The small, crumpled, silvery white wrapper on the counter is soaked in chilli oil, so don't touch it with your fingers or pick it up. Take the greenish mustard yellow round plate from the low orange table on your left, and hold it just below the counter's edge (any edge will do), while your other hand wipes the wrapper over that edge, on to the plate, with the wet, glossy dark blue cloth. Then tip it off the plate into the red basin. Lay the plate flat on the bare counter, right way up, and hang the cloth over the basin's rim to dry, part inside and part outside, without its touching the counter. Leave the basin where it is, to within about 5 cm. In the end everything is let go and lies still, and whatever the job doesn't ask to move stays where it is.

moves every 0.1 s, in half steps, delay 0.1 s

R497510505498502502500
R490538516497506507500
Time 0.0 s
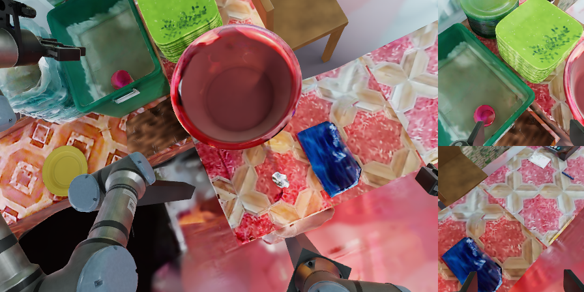C577 R588653257517588545594500465087 L381653339517588544594499466087

R481580534492514513500
R466632550488524522500
R453686559483534529500
R439732557475544535500
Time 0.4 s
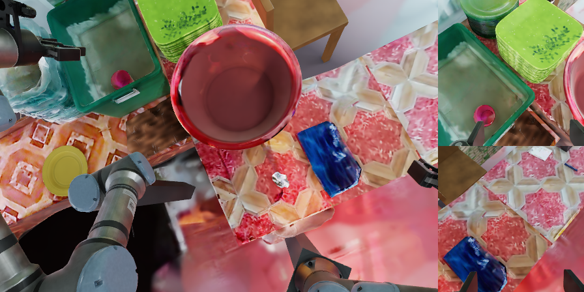C577 R586661261515590542592503460087 L381653339517588544594499466087

R448692541480538528500
R441718526476544528500
R436736507472550527500
R429766486468556528500
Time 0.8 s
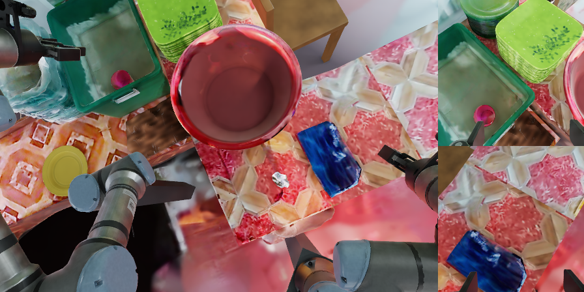C577 R580686266509595531583510444087 L381653339517588544594499466087

R442714481473546523500
R440718459471550521500
R443712441470550517500
R445712424468552515500
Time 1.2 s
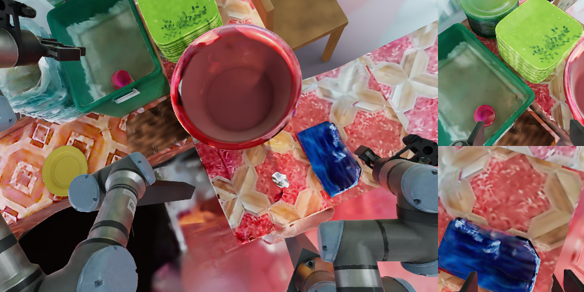C577 R572714265505598518568510427087 L381653339517588544594499466087

R449698413468552514500
R457668414471546511500
R470624428479534506500
R480580451487522504500
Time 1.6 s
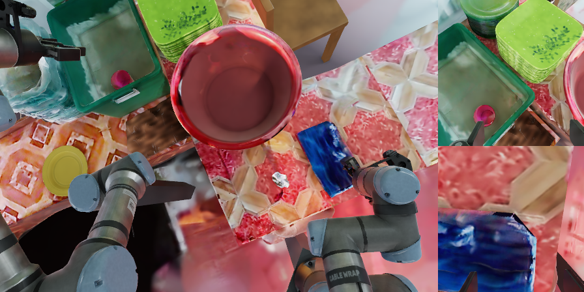C577 R566740254501600503549503413087 L381653339517588544594499466087

R489546469492512501500
R493522485496506501500
R497510492
R497504496
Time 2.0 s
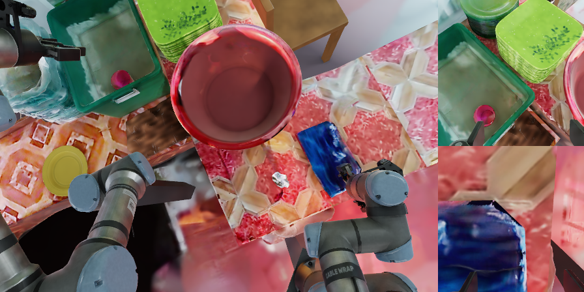C577 R565746251500600500544500410087 L381653339517588544594499466087

hold
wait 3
L490502504498496498500
L464508512495484497500
L421518525490468491500
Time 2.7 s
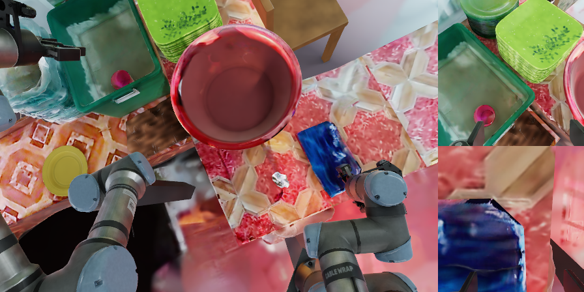C577 R564746250500600500544500410087 L380653339517588544594499466087

L368528534484446489500
L312542540479424481500
L258554532474402476500
L299546522478418479500
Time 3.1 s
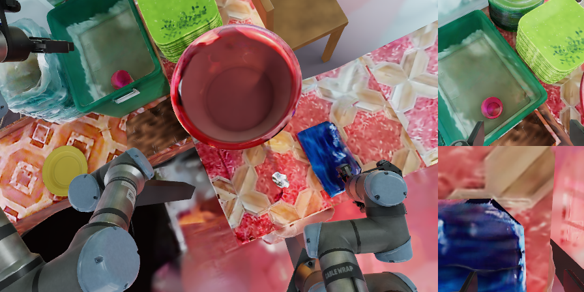C577 R564746250500600500544500410087 L363657344512590541599491490087

L263556503476406476500
L231564478473392472500
L279554474478412477500
L243564446477396471500
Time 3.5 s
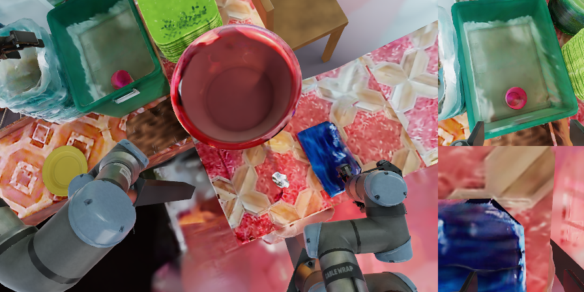C577 R564746250500600500544500410087 L338663345507593536595483526087

L309548451484422478500
L273562416481404473500
L244574377479388469500
L289562391484408474500
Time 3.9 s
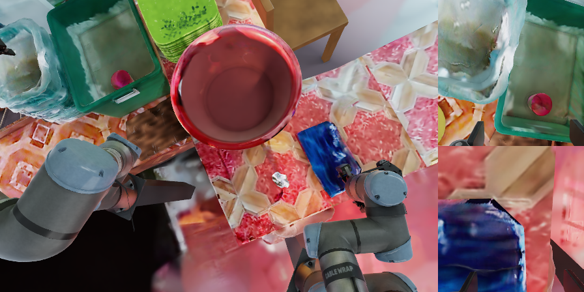C577 R564746250500600500544500410087 L311670338504595530576478561087

L271572354481394471500
L337554385486422478500
L320564348485408472500
L317572316485400470500
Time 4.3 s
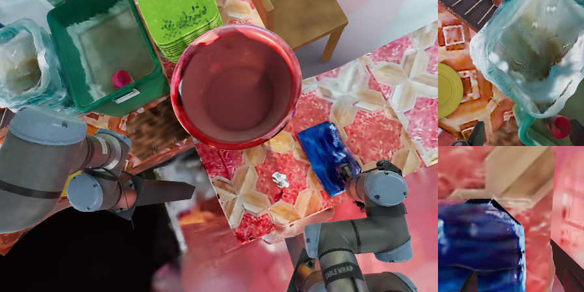C577 R564746250500600500544500410087 L283679322504597524538476589087

L354558344490418475500
L358564321489412473500
L373564312489414473500
L385564308489414473500
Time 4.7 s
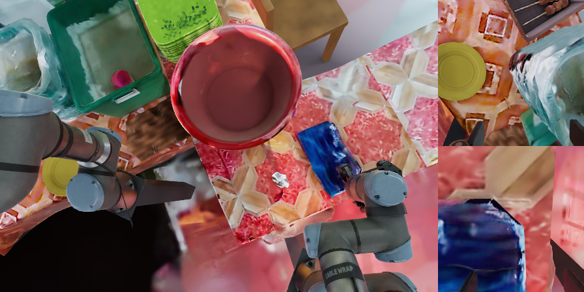C577 R564746250500600500544500410087 L266686304506598521505478598087

L405558323492422475500
L432546359493440481500
L458530406496460488500
L476518443499478492500
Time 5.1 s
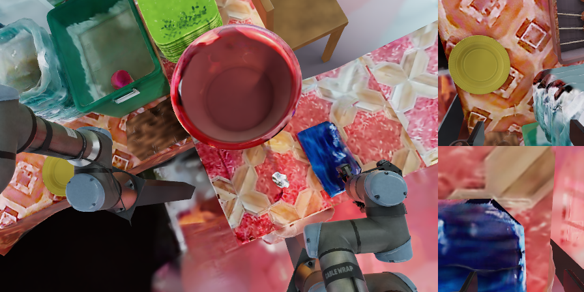C577 R564746250500600500544500410087 L254693283509598520471483594087

L487508472499488496500
L493504485
L497502492
L497500496
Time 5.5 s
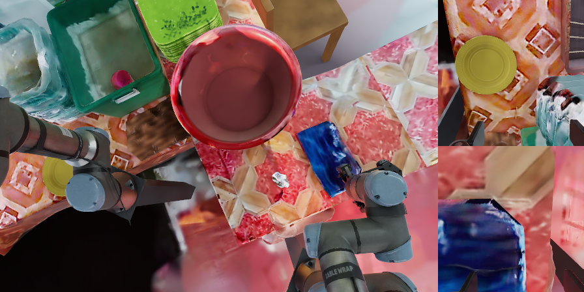C577 R564746250500600500544500410087 L252694278510597520464484592087

hold
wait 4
L498504500500498500500
L493514495499492496500
L484528489500482490500
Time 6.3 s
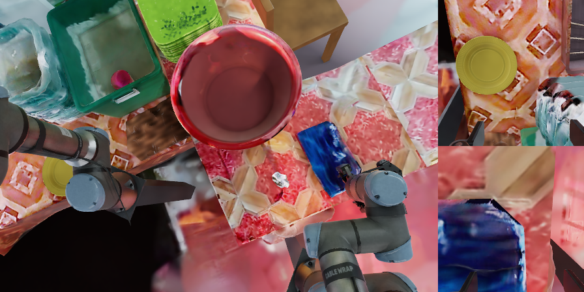C577 R564746250500600500544500410087 L251694278510597520463485592087

L474548478501468482500
L462568468502454473500
L454590457502442465500
L449610448501430455500
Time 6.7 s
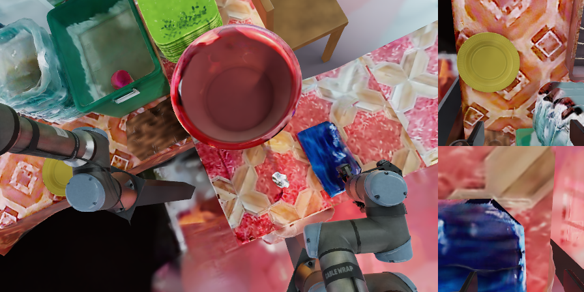C577 R564746250500600500544500410087 L249699276514597522452487587087

L447630438499420447500
L448646432498410441500
L451662425495404436500
L456676420492398430500
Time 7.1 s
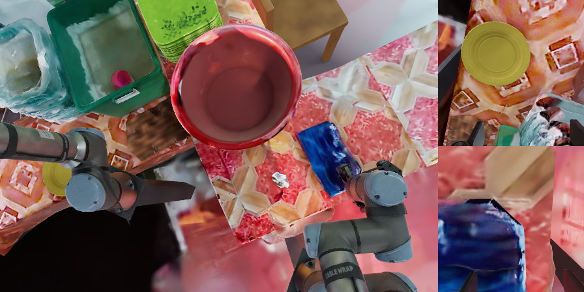C577 R564746250500600500544500410087 L241716267527592529423503563087

L464686419491396424500
L474694417489396421500
L486700419488396417500
L497700423486400415500
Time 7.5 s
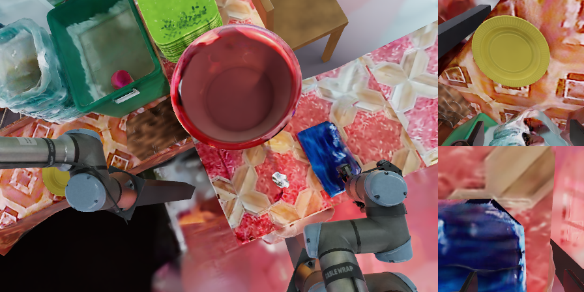C577 R564746250500600500544500410087 L237736259538584539409528530087

L508698428483404414500
L518694436484408416500
L527684443484414417500
L533672452484422419500
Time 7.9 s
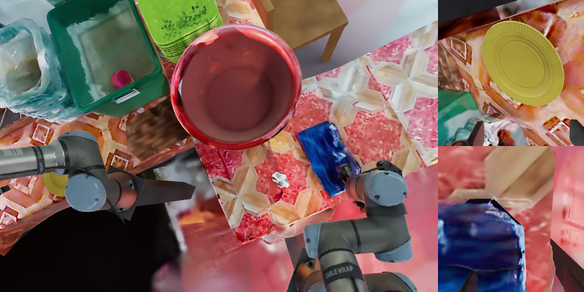C577 R564746250500600500544500410087 L238762249548569554423563487087

L536658460487432425500
L537638467489440433500
L534618476490450441500
L530594483492460453500
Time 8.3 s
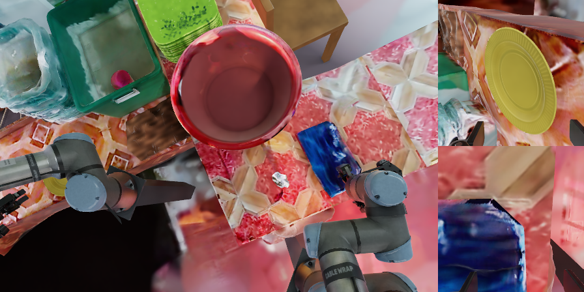C577 R564746250500600500544500410087 L242781244551558564452581465087

L523568490494472464500
L515544493496482478500
L510524496498490488500
L504512499499494494500
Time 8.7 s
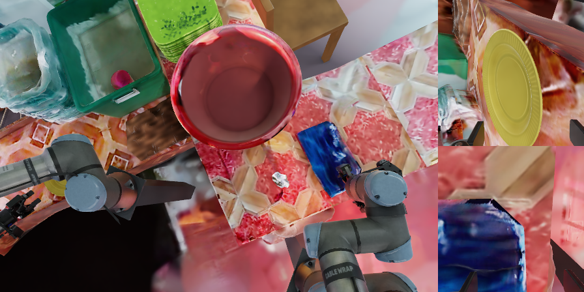C577 R564746250500600500544500410087 L244788243551552568467585459087

L502506500
hold
hold
hold
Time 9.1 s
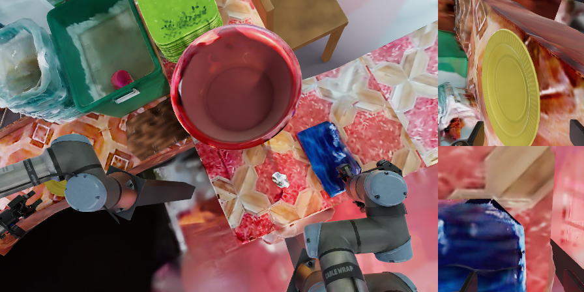C577 R564746250500600500544500410087 L245789242551552569469586458087

hold
hold
R502508502500500500467 L505510505502502500460
R503516504500500500467 L507520507502502500460
R505522505500498500467 L510528511500502500460
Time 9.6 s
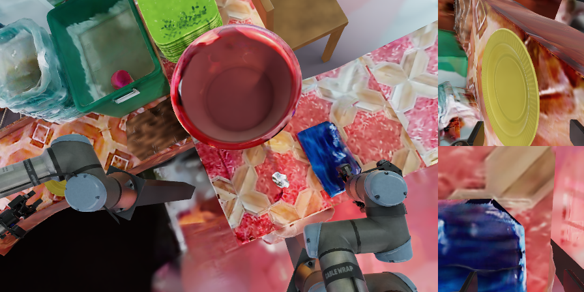C577 R564746251500600500544500410087 L245790243551551569470586458087

R505526505 L512532512
R505522505500498500479 L510528511500500500460
R505522505500498500493 L512526510500500500469
R505522505 L512524512500500500483
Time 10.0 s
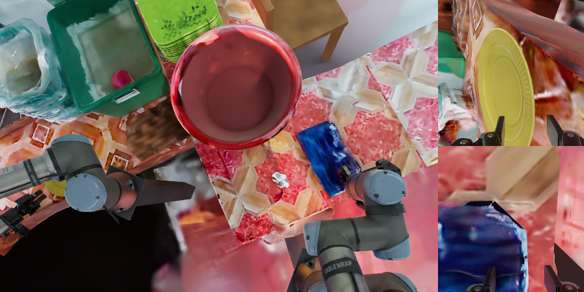C577 R565749251500600500545500410054 L246793244551551569469586459047

R503520504 L510522512500500500483
R503520504500498500500 L510518512500500500491
R503520504 L511516514
R505520503 L511512514
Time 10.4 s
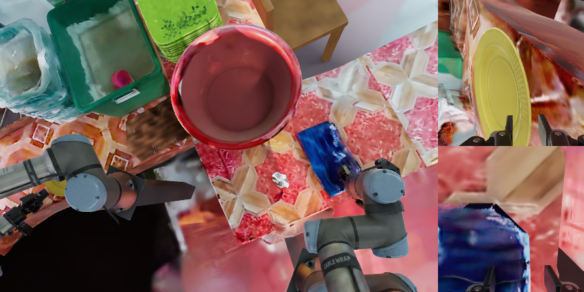C577 R565751252500600500545500411054 L248796245551551569470586459030

R503516504 L510508512
R502512502 L510506512
R502506502 L508504513
R502504500 L508504513
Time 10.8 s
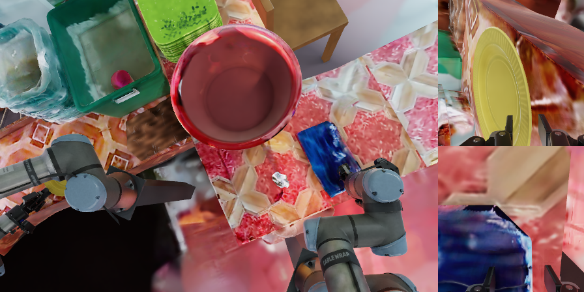C577 R565753252500600500546500411054 L249797247551551569470586459030

L508502513
L508500511
L506500509
L506498509
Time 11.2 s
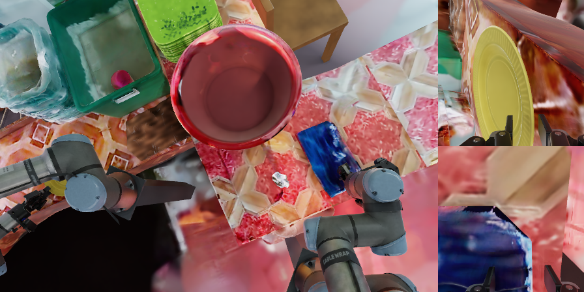C577 R566753252500600500546500411054 L250798248551551569470586459030

L503498508
L503496508
L503496506
L501496506
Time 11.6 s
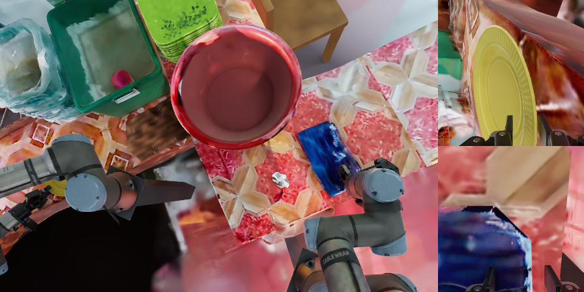C577 R566753252500600500546500411054 L251798249551551569470586459030

L501496506
L501496506
L501498506
L503498506
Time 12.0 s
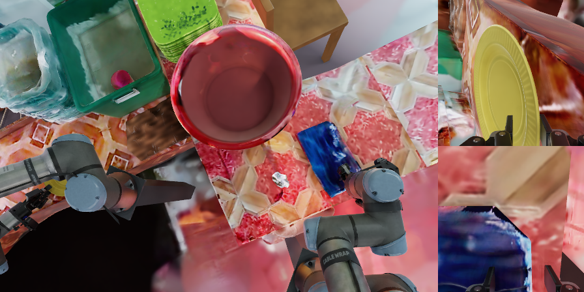C577 R566753252500600500546500411054 L252798250551551569470586459030

L503498506
L503496506
L503496506
L501496504
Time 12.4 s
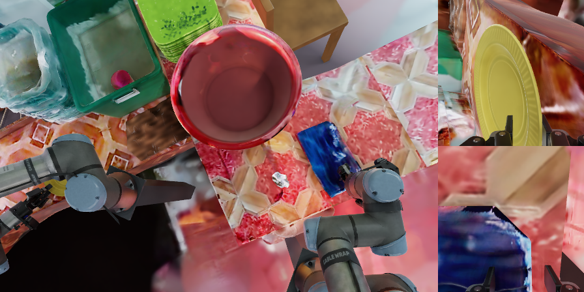C577 R566753252500600500546500411054 L252798251551551569470586459030

R500500500500498500460 L500496502500502500470
R500500500500498500460 L498498502500502500470
R500500500500498500460 L498498500500500500470
hold
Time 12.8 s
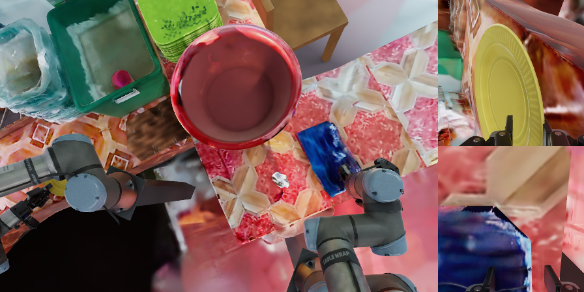C577 R566753252500600500546500411043 L252798251551551569470586459019

R500500500498500500460 L498498498500500500482
R500500498498500500469 L498498498500500502495
R503494495498500500476 L498498498500500502495
R501496496498500500485 L498498498498500502495
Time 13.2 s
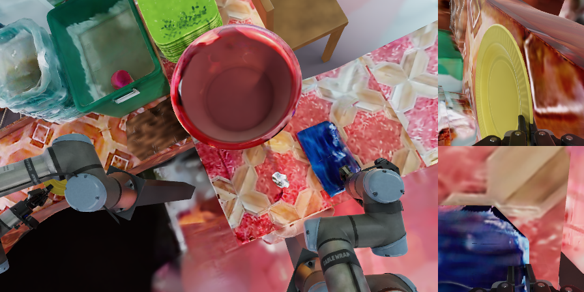C577 R566753252500600500546500411012 L252798251551551569470586459006

R502496498500500500490
R502496498500500500490
R500498500500500500490
hold
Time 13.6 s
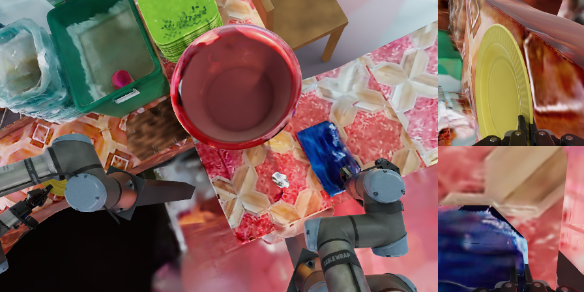C577 R566752252500600500547500412009 L252797251551552569469586458006

hold
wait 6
R498496502500508500490 L502490502504500497495
R496492503498514500490 L502480502
R493484507494526503490 L502470502505500495495
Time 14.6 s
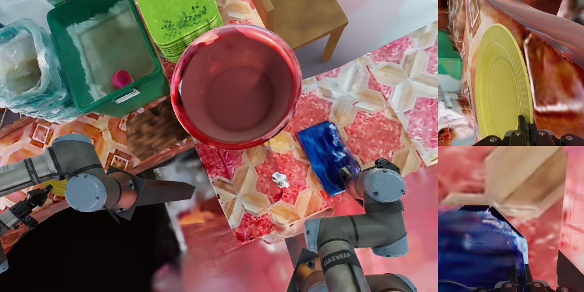C577 R566752252500600499545499411009 L252797251551551569470586459005

R488476510492538503490 L500464500507500495495
R484470513490548504490 L498458498507500495495
R482466515488556504490 L498456498507500495495
R480462515488560504490 L498456500507500495496
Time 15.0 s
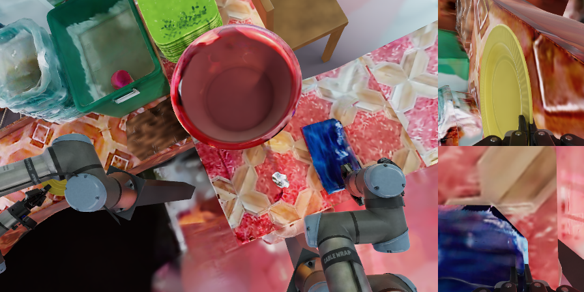C577 R565750253499600497533497406009 L253793251552549570471587461005

R481460517487562504490 L498456500508500497496
R481460517487562504490 L498456500508500497496
R481460517487564504490 L498456500508500497496
R479462518487564504490 L498454500507500495496
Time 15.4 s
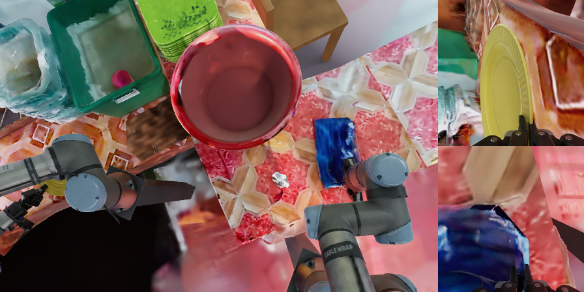C577 R562745255496600492508493401009 L253788251553546571473589463005

R479464518487564504490 L498454500505500495496
R477466520487564504490 L498454500505500495496
R475466520485564505490 L498454500505500495496
R473468523485564505490 L496466501506498497496
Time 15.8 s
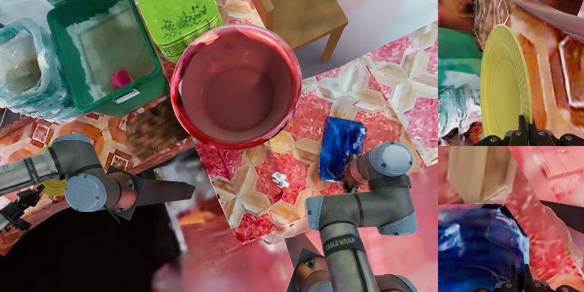C577 R559740258491599488479486403009 L253783251554542572475591466005

R471470523487564504490 L496476501
R479478518488548504490 L496484499
R479480520490546504490 L498490498
R479482520490544504490 L498494498
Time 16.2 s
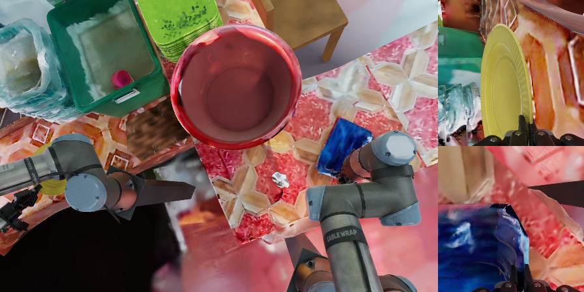C577 R556737260486598486456481412009 L253780251554540573476591467005

R481486517492538503490 L498496500
R481486517492538503490
R480486515492536503490
R480488515492536503490
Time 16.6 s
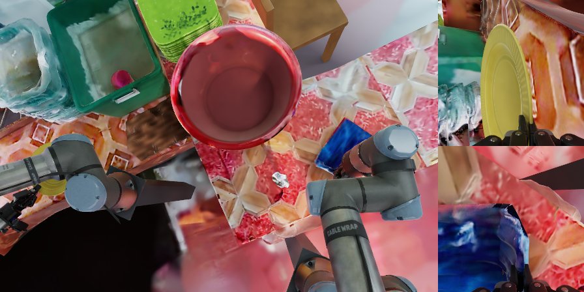C577 R554735262482597485443477421009 L252779251554540574476592467005

R484490513492530501490
R486490513492528501490
R488490512494526501490
R488490512494526501490
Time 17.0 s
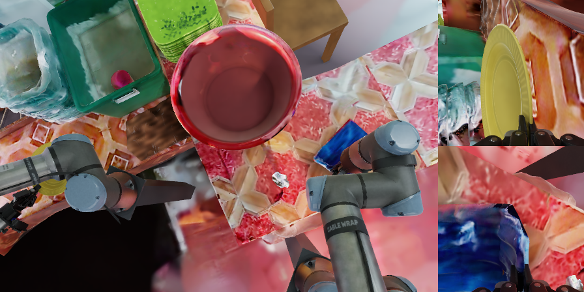C577 R552734264480597485434475429009 L252779251554540574476592467005

R488492510494524503490
R488492510494524503490
R491494508496518503490
R491494508496516501490
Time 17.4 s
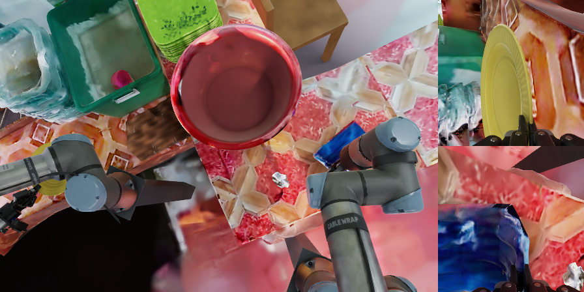C577 R551733265477596485427472438009 L252780251554541574476591467005

R493496507496516501490
R493496505496514501490
R493496505498514500490
R493496505498512500490
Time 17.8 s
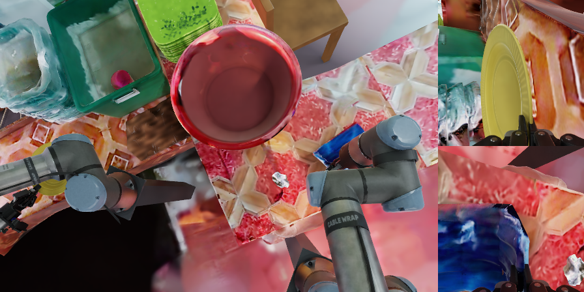C577 R550732266476596485424472442009 L252780251554541574476591467005

R493496505498512500490
R493496507498512500490
R493496505498512502490
R493496505498510502490
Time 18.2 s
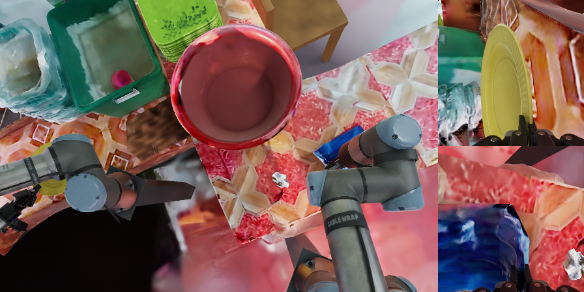C577 R549732267475596485420471447009 L252780251554541574476591467005

R495496505498508502490
R495496505498508500490
R495496505498508500490
R495496505498510500490
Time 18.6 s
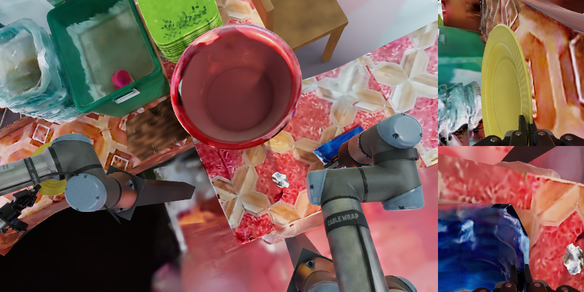C577 R549731268474595485419470450009 L252780251554540574476591467005

R495496505498510500490
R495496505498510500490
R494498503498508500490
R496498503
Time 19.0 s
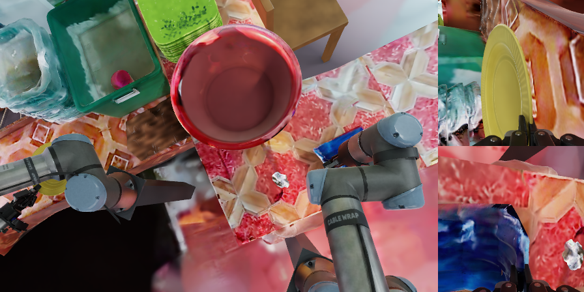C577 R548731268473595486417470453009 L252780251554540574476591467005

hold
hold
hold
hold
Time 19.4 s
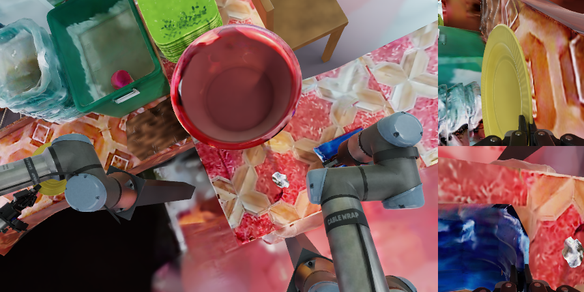C577 R548731268473595486416469455009 L252780251554540574476591467005

hold
L503500491
L509500470
L519500434498496502496
L535500393496494503496
L554500349495490505496
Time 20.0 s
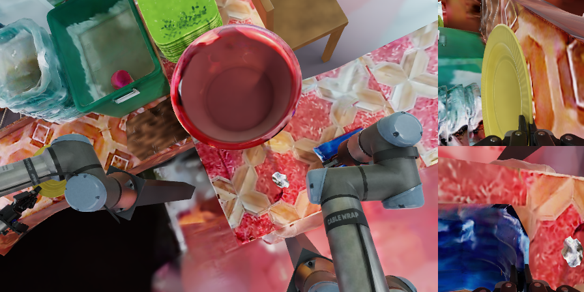C577 R548731268473595486416469455009 L253780248554540574476591467005

L577498309495486505496
L608496275493484505496
L592496320495486505496
L619494304495484505496
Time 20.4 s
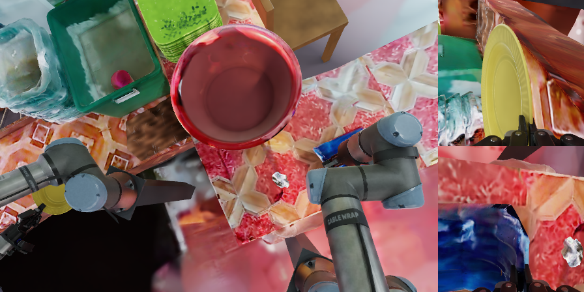C577 R548731268473595486416469455009 L261780227549543576477590464005

L652492292492482503496
L628492333494486503496
L668490316494484503496
L707486309494480501496
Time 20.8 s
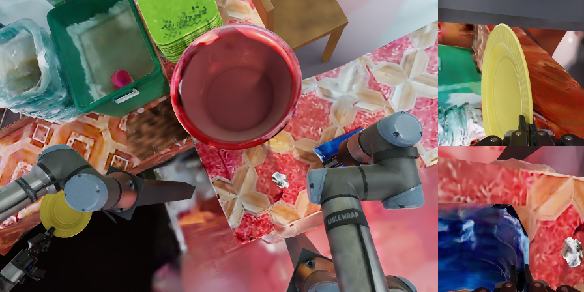C577 R548731268473595486416469455009 L279779202543545578478589460005

L673488347494484501496
L717484342494482499496
L664488389496486501496
L712484383496484499496
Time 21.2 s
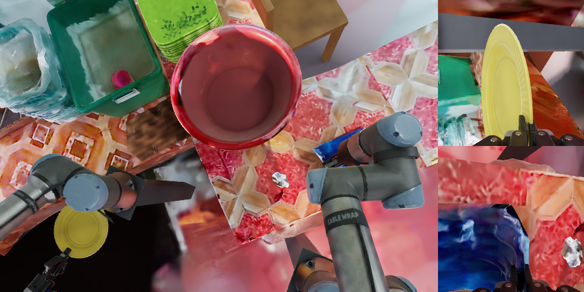C577 R548731268473595486416469455009 L299778184537547580480588457005

L759480388496480499496
L718482411498484498496
L761476422497480496496
L694482449498486498496
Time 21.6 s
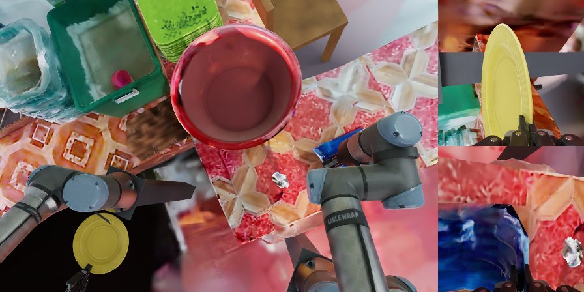C577 R548731268473595486416469455009 L325776171532548582484588455005

L735476461499482496496
L771472481501480496496
L724476491501484496496
L753470510501480496496
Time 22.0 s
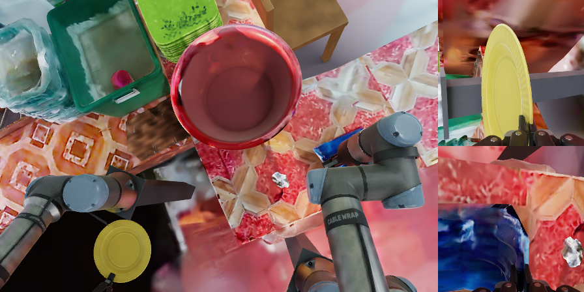C577 R548731268473595486416469455009 L353774165526547584489588454005

L766466537503480495496
L711472536503484495496
L725468558505482495496
L722464576505482495496
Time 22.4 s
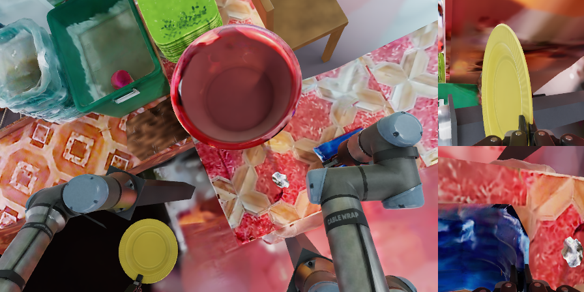C577 R548731268473595486416469455009 L383770168520546587494589454005

L727460596507480495496
L721460609508480497496
L698460615508480497496
L666464610508484497496
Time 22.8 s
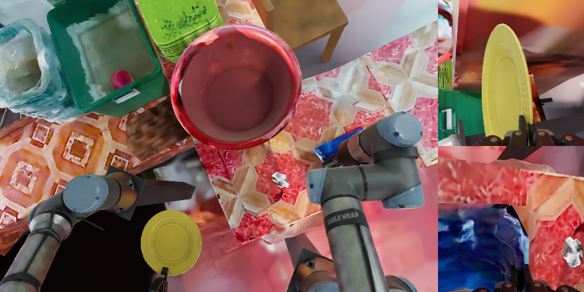C577 R548731268473595486416469455009 L409766178514543589499590457005

L632470596506486497496
L593478572504490497496
L559484547502494500496
L535490527
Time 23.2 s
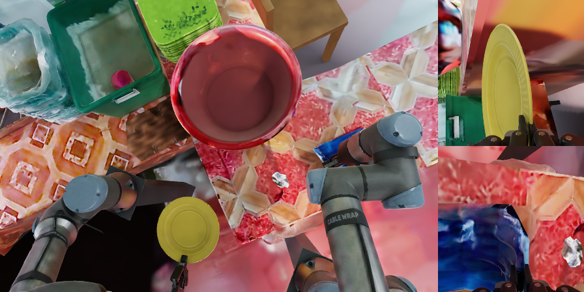C577 R548731268473595486416469455009 L426763189509540591502591459005

L518494513
L509496505
L504498501
hold
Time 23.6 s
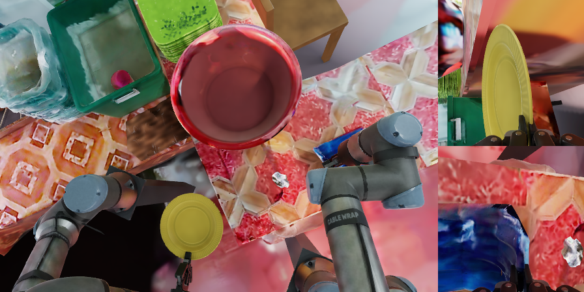C577 R548731268473595486416469455009 L429762192508540591502592460005

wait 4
L507500503
L518500509
L524500512
L522500510
L515500508
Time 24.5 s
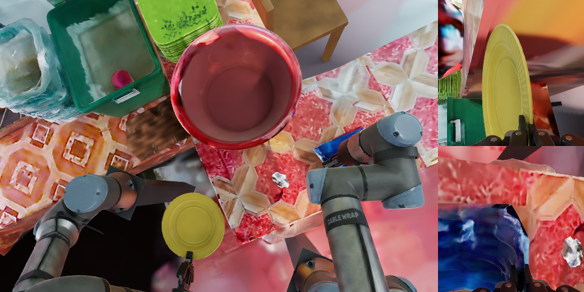C577 R548731268473595486416469455009 L431762193508540591503591459005

L509500505
L504500501
hold
hold
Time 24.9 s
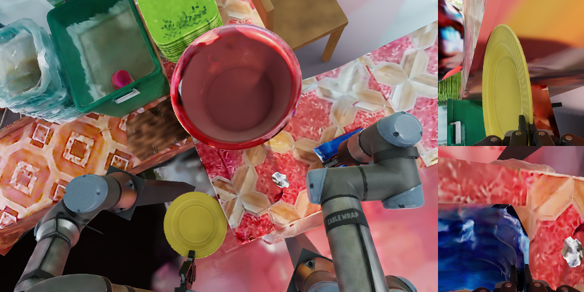C577 R548731268473595486416469455009 L432761193508540591503591460005

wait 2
R490500500
R463498496
R423498491
R377494482502500498490
R336494467
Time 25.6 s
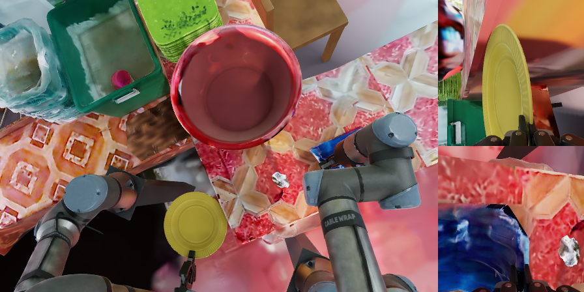C577 R542731268473595486416469455009 L432761193508540591502591460005

R303492448
R285492427
R279492405
R286494388
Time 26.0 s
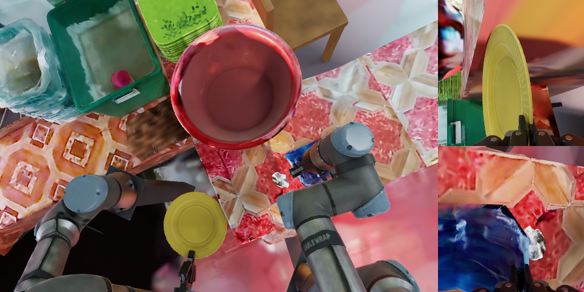C577 R519730261474596486416471455009 L432762193508540591502591460005

R303494377
R331496376498498502490
R364498389
R402498413
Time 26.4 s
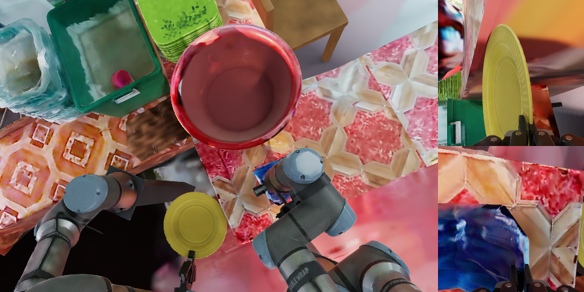C577 R498729249474596486416470455009 L432762193508540591502591460005

R439500441
R466500465
R483500481
R490500491
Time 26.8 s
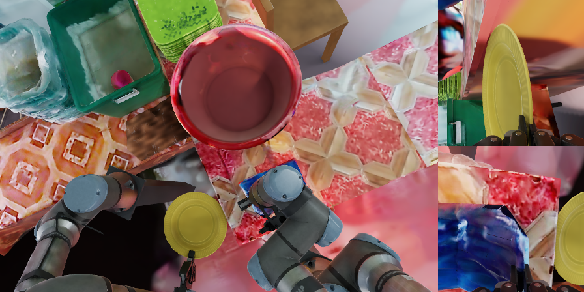C577 R489729241473595485416470455009 L432762193508540591502591460005

R495498497
hold
hold
hold
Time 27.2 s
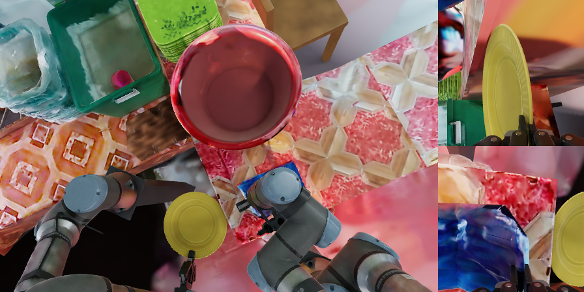C577 R488729240473595485416470454009 L432762193508540591503591460005

hold
R489500498
R456500491
R409498477
R357498455
R315498428
R290498399
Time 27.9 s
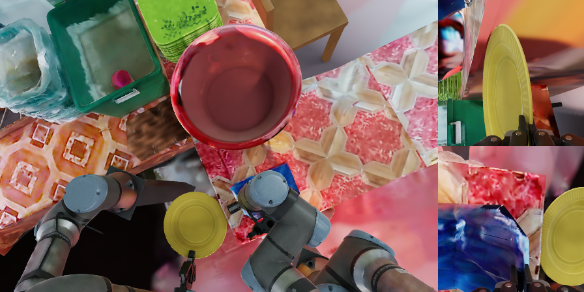C577 R479729238474595485416470454009 L432762193508540591502591460005

R287498380
R309498374
R350498389
R400500422
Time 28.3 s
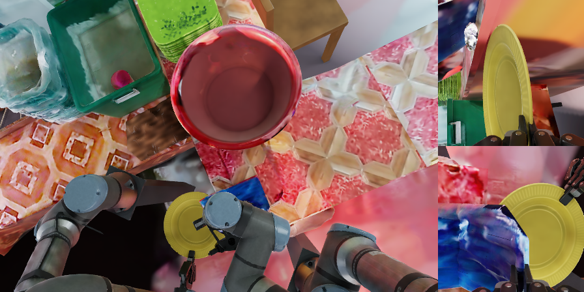C577 R454729225474595486416470454009 L432762193508540591502591460005

R441500451
R469500473
R484500487
R493500493
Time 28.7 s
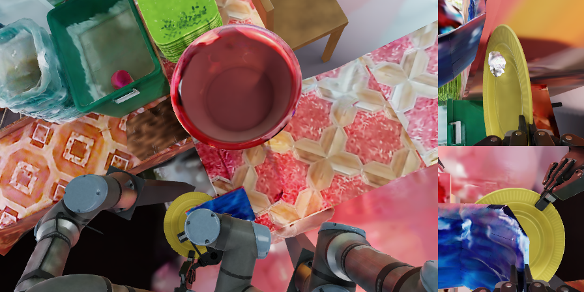C577 R445729218473595485416470454009 L432762193508540591502591460005

R495500497
hold
hold
hold
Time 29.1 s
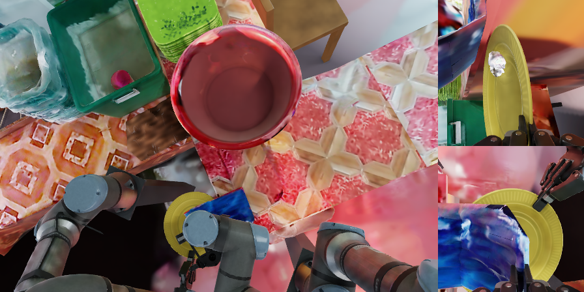C577 R444729217473595485416470454009 L432762193508540591502591460005

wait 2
R506500509
R520498533502502500490
R544494568506504499490
R577488607512504496490
R615482643515506493490
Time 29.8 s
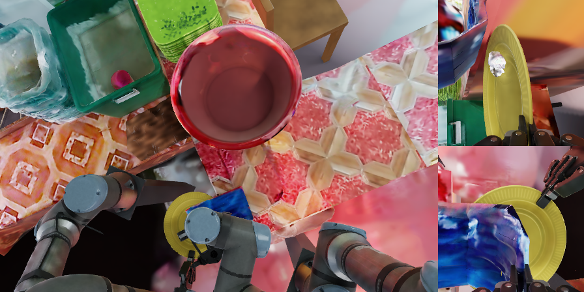C577 R446728220474595486416470455009 L432762193508540591502591460005

R657476672519508491490
R697472686520508486490
R665476647514506489490
R696474642514506486490
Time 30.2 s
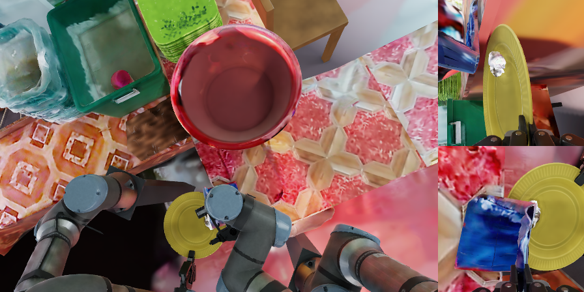C577 R466726243477597495413477455009 L432762193508540591502591460005

R727470630513506484490
R687476598510506486490
R720472593509506482490
R746468574507506481490
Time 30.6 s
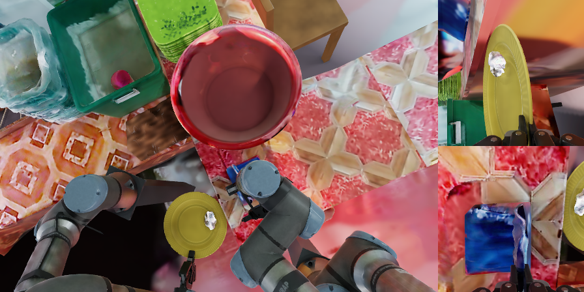C577 R486723256482598500411484456009 L432762193508540591502591460005

R700474554504504485490
R725470537503504483490
R736470517499504482490
R749466499499504482490
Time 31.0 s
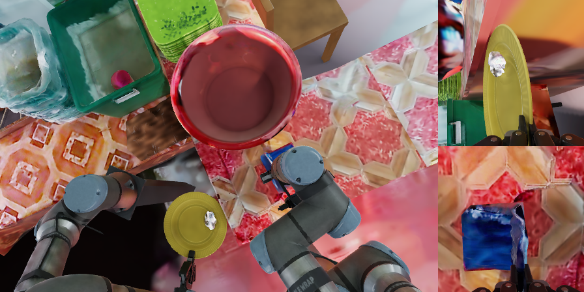C577 R513720263489599503410491458009 L432762193508540591502591460005

R748466481497504482490
R726468466495504485490
R686472459494502487490
R638480463494502491490
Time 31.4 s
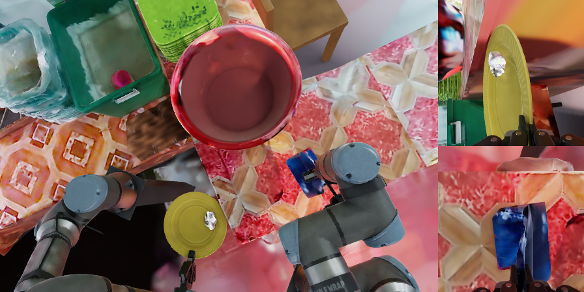C577 R542716263497600502409498459009 L432762193508540591502591460005

R589486473497502494490
R550492484
R525496490
R511498494
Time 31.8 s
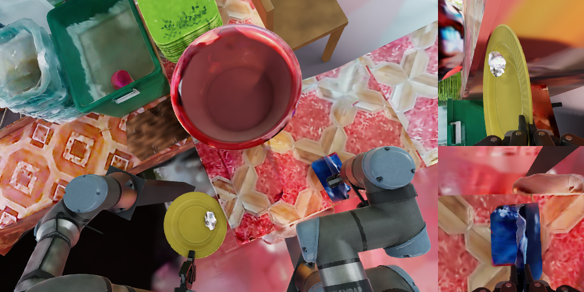C577 R555714259500600500408500460009 L432762193508540591502591460005

R506498497
R504500497
hold
hold
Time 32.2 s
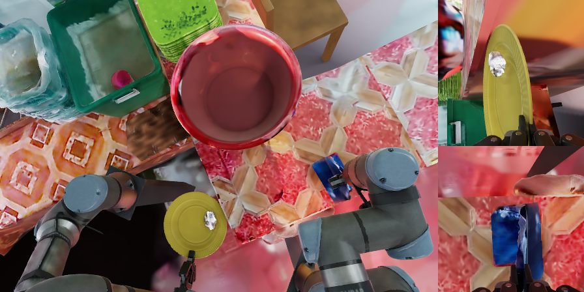C577 R555714259500600500408500460009 L432762193508540591502591460005

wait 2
R501496508
R505486530
R513470565500502500490
R522454610500504500490
R538442654500508500490
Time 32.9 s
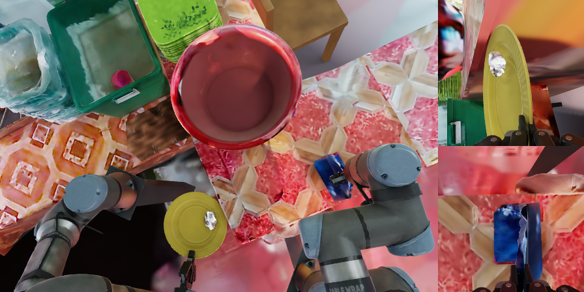C577 R557712263500600500408500461009 L432762193508540591502591460005

R557440693500510500490
R580446724500512500490
R604460746500512500490
R587476694500510500490
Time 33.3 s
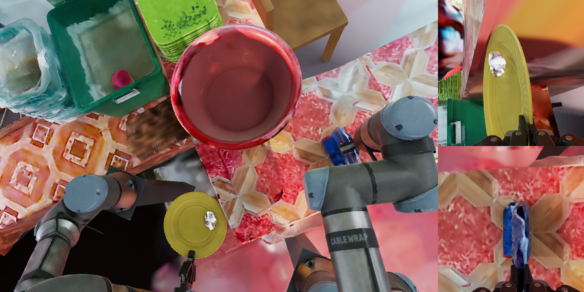C577 R564704286500600500406500465009 L432762193508540591502591460005

R606492697500510500490
R622510696500510500490
R641526701500510500490
R655540697500510500490
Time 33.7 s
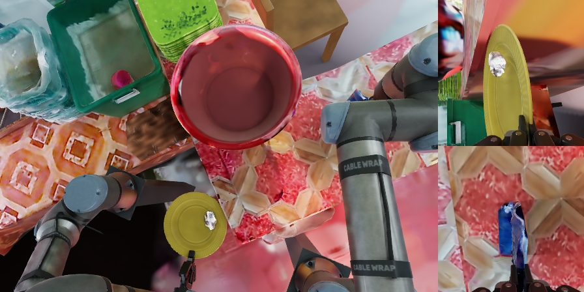C577 R575703307500600500405500468009 L432762193508540591502591460005

R653550675500510500490
R638550643500508500490
R607544604500506500490
R572530567
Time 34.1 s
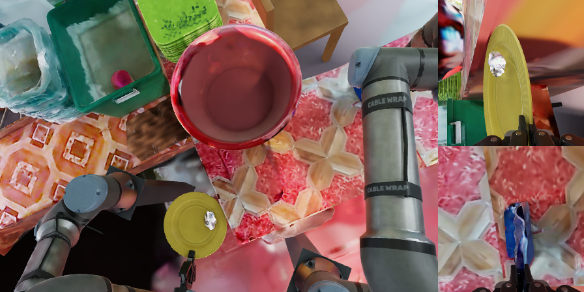C577 R594709330500600500404500472009 L432762193508540591502591460005

R543520539
R522510521
R510506511
R505502505
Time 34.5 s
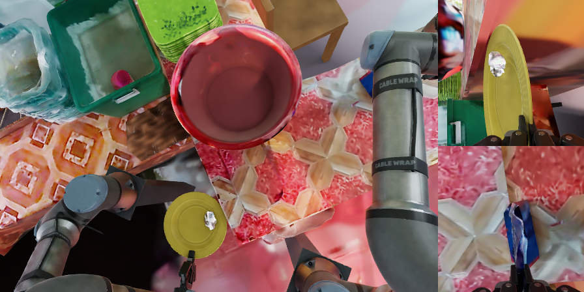C577 R599711335500600500404500473009 L432762193508540591502591460005

R503502504
hold
hold
hold
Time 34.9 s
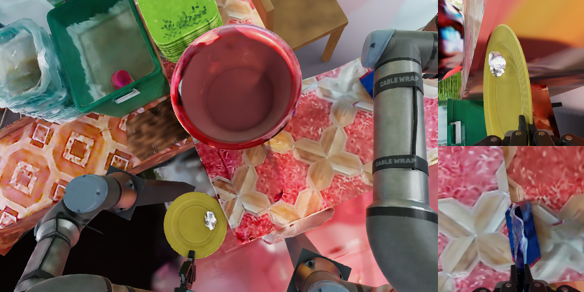C577 R600711335500600500404500473009 L432762193508540591502591460005

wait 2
L502492500
L506468497500494500496
L511428494500488500496
L517382493500480500496
L517332495500472498496
L514288502500466498496
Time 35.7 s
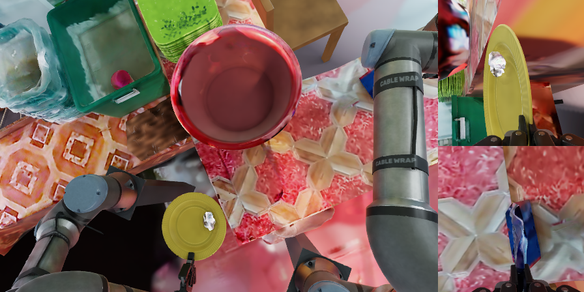C577 R600711335500600500404500473009 L433754193504540592504591460005

L506250511500462498496
L500298512500470500496
L488280522500468500496
L475272531500466500496
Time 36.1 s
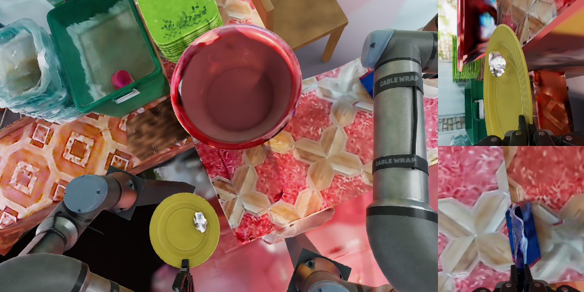C577 R600711335500600500404500473009 L435729193492540591510591461005

L462258541500466500496
L453260544500466500496
L451286545500470500496
L456334538500476500496
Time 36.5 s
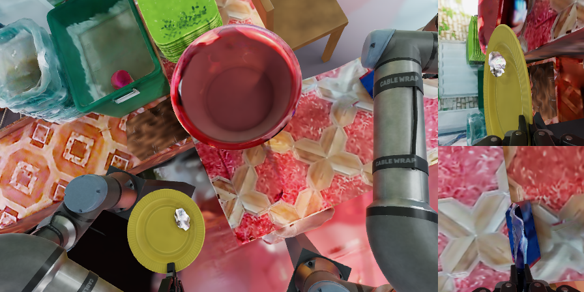C577 R600711335500600500404500473009 L431698198478540589516591463005

L468390526500484500496
L480434515500490500496
L489466508
L495484505
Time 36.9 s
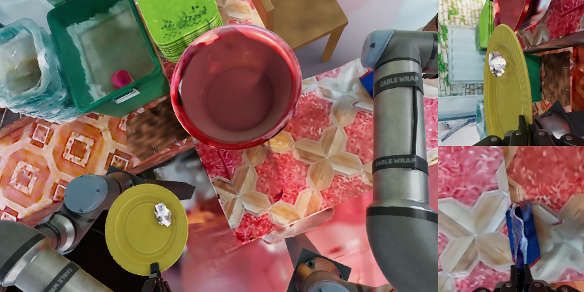C577 R599711335500600500404500473009 L427685201472540587518591464005

L498492502
hold
hold
hold
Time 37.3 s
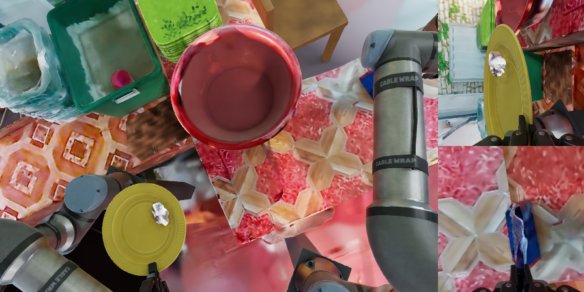C577 R599711335500600500404500473009 L427684201472540587518591464005

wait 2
L507504503
L524514512494500501496
L554526530488500502496
L590540552482502501496
L623552581476502502496
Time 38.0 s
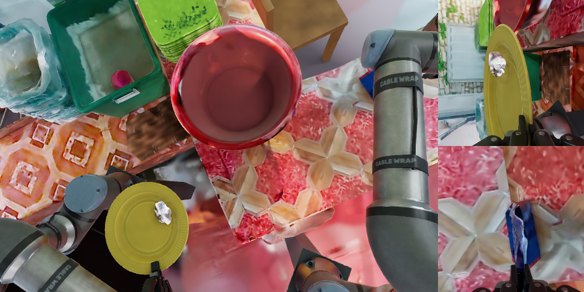C577 R599711335500600500404500473009 L431685203471543586518590461005

L653558612472504501496
L676560645469504497496
L689554681471506495496
L647538652479504495496
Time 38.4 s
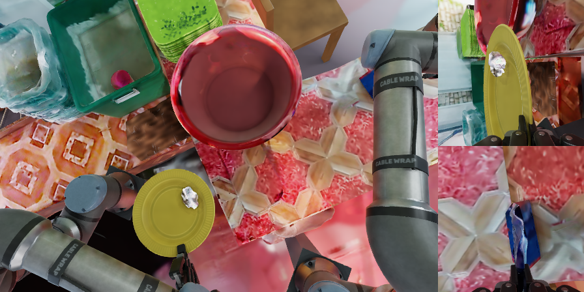C577 R599711335500600500404500473009 L447692214472552581518586452005

L646528680483504495496
L638516708488504492496
L606510673493504493496
L601500706497504492496
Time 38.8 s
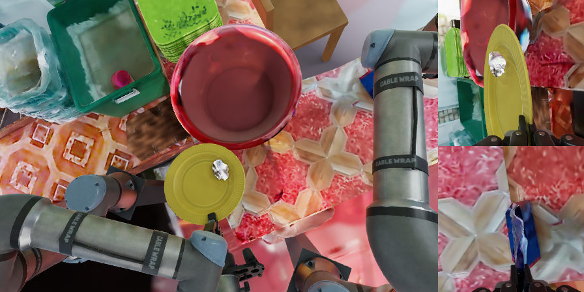C577 R599711335500600500404500473009 L467696239475560576519580444005

L588488735501504494496
L565486692
L551476719506500497496
L531466732510498498496
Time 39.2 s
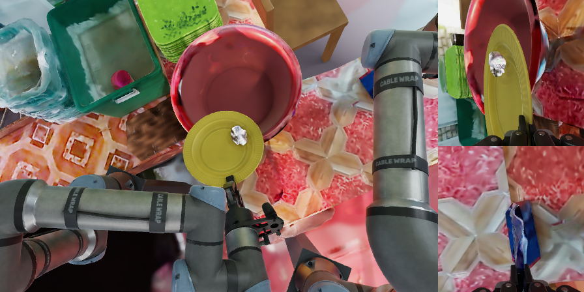C577 R599711335500600500404500473009 L477695260477561576521579443005

L513456747514496500496
L495450748516494501496
L477448727516494501496
L469454690515494504496
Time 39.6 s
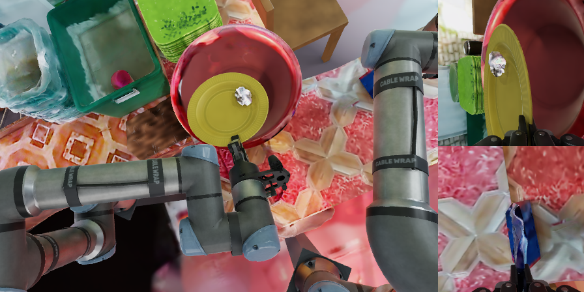C577 R599711335500600500404500473009 L480690292477557579522582448005

L469464639511494502496
L476476589509496503496
L484486551
L490492526
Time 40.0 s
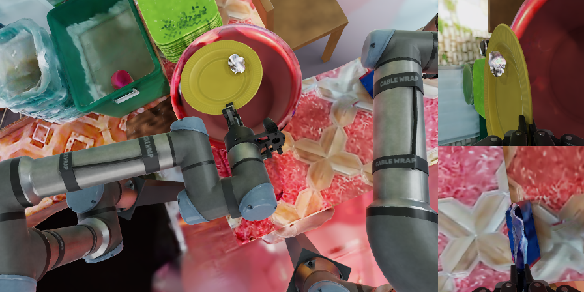C577 R599711335500600500404500473009 L476686308474553581523585452005

L496496511
L497498505
hold
hold
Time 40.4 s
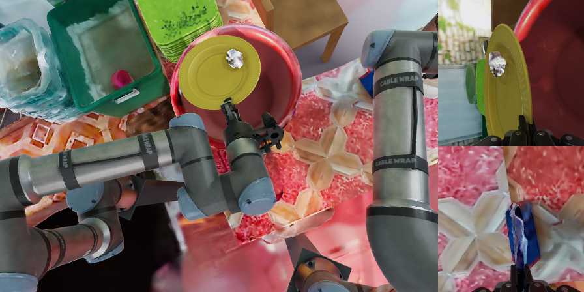C577 R599711335500600500404500473009 L476685309474552581522585453005

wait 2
L498504500496500501496
L497510505488498500496
L491520510475496498496
L486528513463494496496
L484534513448492494496
L483536509438492490496
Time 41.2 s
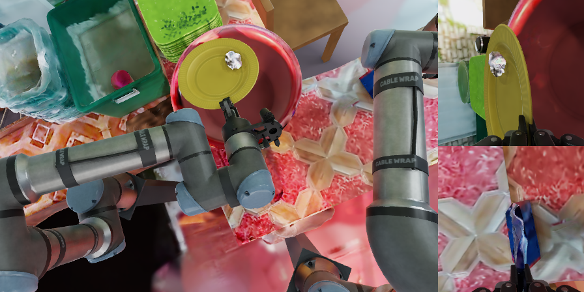C577 R599711335500600500404500473009 L474688311473561575524579444005

L487534504429492486496
L491524497422494481496
L500512490421496475496
L508498485422498470496
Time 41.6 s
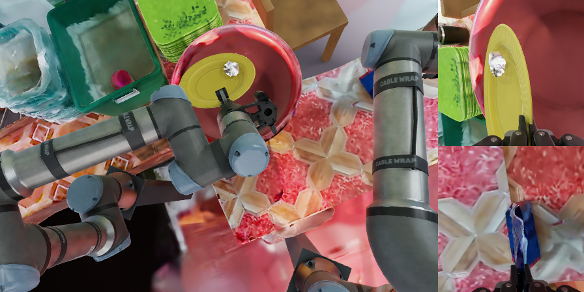C577 R599711335500600500404500473009 L472692311474579556529561427005

L517484481425500466496
L521472480433500465496
L525462480443502465496
L524460484454502467496
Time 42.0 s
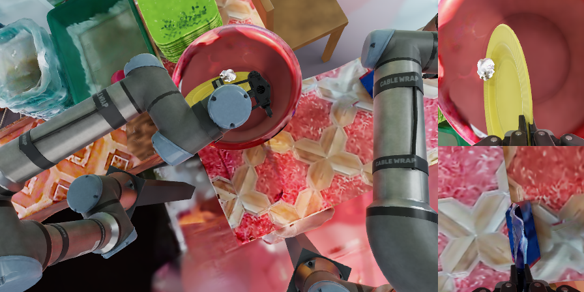C577 R599711335500600500404500473009 L473691309485595528535532412005

L520466486467502475496
L515474491479502483496
L509484494488500490496
L506490497493500495496
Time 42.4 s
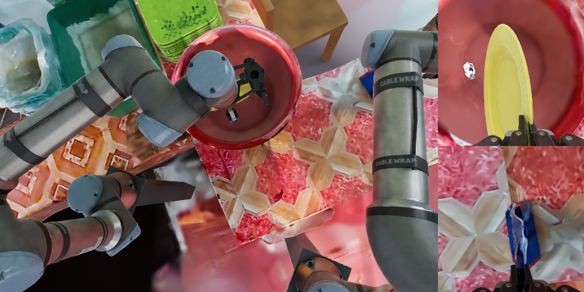C577 R599711335500600500404500473009 L476687308495599513537514408005

L504494497
L504496497
L502496500
L502498500
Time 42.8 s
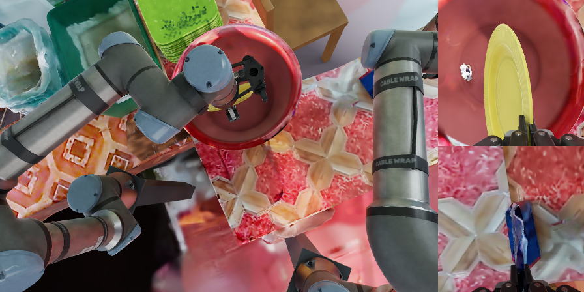C577 R599711335500600500404500473009 L476686307497599511537511408005

hold
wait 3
L505502495504504499496
L519500481512518498496
L538494459524538496496
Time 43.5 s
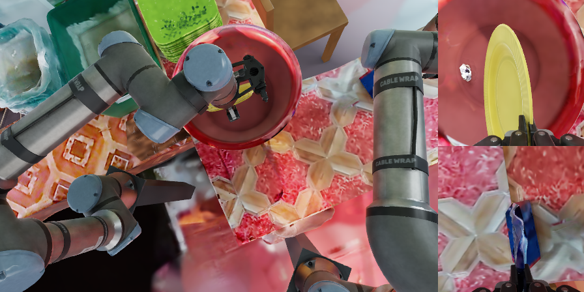C577 R599711335500600500404500473009 L477686307497599511537511408005

L559486429537560494496
L576472398553580489496
L587458366565596487496
L586442337574604483496
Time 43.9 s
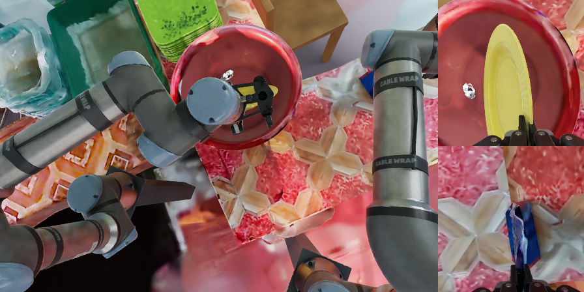C577 R599711335500600500404500473009 L483685300504597525517524404005

L578426314580608482496
L560416303580604481496
L538410301578594479496
L516412315569582478496
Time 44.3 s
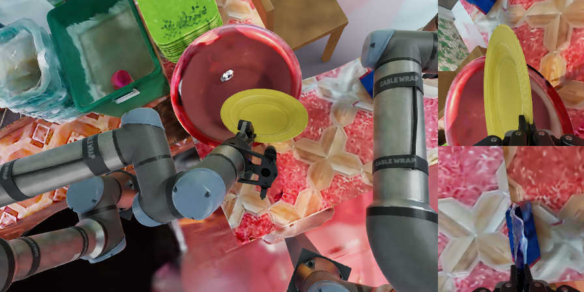C577 R599711335500600500404500473009 L493677280526584547479553418005

L500422340558566480496
L492440378542548485496
L489460421527530489496
L490476455515516493496
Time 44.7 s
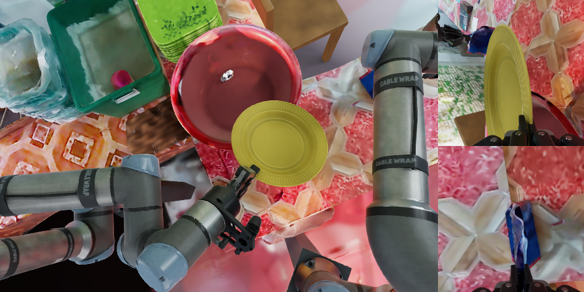C577 R599711335500600500404500473009 L495668260548568555463573443005

L494486477508508497496
L496494488504504497496
L497496494
hold
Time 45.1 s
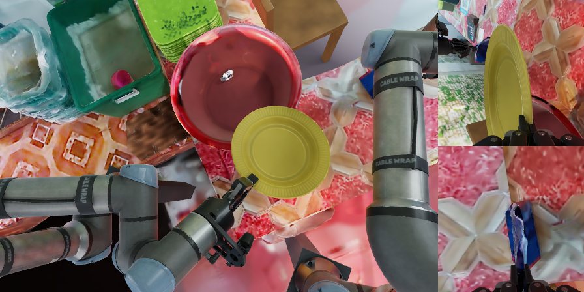C577 R599711335500600500404500473009 L494666256552564556462576448005

hold
hold
hold
hold
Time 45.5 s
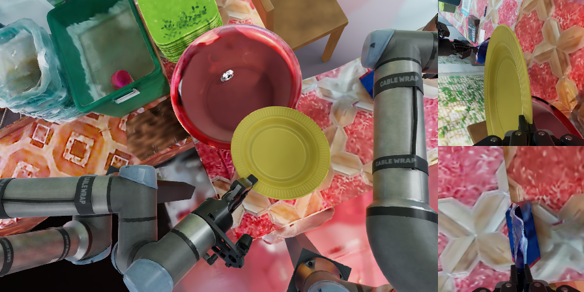C577 R599711335500600500404500473009 L494666255553564556462577449005

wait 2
L504506501
L518520501
L536540500502502500496
L558568496504502497496
L576596495504504497496
L588624491505506495496
L593650488505506495496
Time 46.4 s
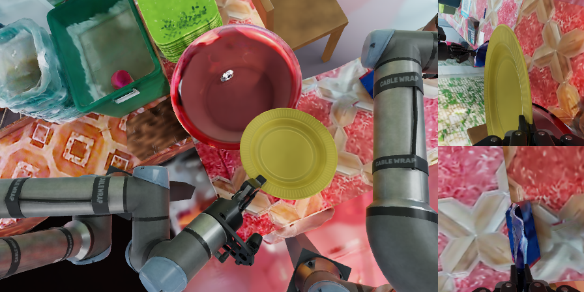C577 R599711335500600500404500473009 L501674255554563556462578450005

L593672486507508495496
L587690485507508495496
L576702483507508493496
L560708482507508493496
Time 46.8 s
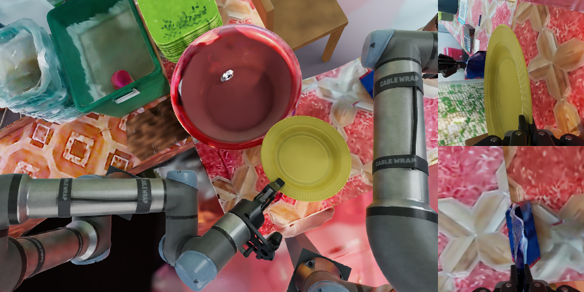C577 R599711335500600500404500473009 L511692254557560556462580453005

L541708481507508493496
L525702482507508493496
L509690482507508495496
L497670484507508495496
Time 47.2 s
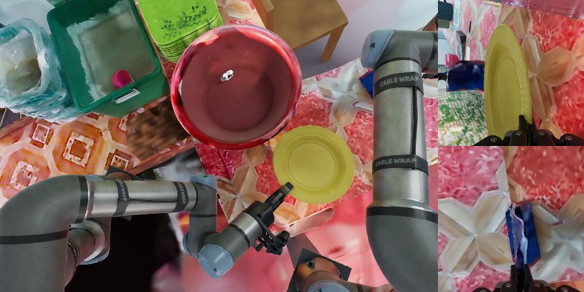C577 R599711335500600500404500473009 L518719252561556556464583457005

L487648486505506495496
L484618489506504497496
L484588490
L489556494
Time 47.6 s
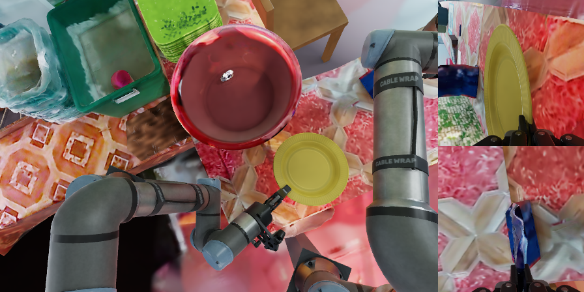C577 R599711335500600500404500473009 L517734250563554556464584459005

L493534497
L496518499
L498510498
L500506498
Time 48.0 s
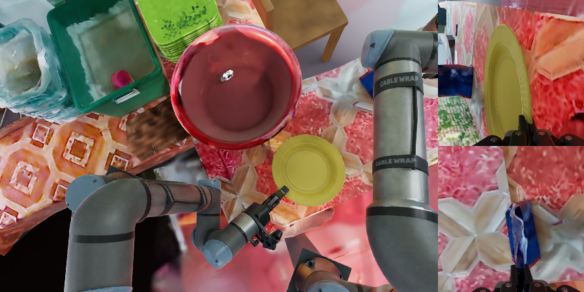C577 R599711335500600500404500473009 L516739250564553556464585460005

L500504498
hold
hold
hold
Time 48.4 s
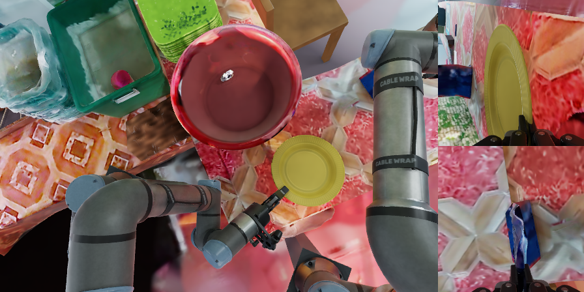C577 R599711335500600500404500473009 L516740250564553556464584460005

hold
L500506500
L500514500
L500520500
L500524500
L500526502
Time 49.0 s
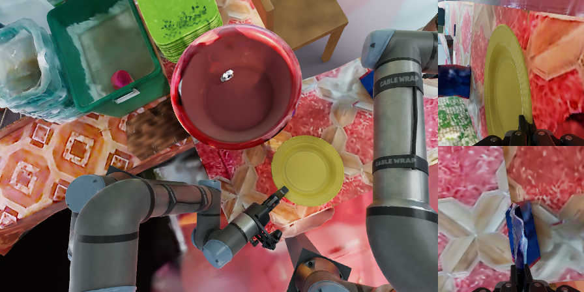C577 R599711335500600500404500473009 L516742250564553556464584460005

L500526502
L502524502500502498514
L502522500500502498507
L502518500500502498517
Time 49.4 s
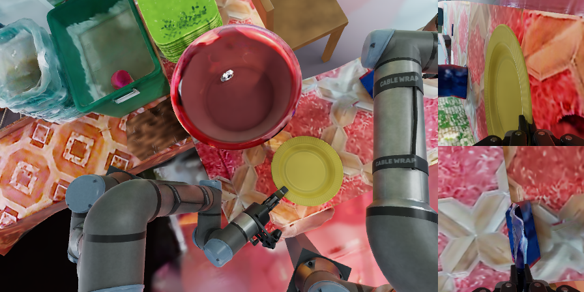C577 R599711335500600500404500473009 L516745250564553556464585460005

L500516500498500500517
L500514500500500500520
L500514502500500500517
L493510495500500500512
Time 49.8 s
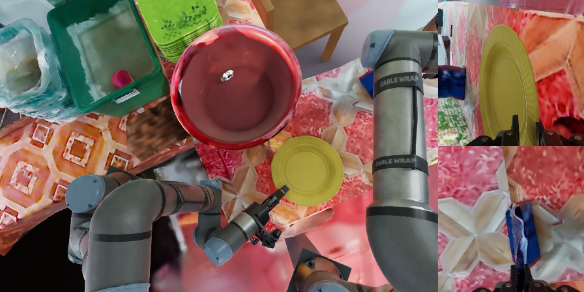C577 R599711335500600500404500473009 L516747250564553555464585461022

L488506490500500500509
L488504488
L483502485
L481500485
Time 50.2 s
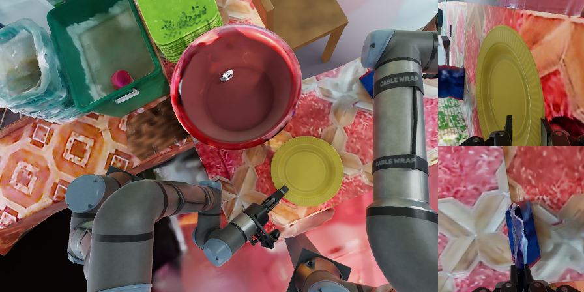C577 R599711335500600500404500473009 L515748249564553555464585461031

L481498485
L481496485
L481492485
L484492487
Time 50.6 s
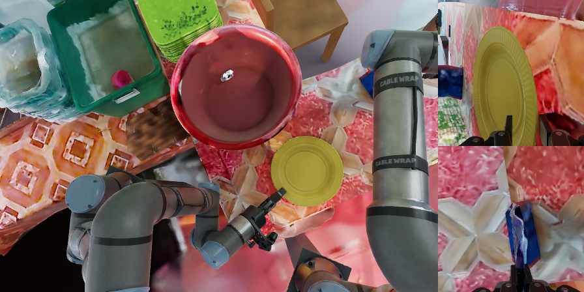C577 R599711335500600500404500473009 L513748247564553555464585461031

L486492488
L484486487500500500508
L481482485500500500508
L479478483500500500513
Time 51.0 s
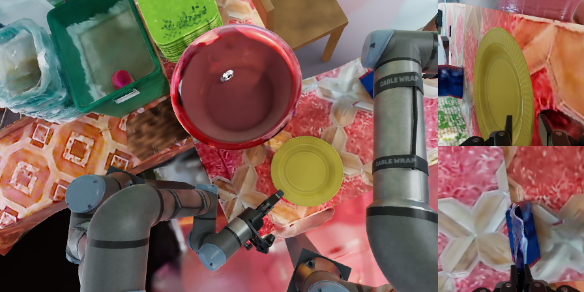C577 R599711335500600500404500473009 L511747245564553555464585461031

L479474481498500500513
L484478487498500500508
L488484490498500500505
L493490495
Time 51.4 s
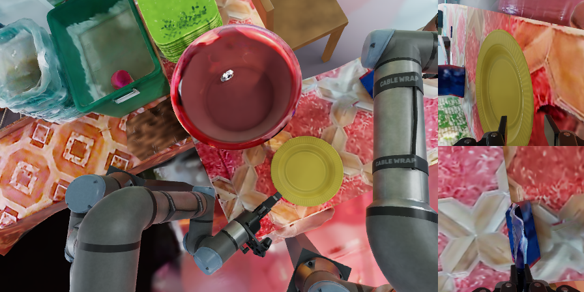C577 R599711335500600500404500473009 L509744243564553555464584460043

L495494497
L498496498
hold
hold
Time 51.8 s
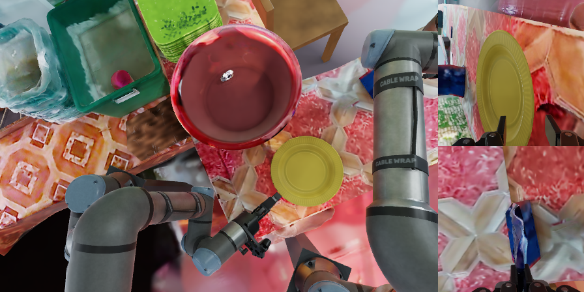C577 R599711335500600500404500473009 L508744243564553555464584460044

L498498500
L493496497500494502500
L487490492498488502500
L478482488497482505500
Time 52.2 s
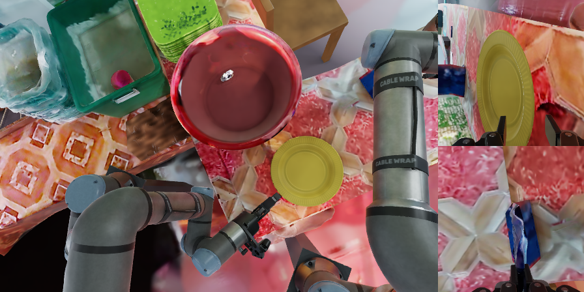C577 R599711335500600500404500473009 L507743242563554556464584460044

L468470481497476507500
L458456477499472506500
L449442474501468506500
L438430472505466505500
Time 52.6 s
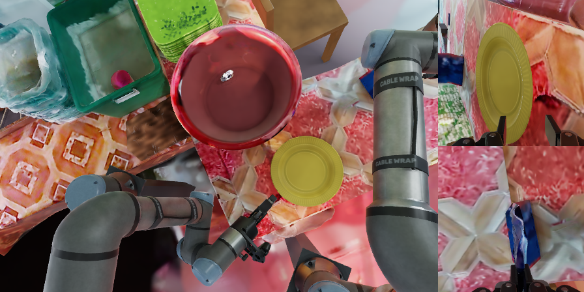C577 R599711335500600500404500473009 L504740241557556560466583455044

L433418473509466503500
L429408473512466500500
L429402475514470498500
L433402477515474495500
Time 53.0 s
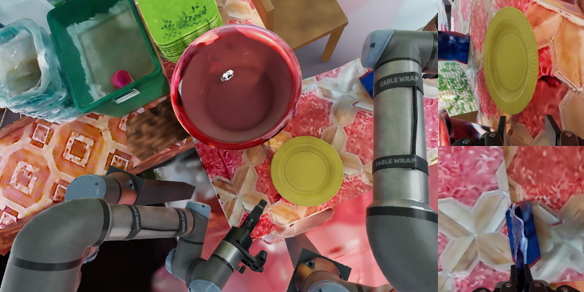C577 R599711335500600500404500473009 L496731237546555569471583453044

L440406480517478493500
L450420482515484493500
L463438488511488494500
L478458491508494497500
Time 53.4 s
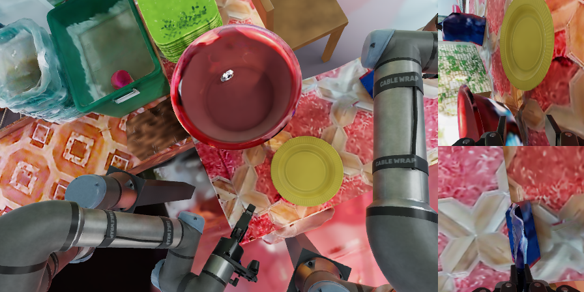C577 R599711335500600500404500473009 L487719235540549577477587457044

L489476496504496497500
L495486497
L500494498
hold
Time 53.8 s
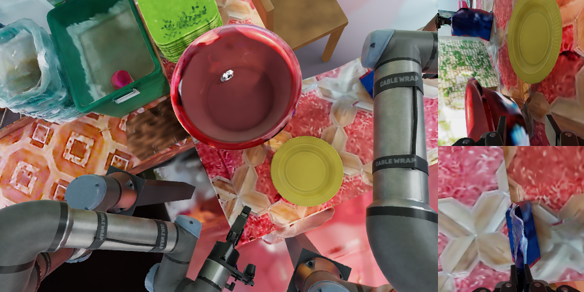C577 R599711335500600500404500473009 L486717234539547579479588458044

hold
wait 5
R487498504
R450496515500504500490
R393492528500508500490
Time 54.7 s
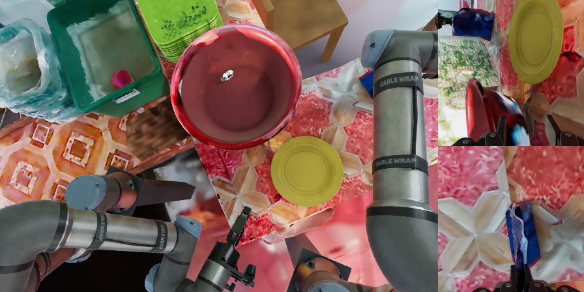C577 R599711335500600500404500473009 L486716234539547579479588458044

R326486539500514500490
R262480544500518500490
R297482534500516500490
R259480526500518500490
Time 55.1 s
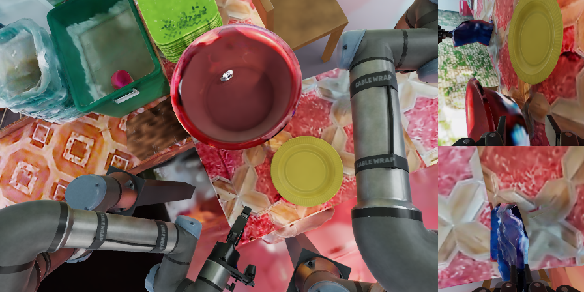C577 R581710340500600500402500478009 L486716234539547579479588458044

R226478513500520500490
R276482507500516500490
R246480494500518500490
R231478478502520500490
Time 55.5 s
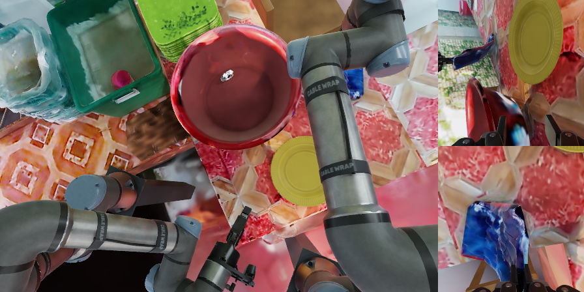C577 R549708342500600499401500486009 L486716234539547579479588458044

R286482479502516500490
R275480467502518500490
R286482457500516500490
R299482453500516500490
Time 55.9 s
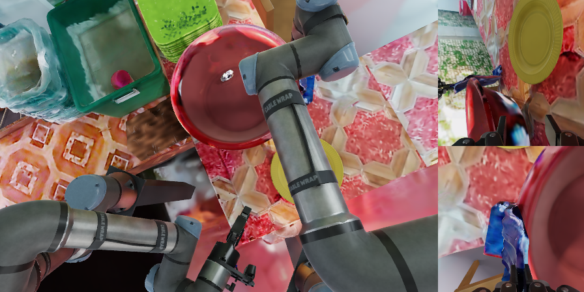C577 R524706340500600500400500493009 L486716234539547579479588458044

R337486456500512500490
R387488468500508500490
R434492479
R465494488
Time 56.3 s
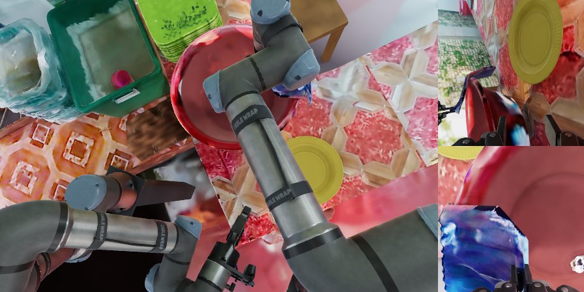C577 R504705335500600500400500498009 L486716234539547579479588458044

R483496495
R493496497
R496496499
hold
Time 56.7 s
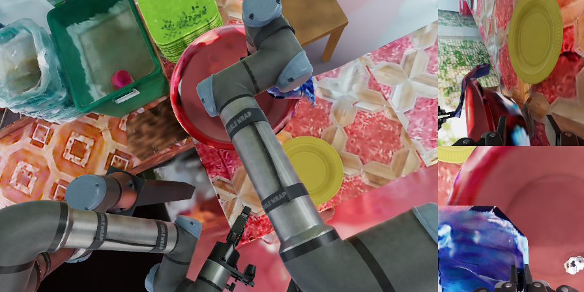C577 R501705334500600500400500499009 L486716234539547579479588458044

hold
hold
hold
hold
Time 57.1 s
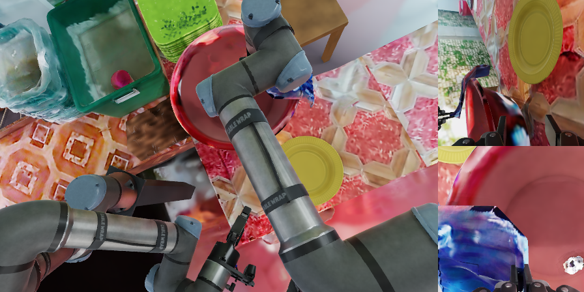C577 R500704334500600500400500499009 L486716234539547579479588458044

hold
hold
R501538504
R499618506
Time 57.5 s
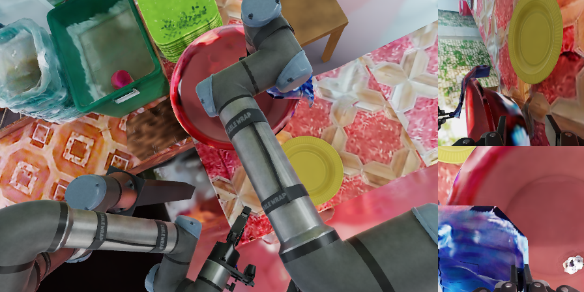C577 R500704334500600500400500499009 L486716234539547579479588458044

R500696502
R504718497
R503676493
R505620493
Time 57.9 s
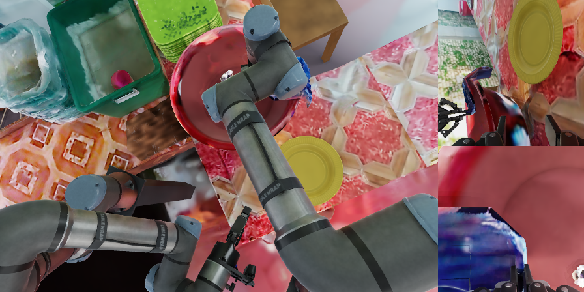C577 R500721335500600500400500499009 L486716234539547579479588458044

R503568493
R503538495
R503520495
R502514498
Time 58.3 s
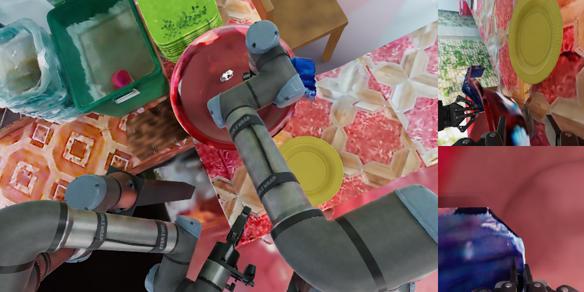C577 R500732335500600500400500499009 L486716234539547579479588458044

R502508498
R502506498
hold
hold
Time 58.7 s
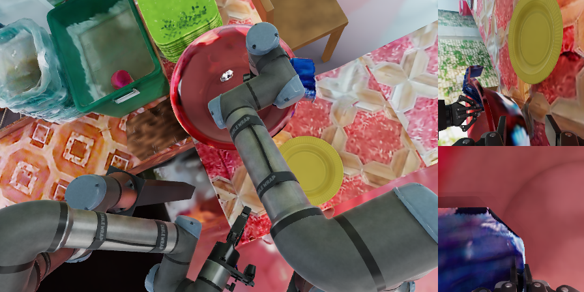C577 R500733334500600500400500499009 L486716234539547579479588458044

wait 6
R498496502
R498496502
R498496502
hold
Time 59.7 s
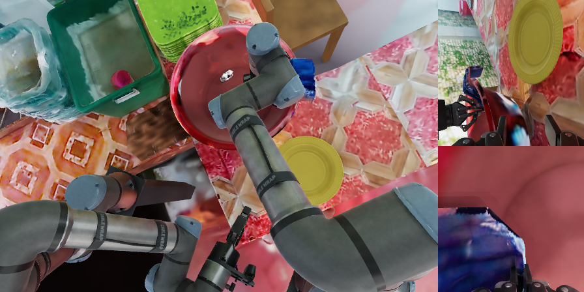C577 R501733334500600500400500499009 L486716234539547579479588458044

hold
hold
hold
R500500500500500500526
R500500500500500500526
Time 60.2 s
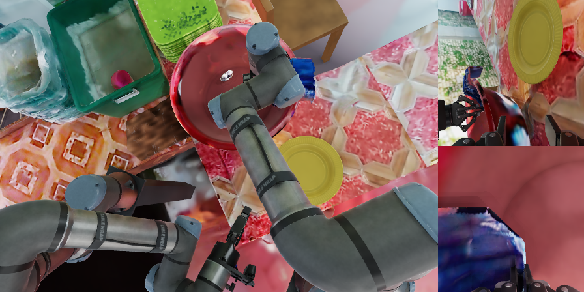C577 R500733334500600500400500499009 L486716234539547579479588458044

R500502500500500500526
R500502500500500500526
R500502500500500500518
hold
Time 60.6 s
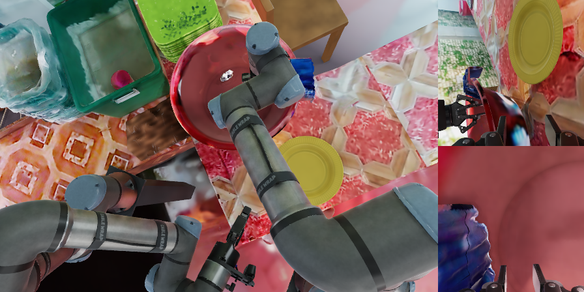C577 R500733334500600500400500499033 L486716234539547579479588458044

hold
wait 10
R496478503
R486424511
R473350519
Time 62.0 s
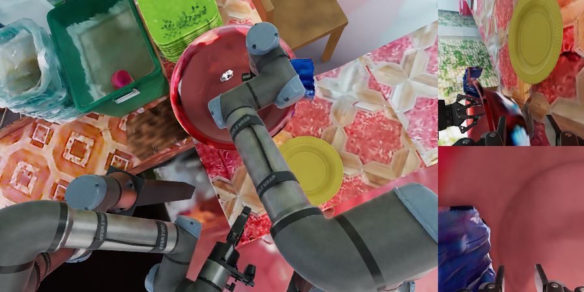C577 R500733334500600500400500499035 L486716234539547579479588458044

R463272518
R468298514
R472268501
R477270486
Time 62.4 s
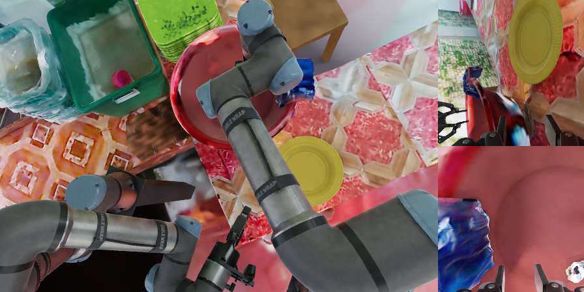C577 R497713337500600499400500499035 L486716234539547579479588458044

R485296480
R489348482
R496402487
R497444492
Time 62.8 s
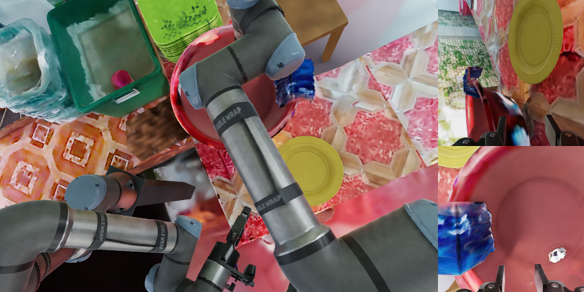C577 R495688335500600499400500499035 L486716234539547579479588458044

R499470496
R500482498
R500488498
R498492500
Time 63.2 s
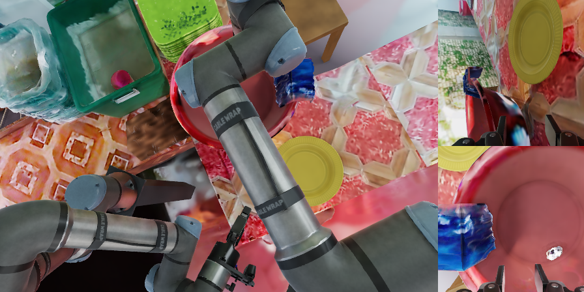C577 R495685334500600499400500499035 L486716234539547579479588458044

R498494500
hold
hold
hold
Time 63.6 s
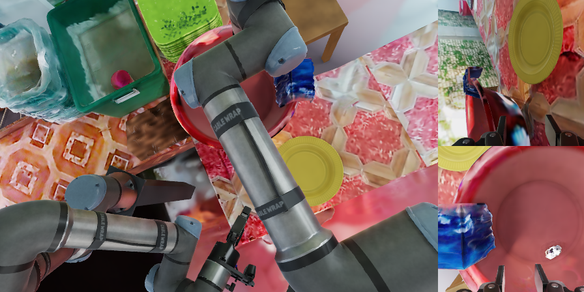C577 R494684334500600500400500499035 L486716234539547579479588458044

hold
hold
hold
hold
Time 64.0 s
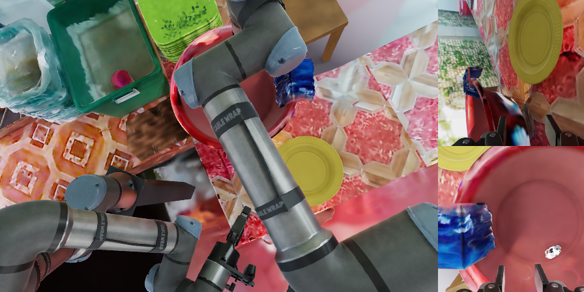C577 R494684334500600500400500499035 L486716234539547579479588458044

hold
hold
hold
hold
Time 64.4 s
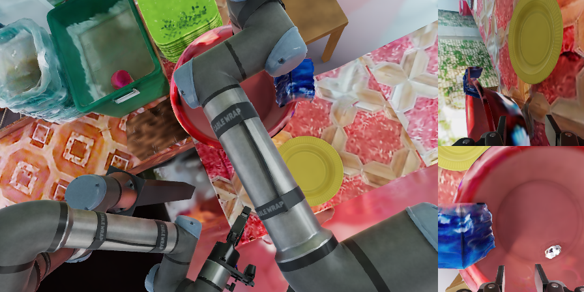C577 R494684334500600500400500499035 L486716234539547579479588458044

hold
hold
hold
hold
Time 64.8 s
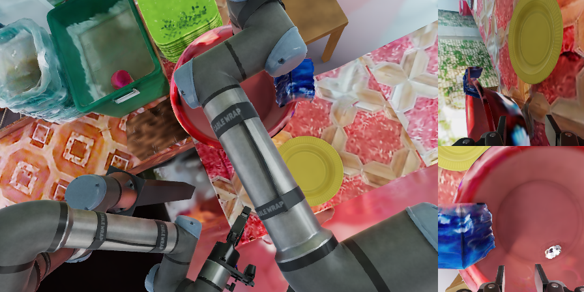C577 R494684334500600500400500499035 L486716234539547579479588458044

done
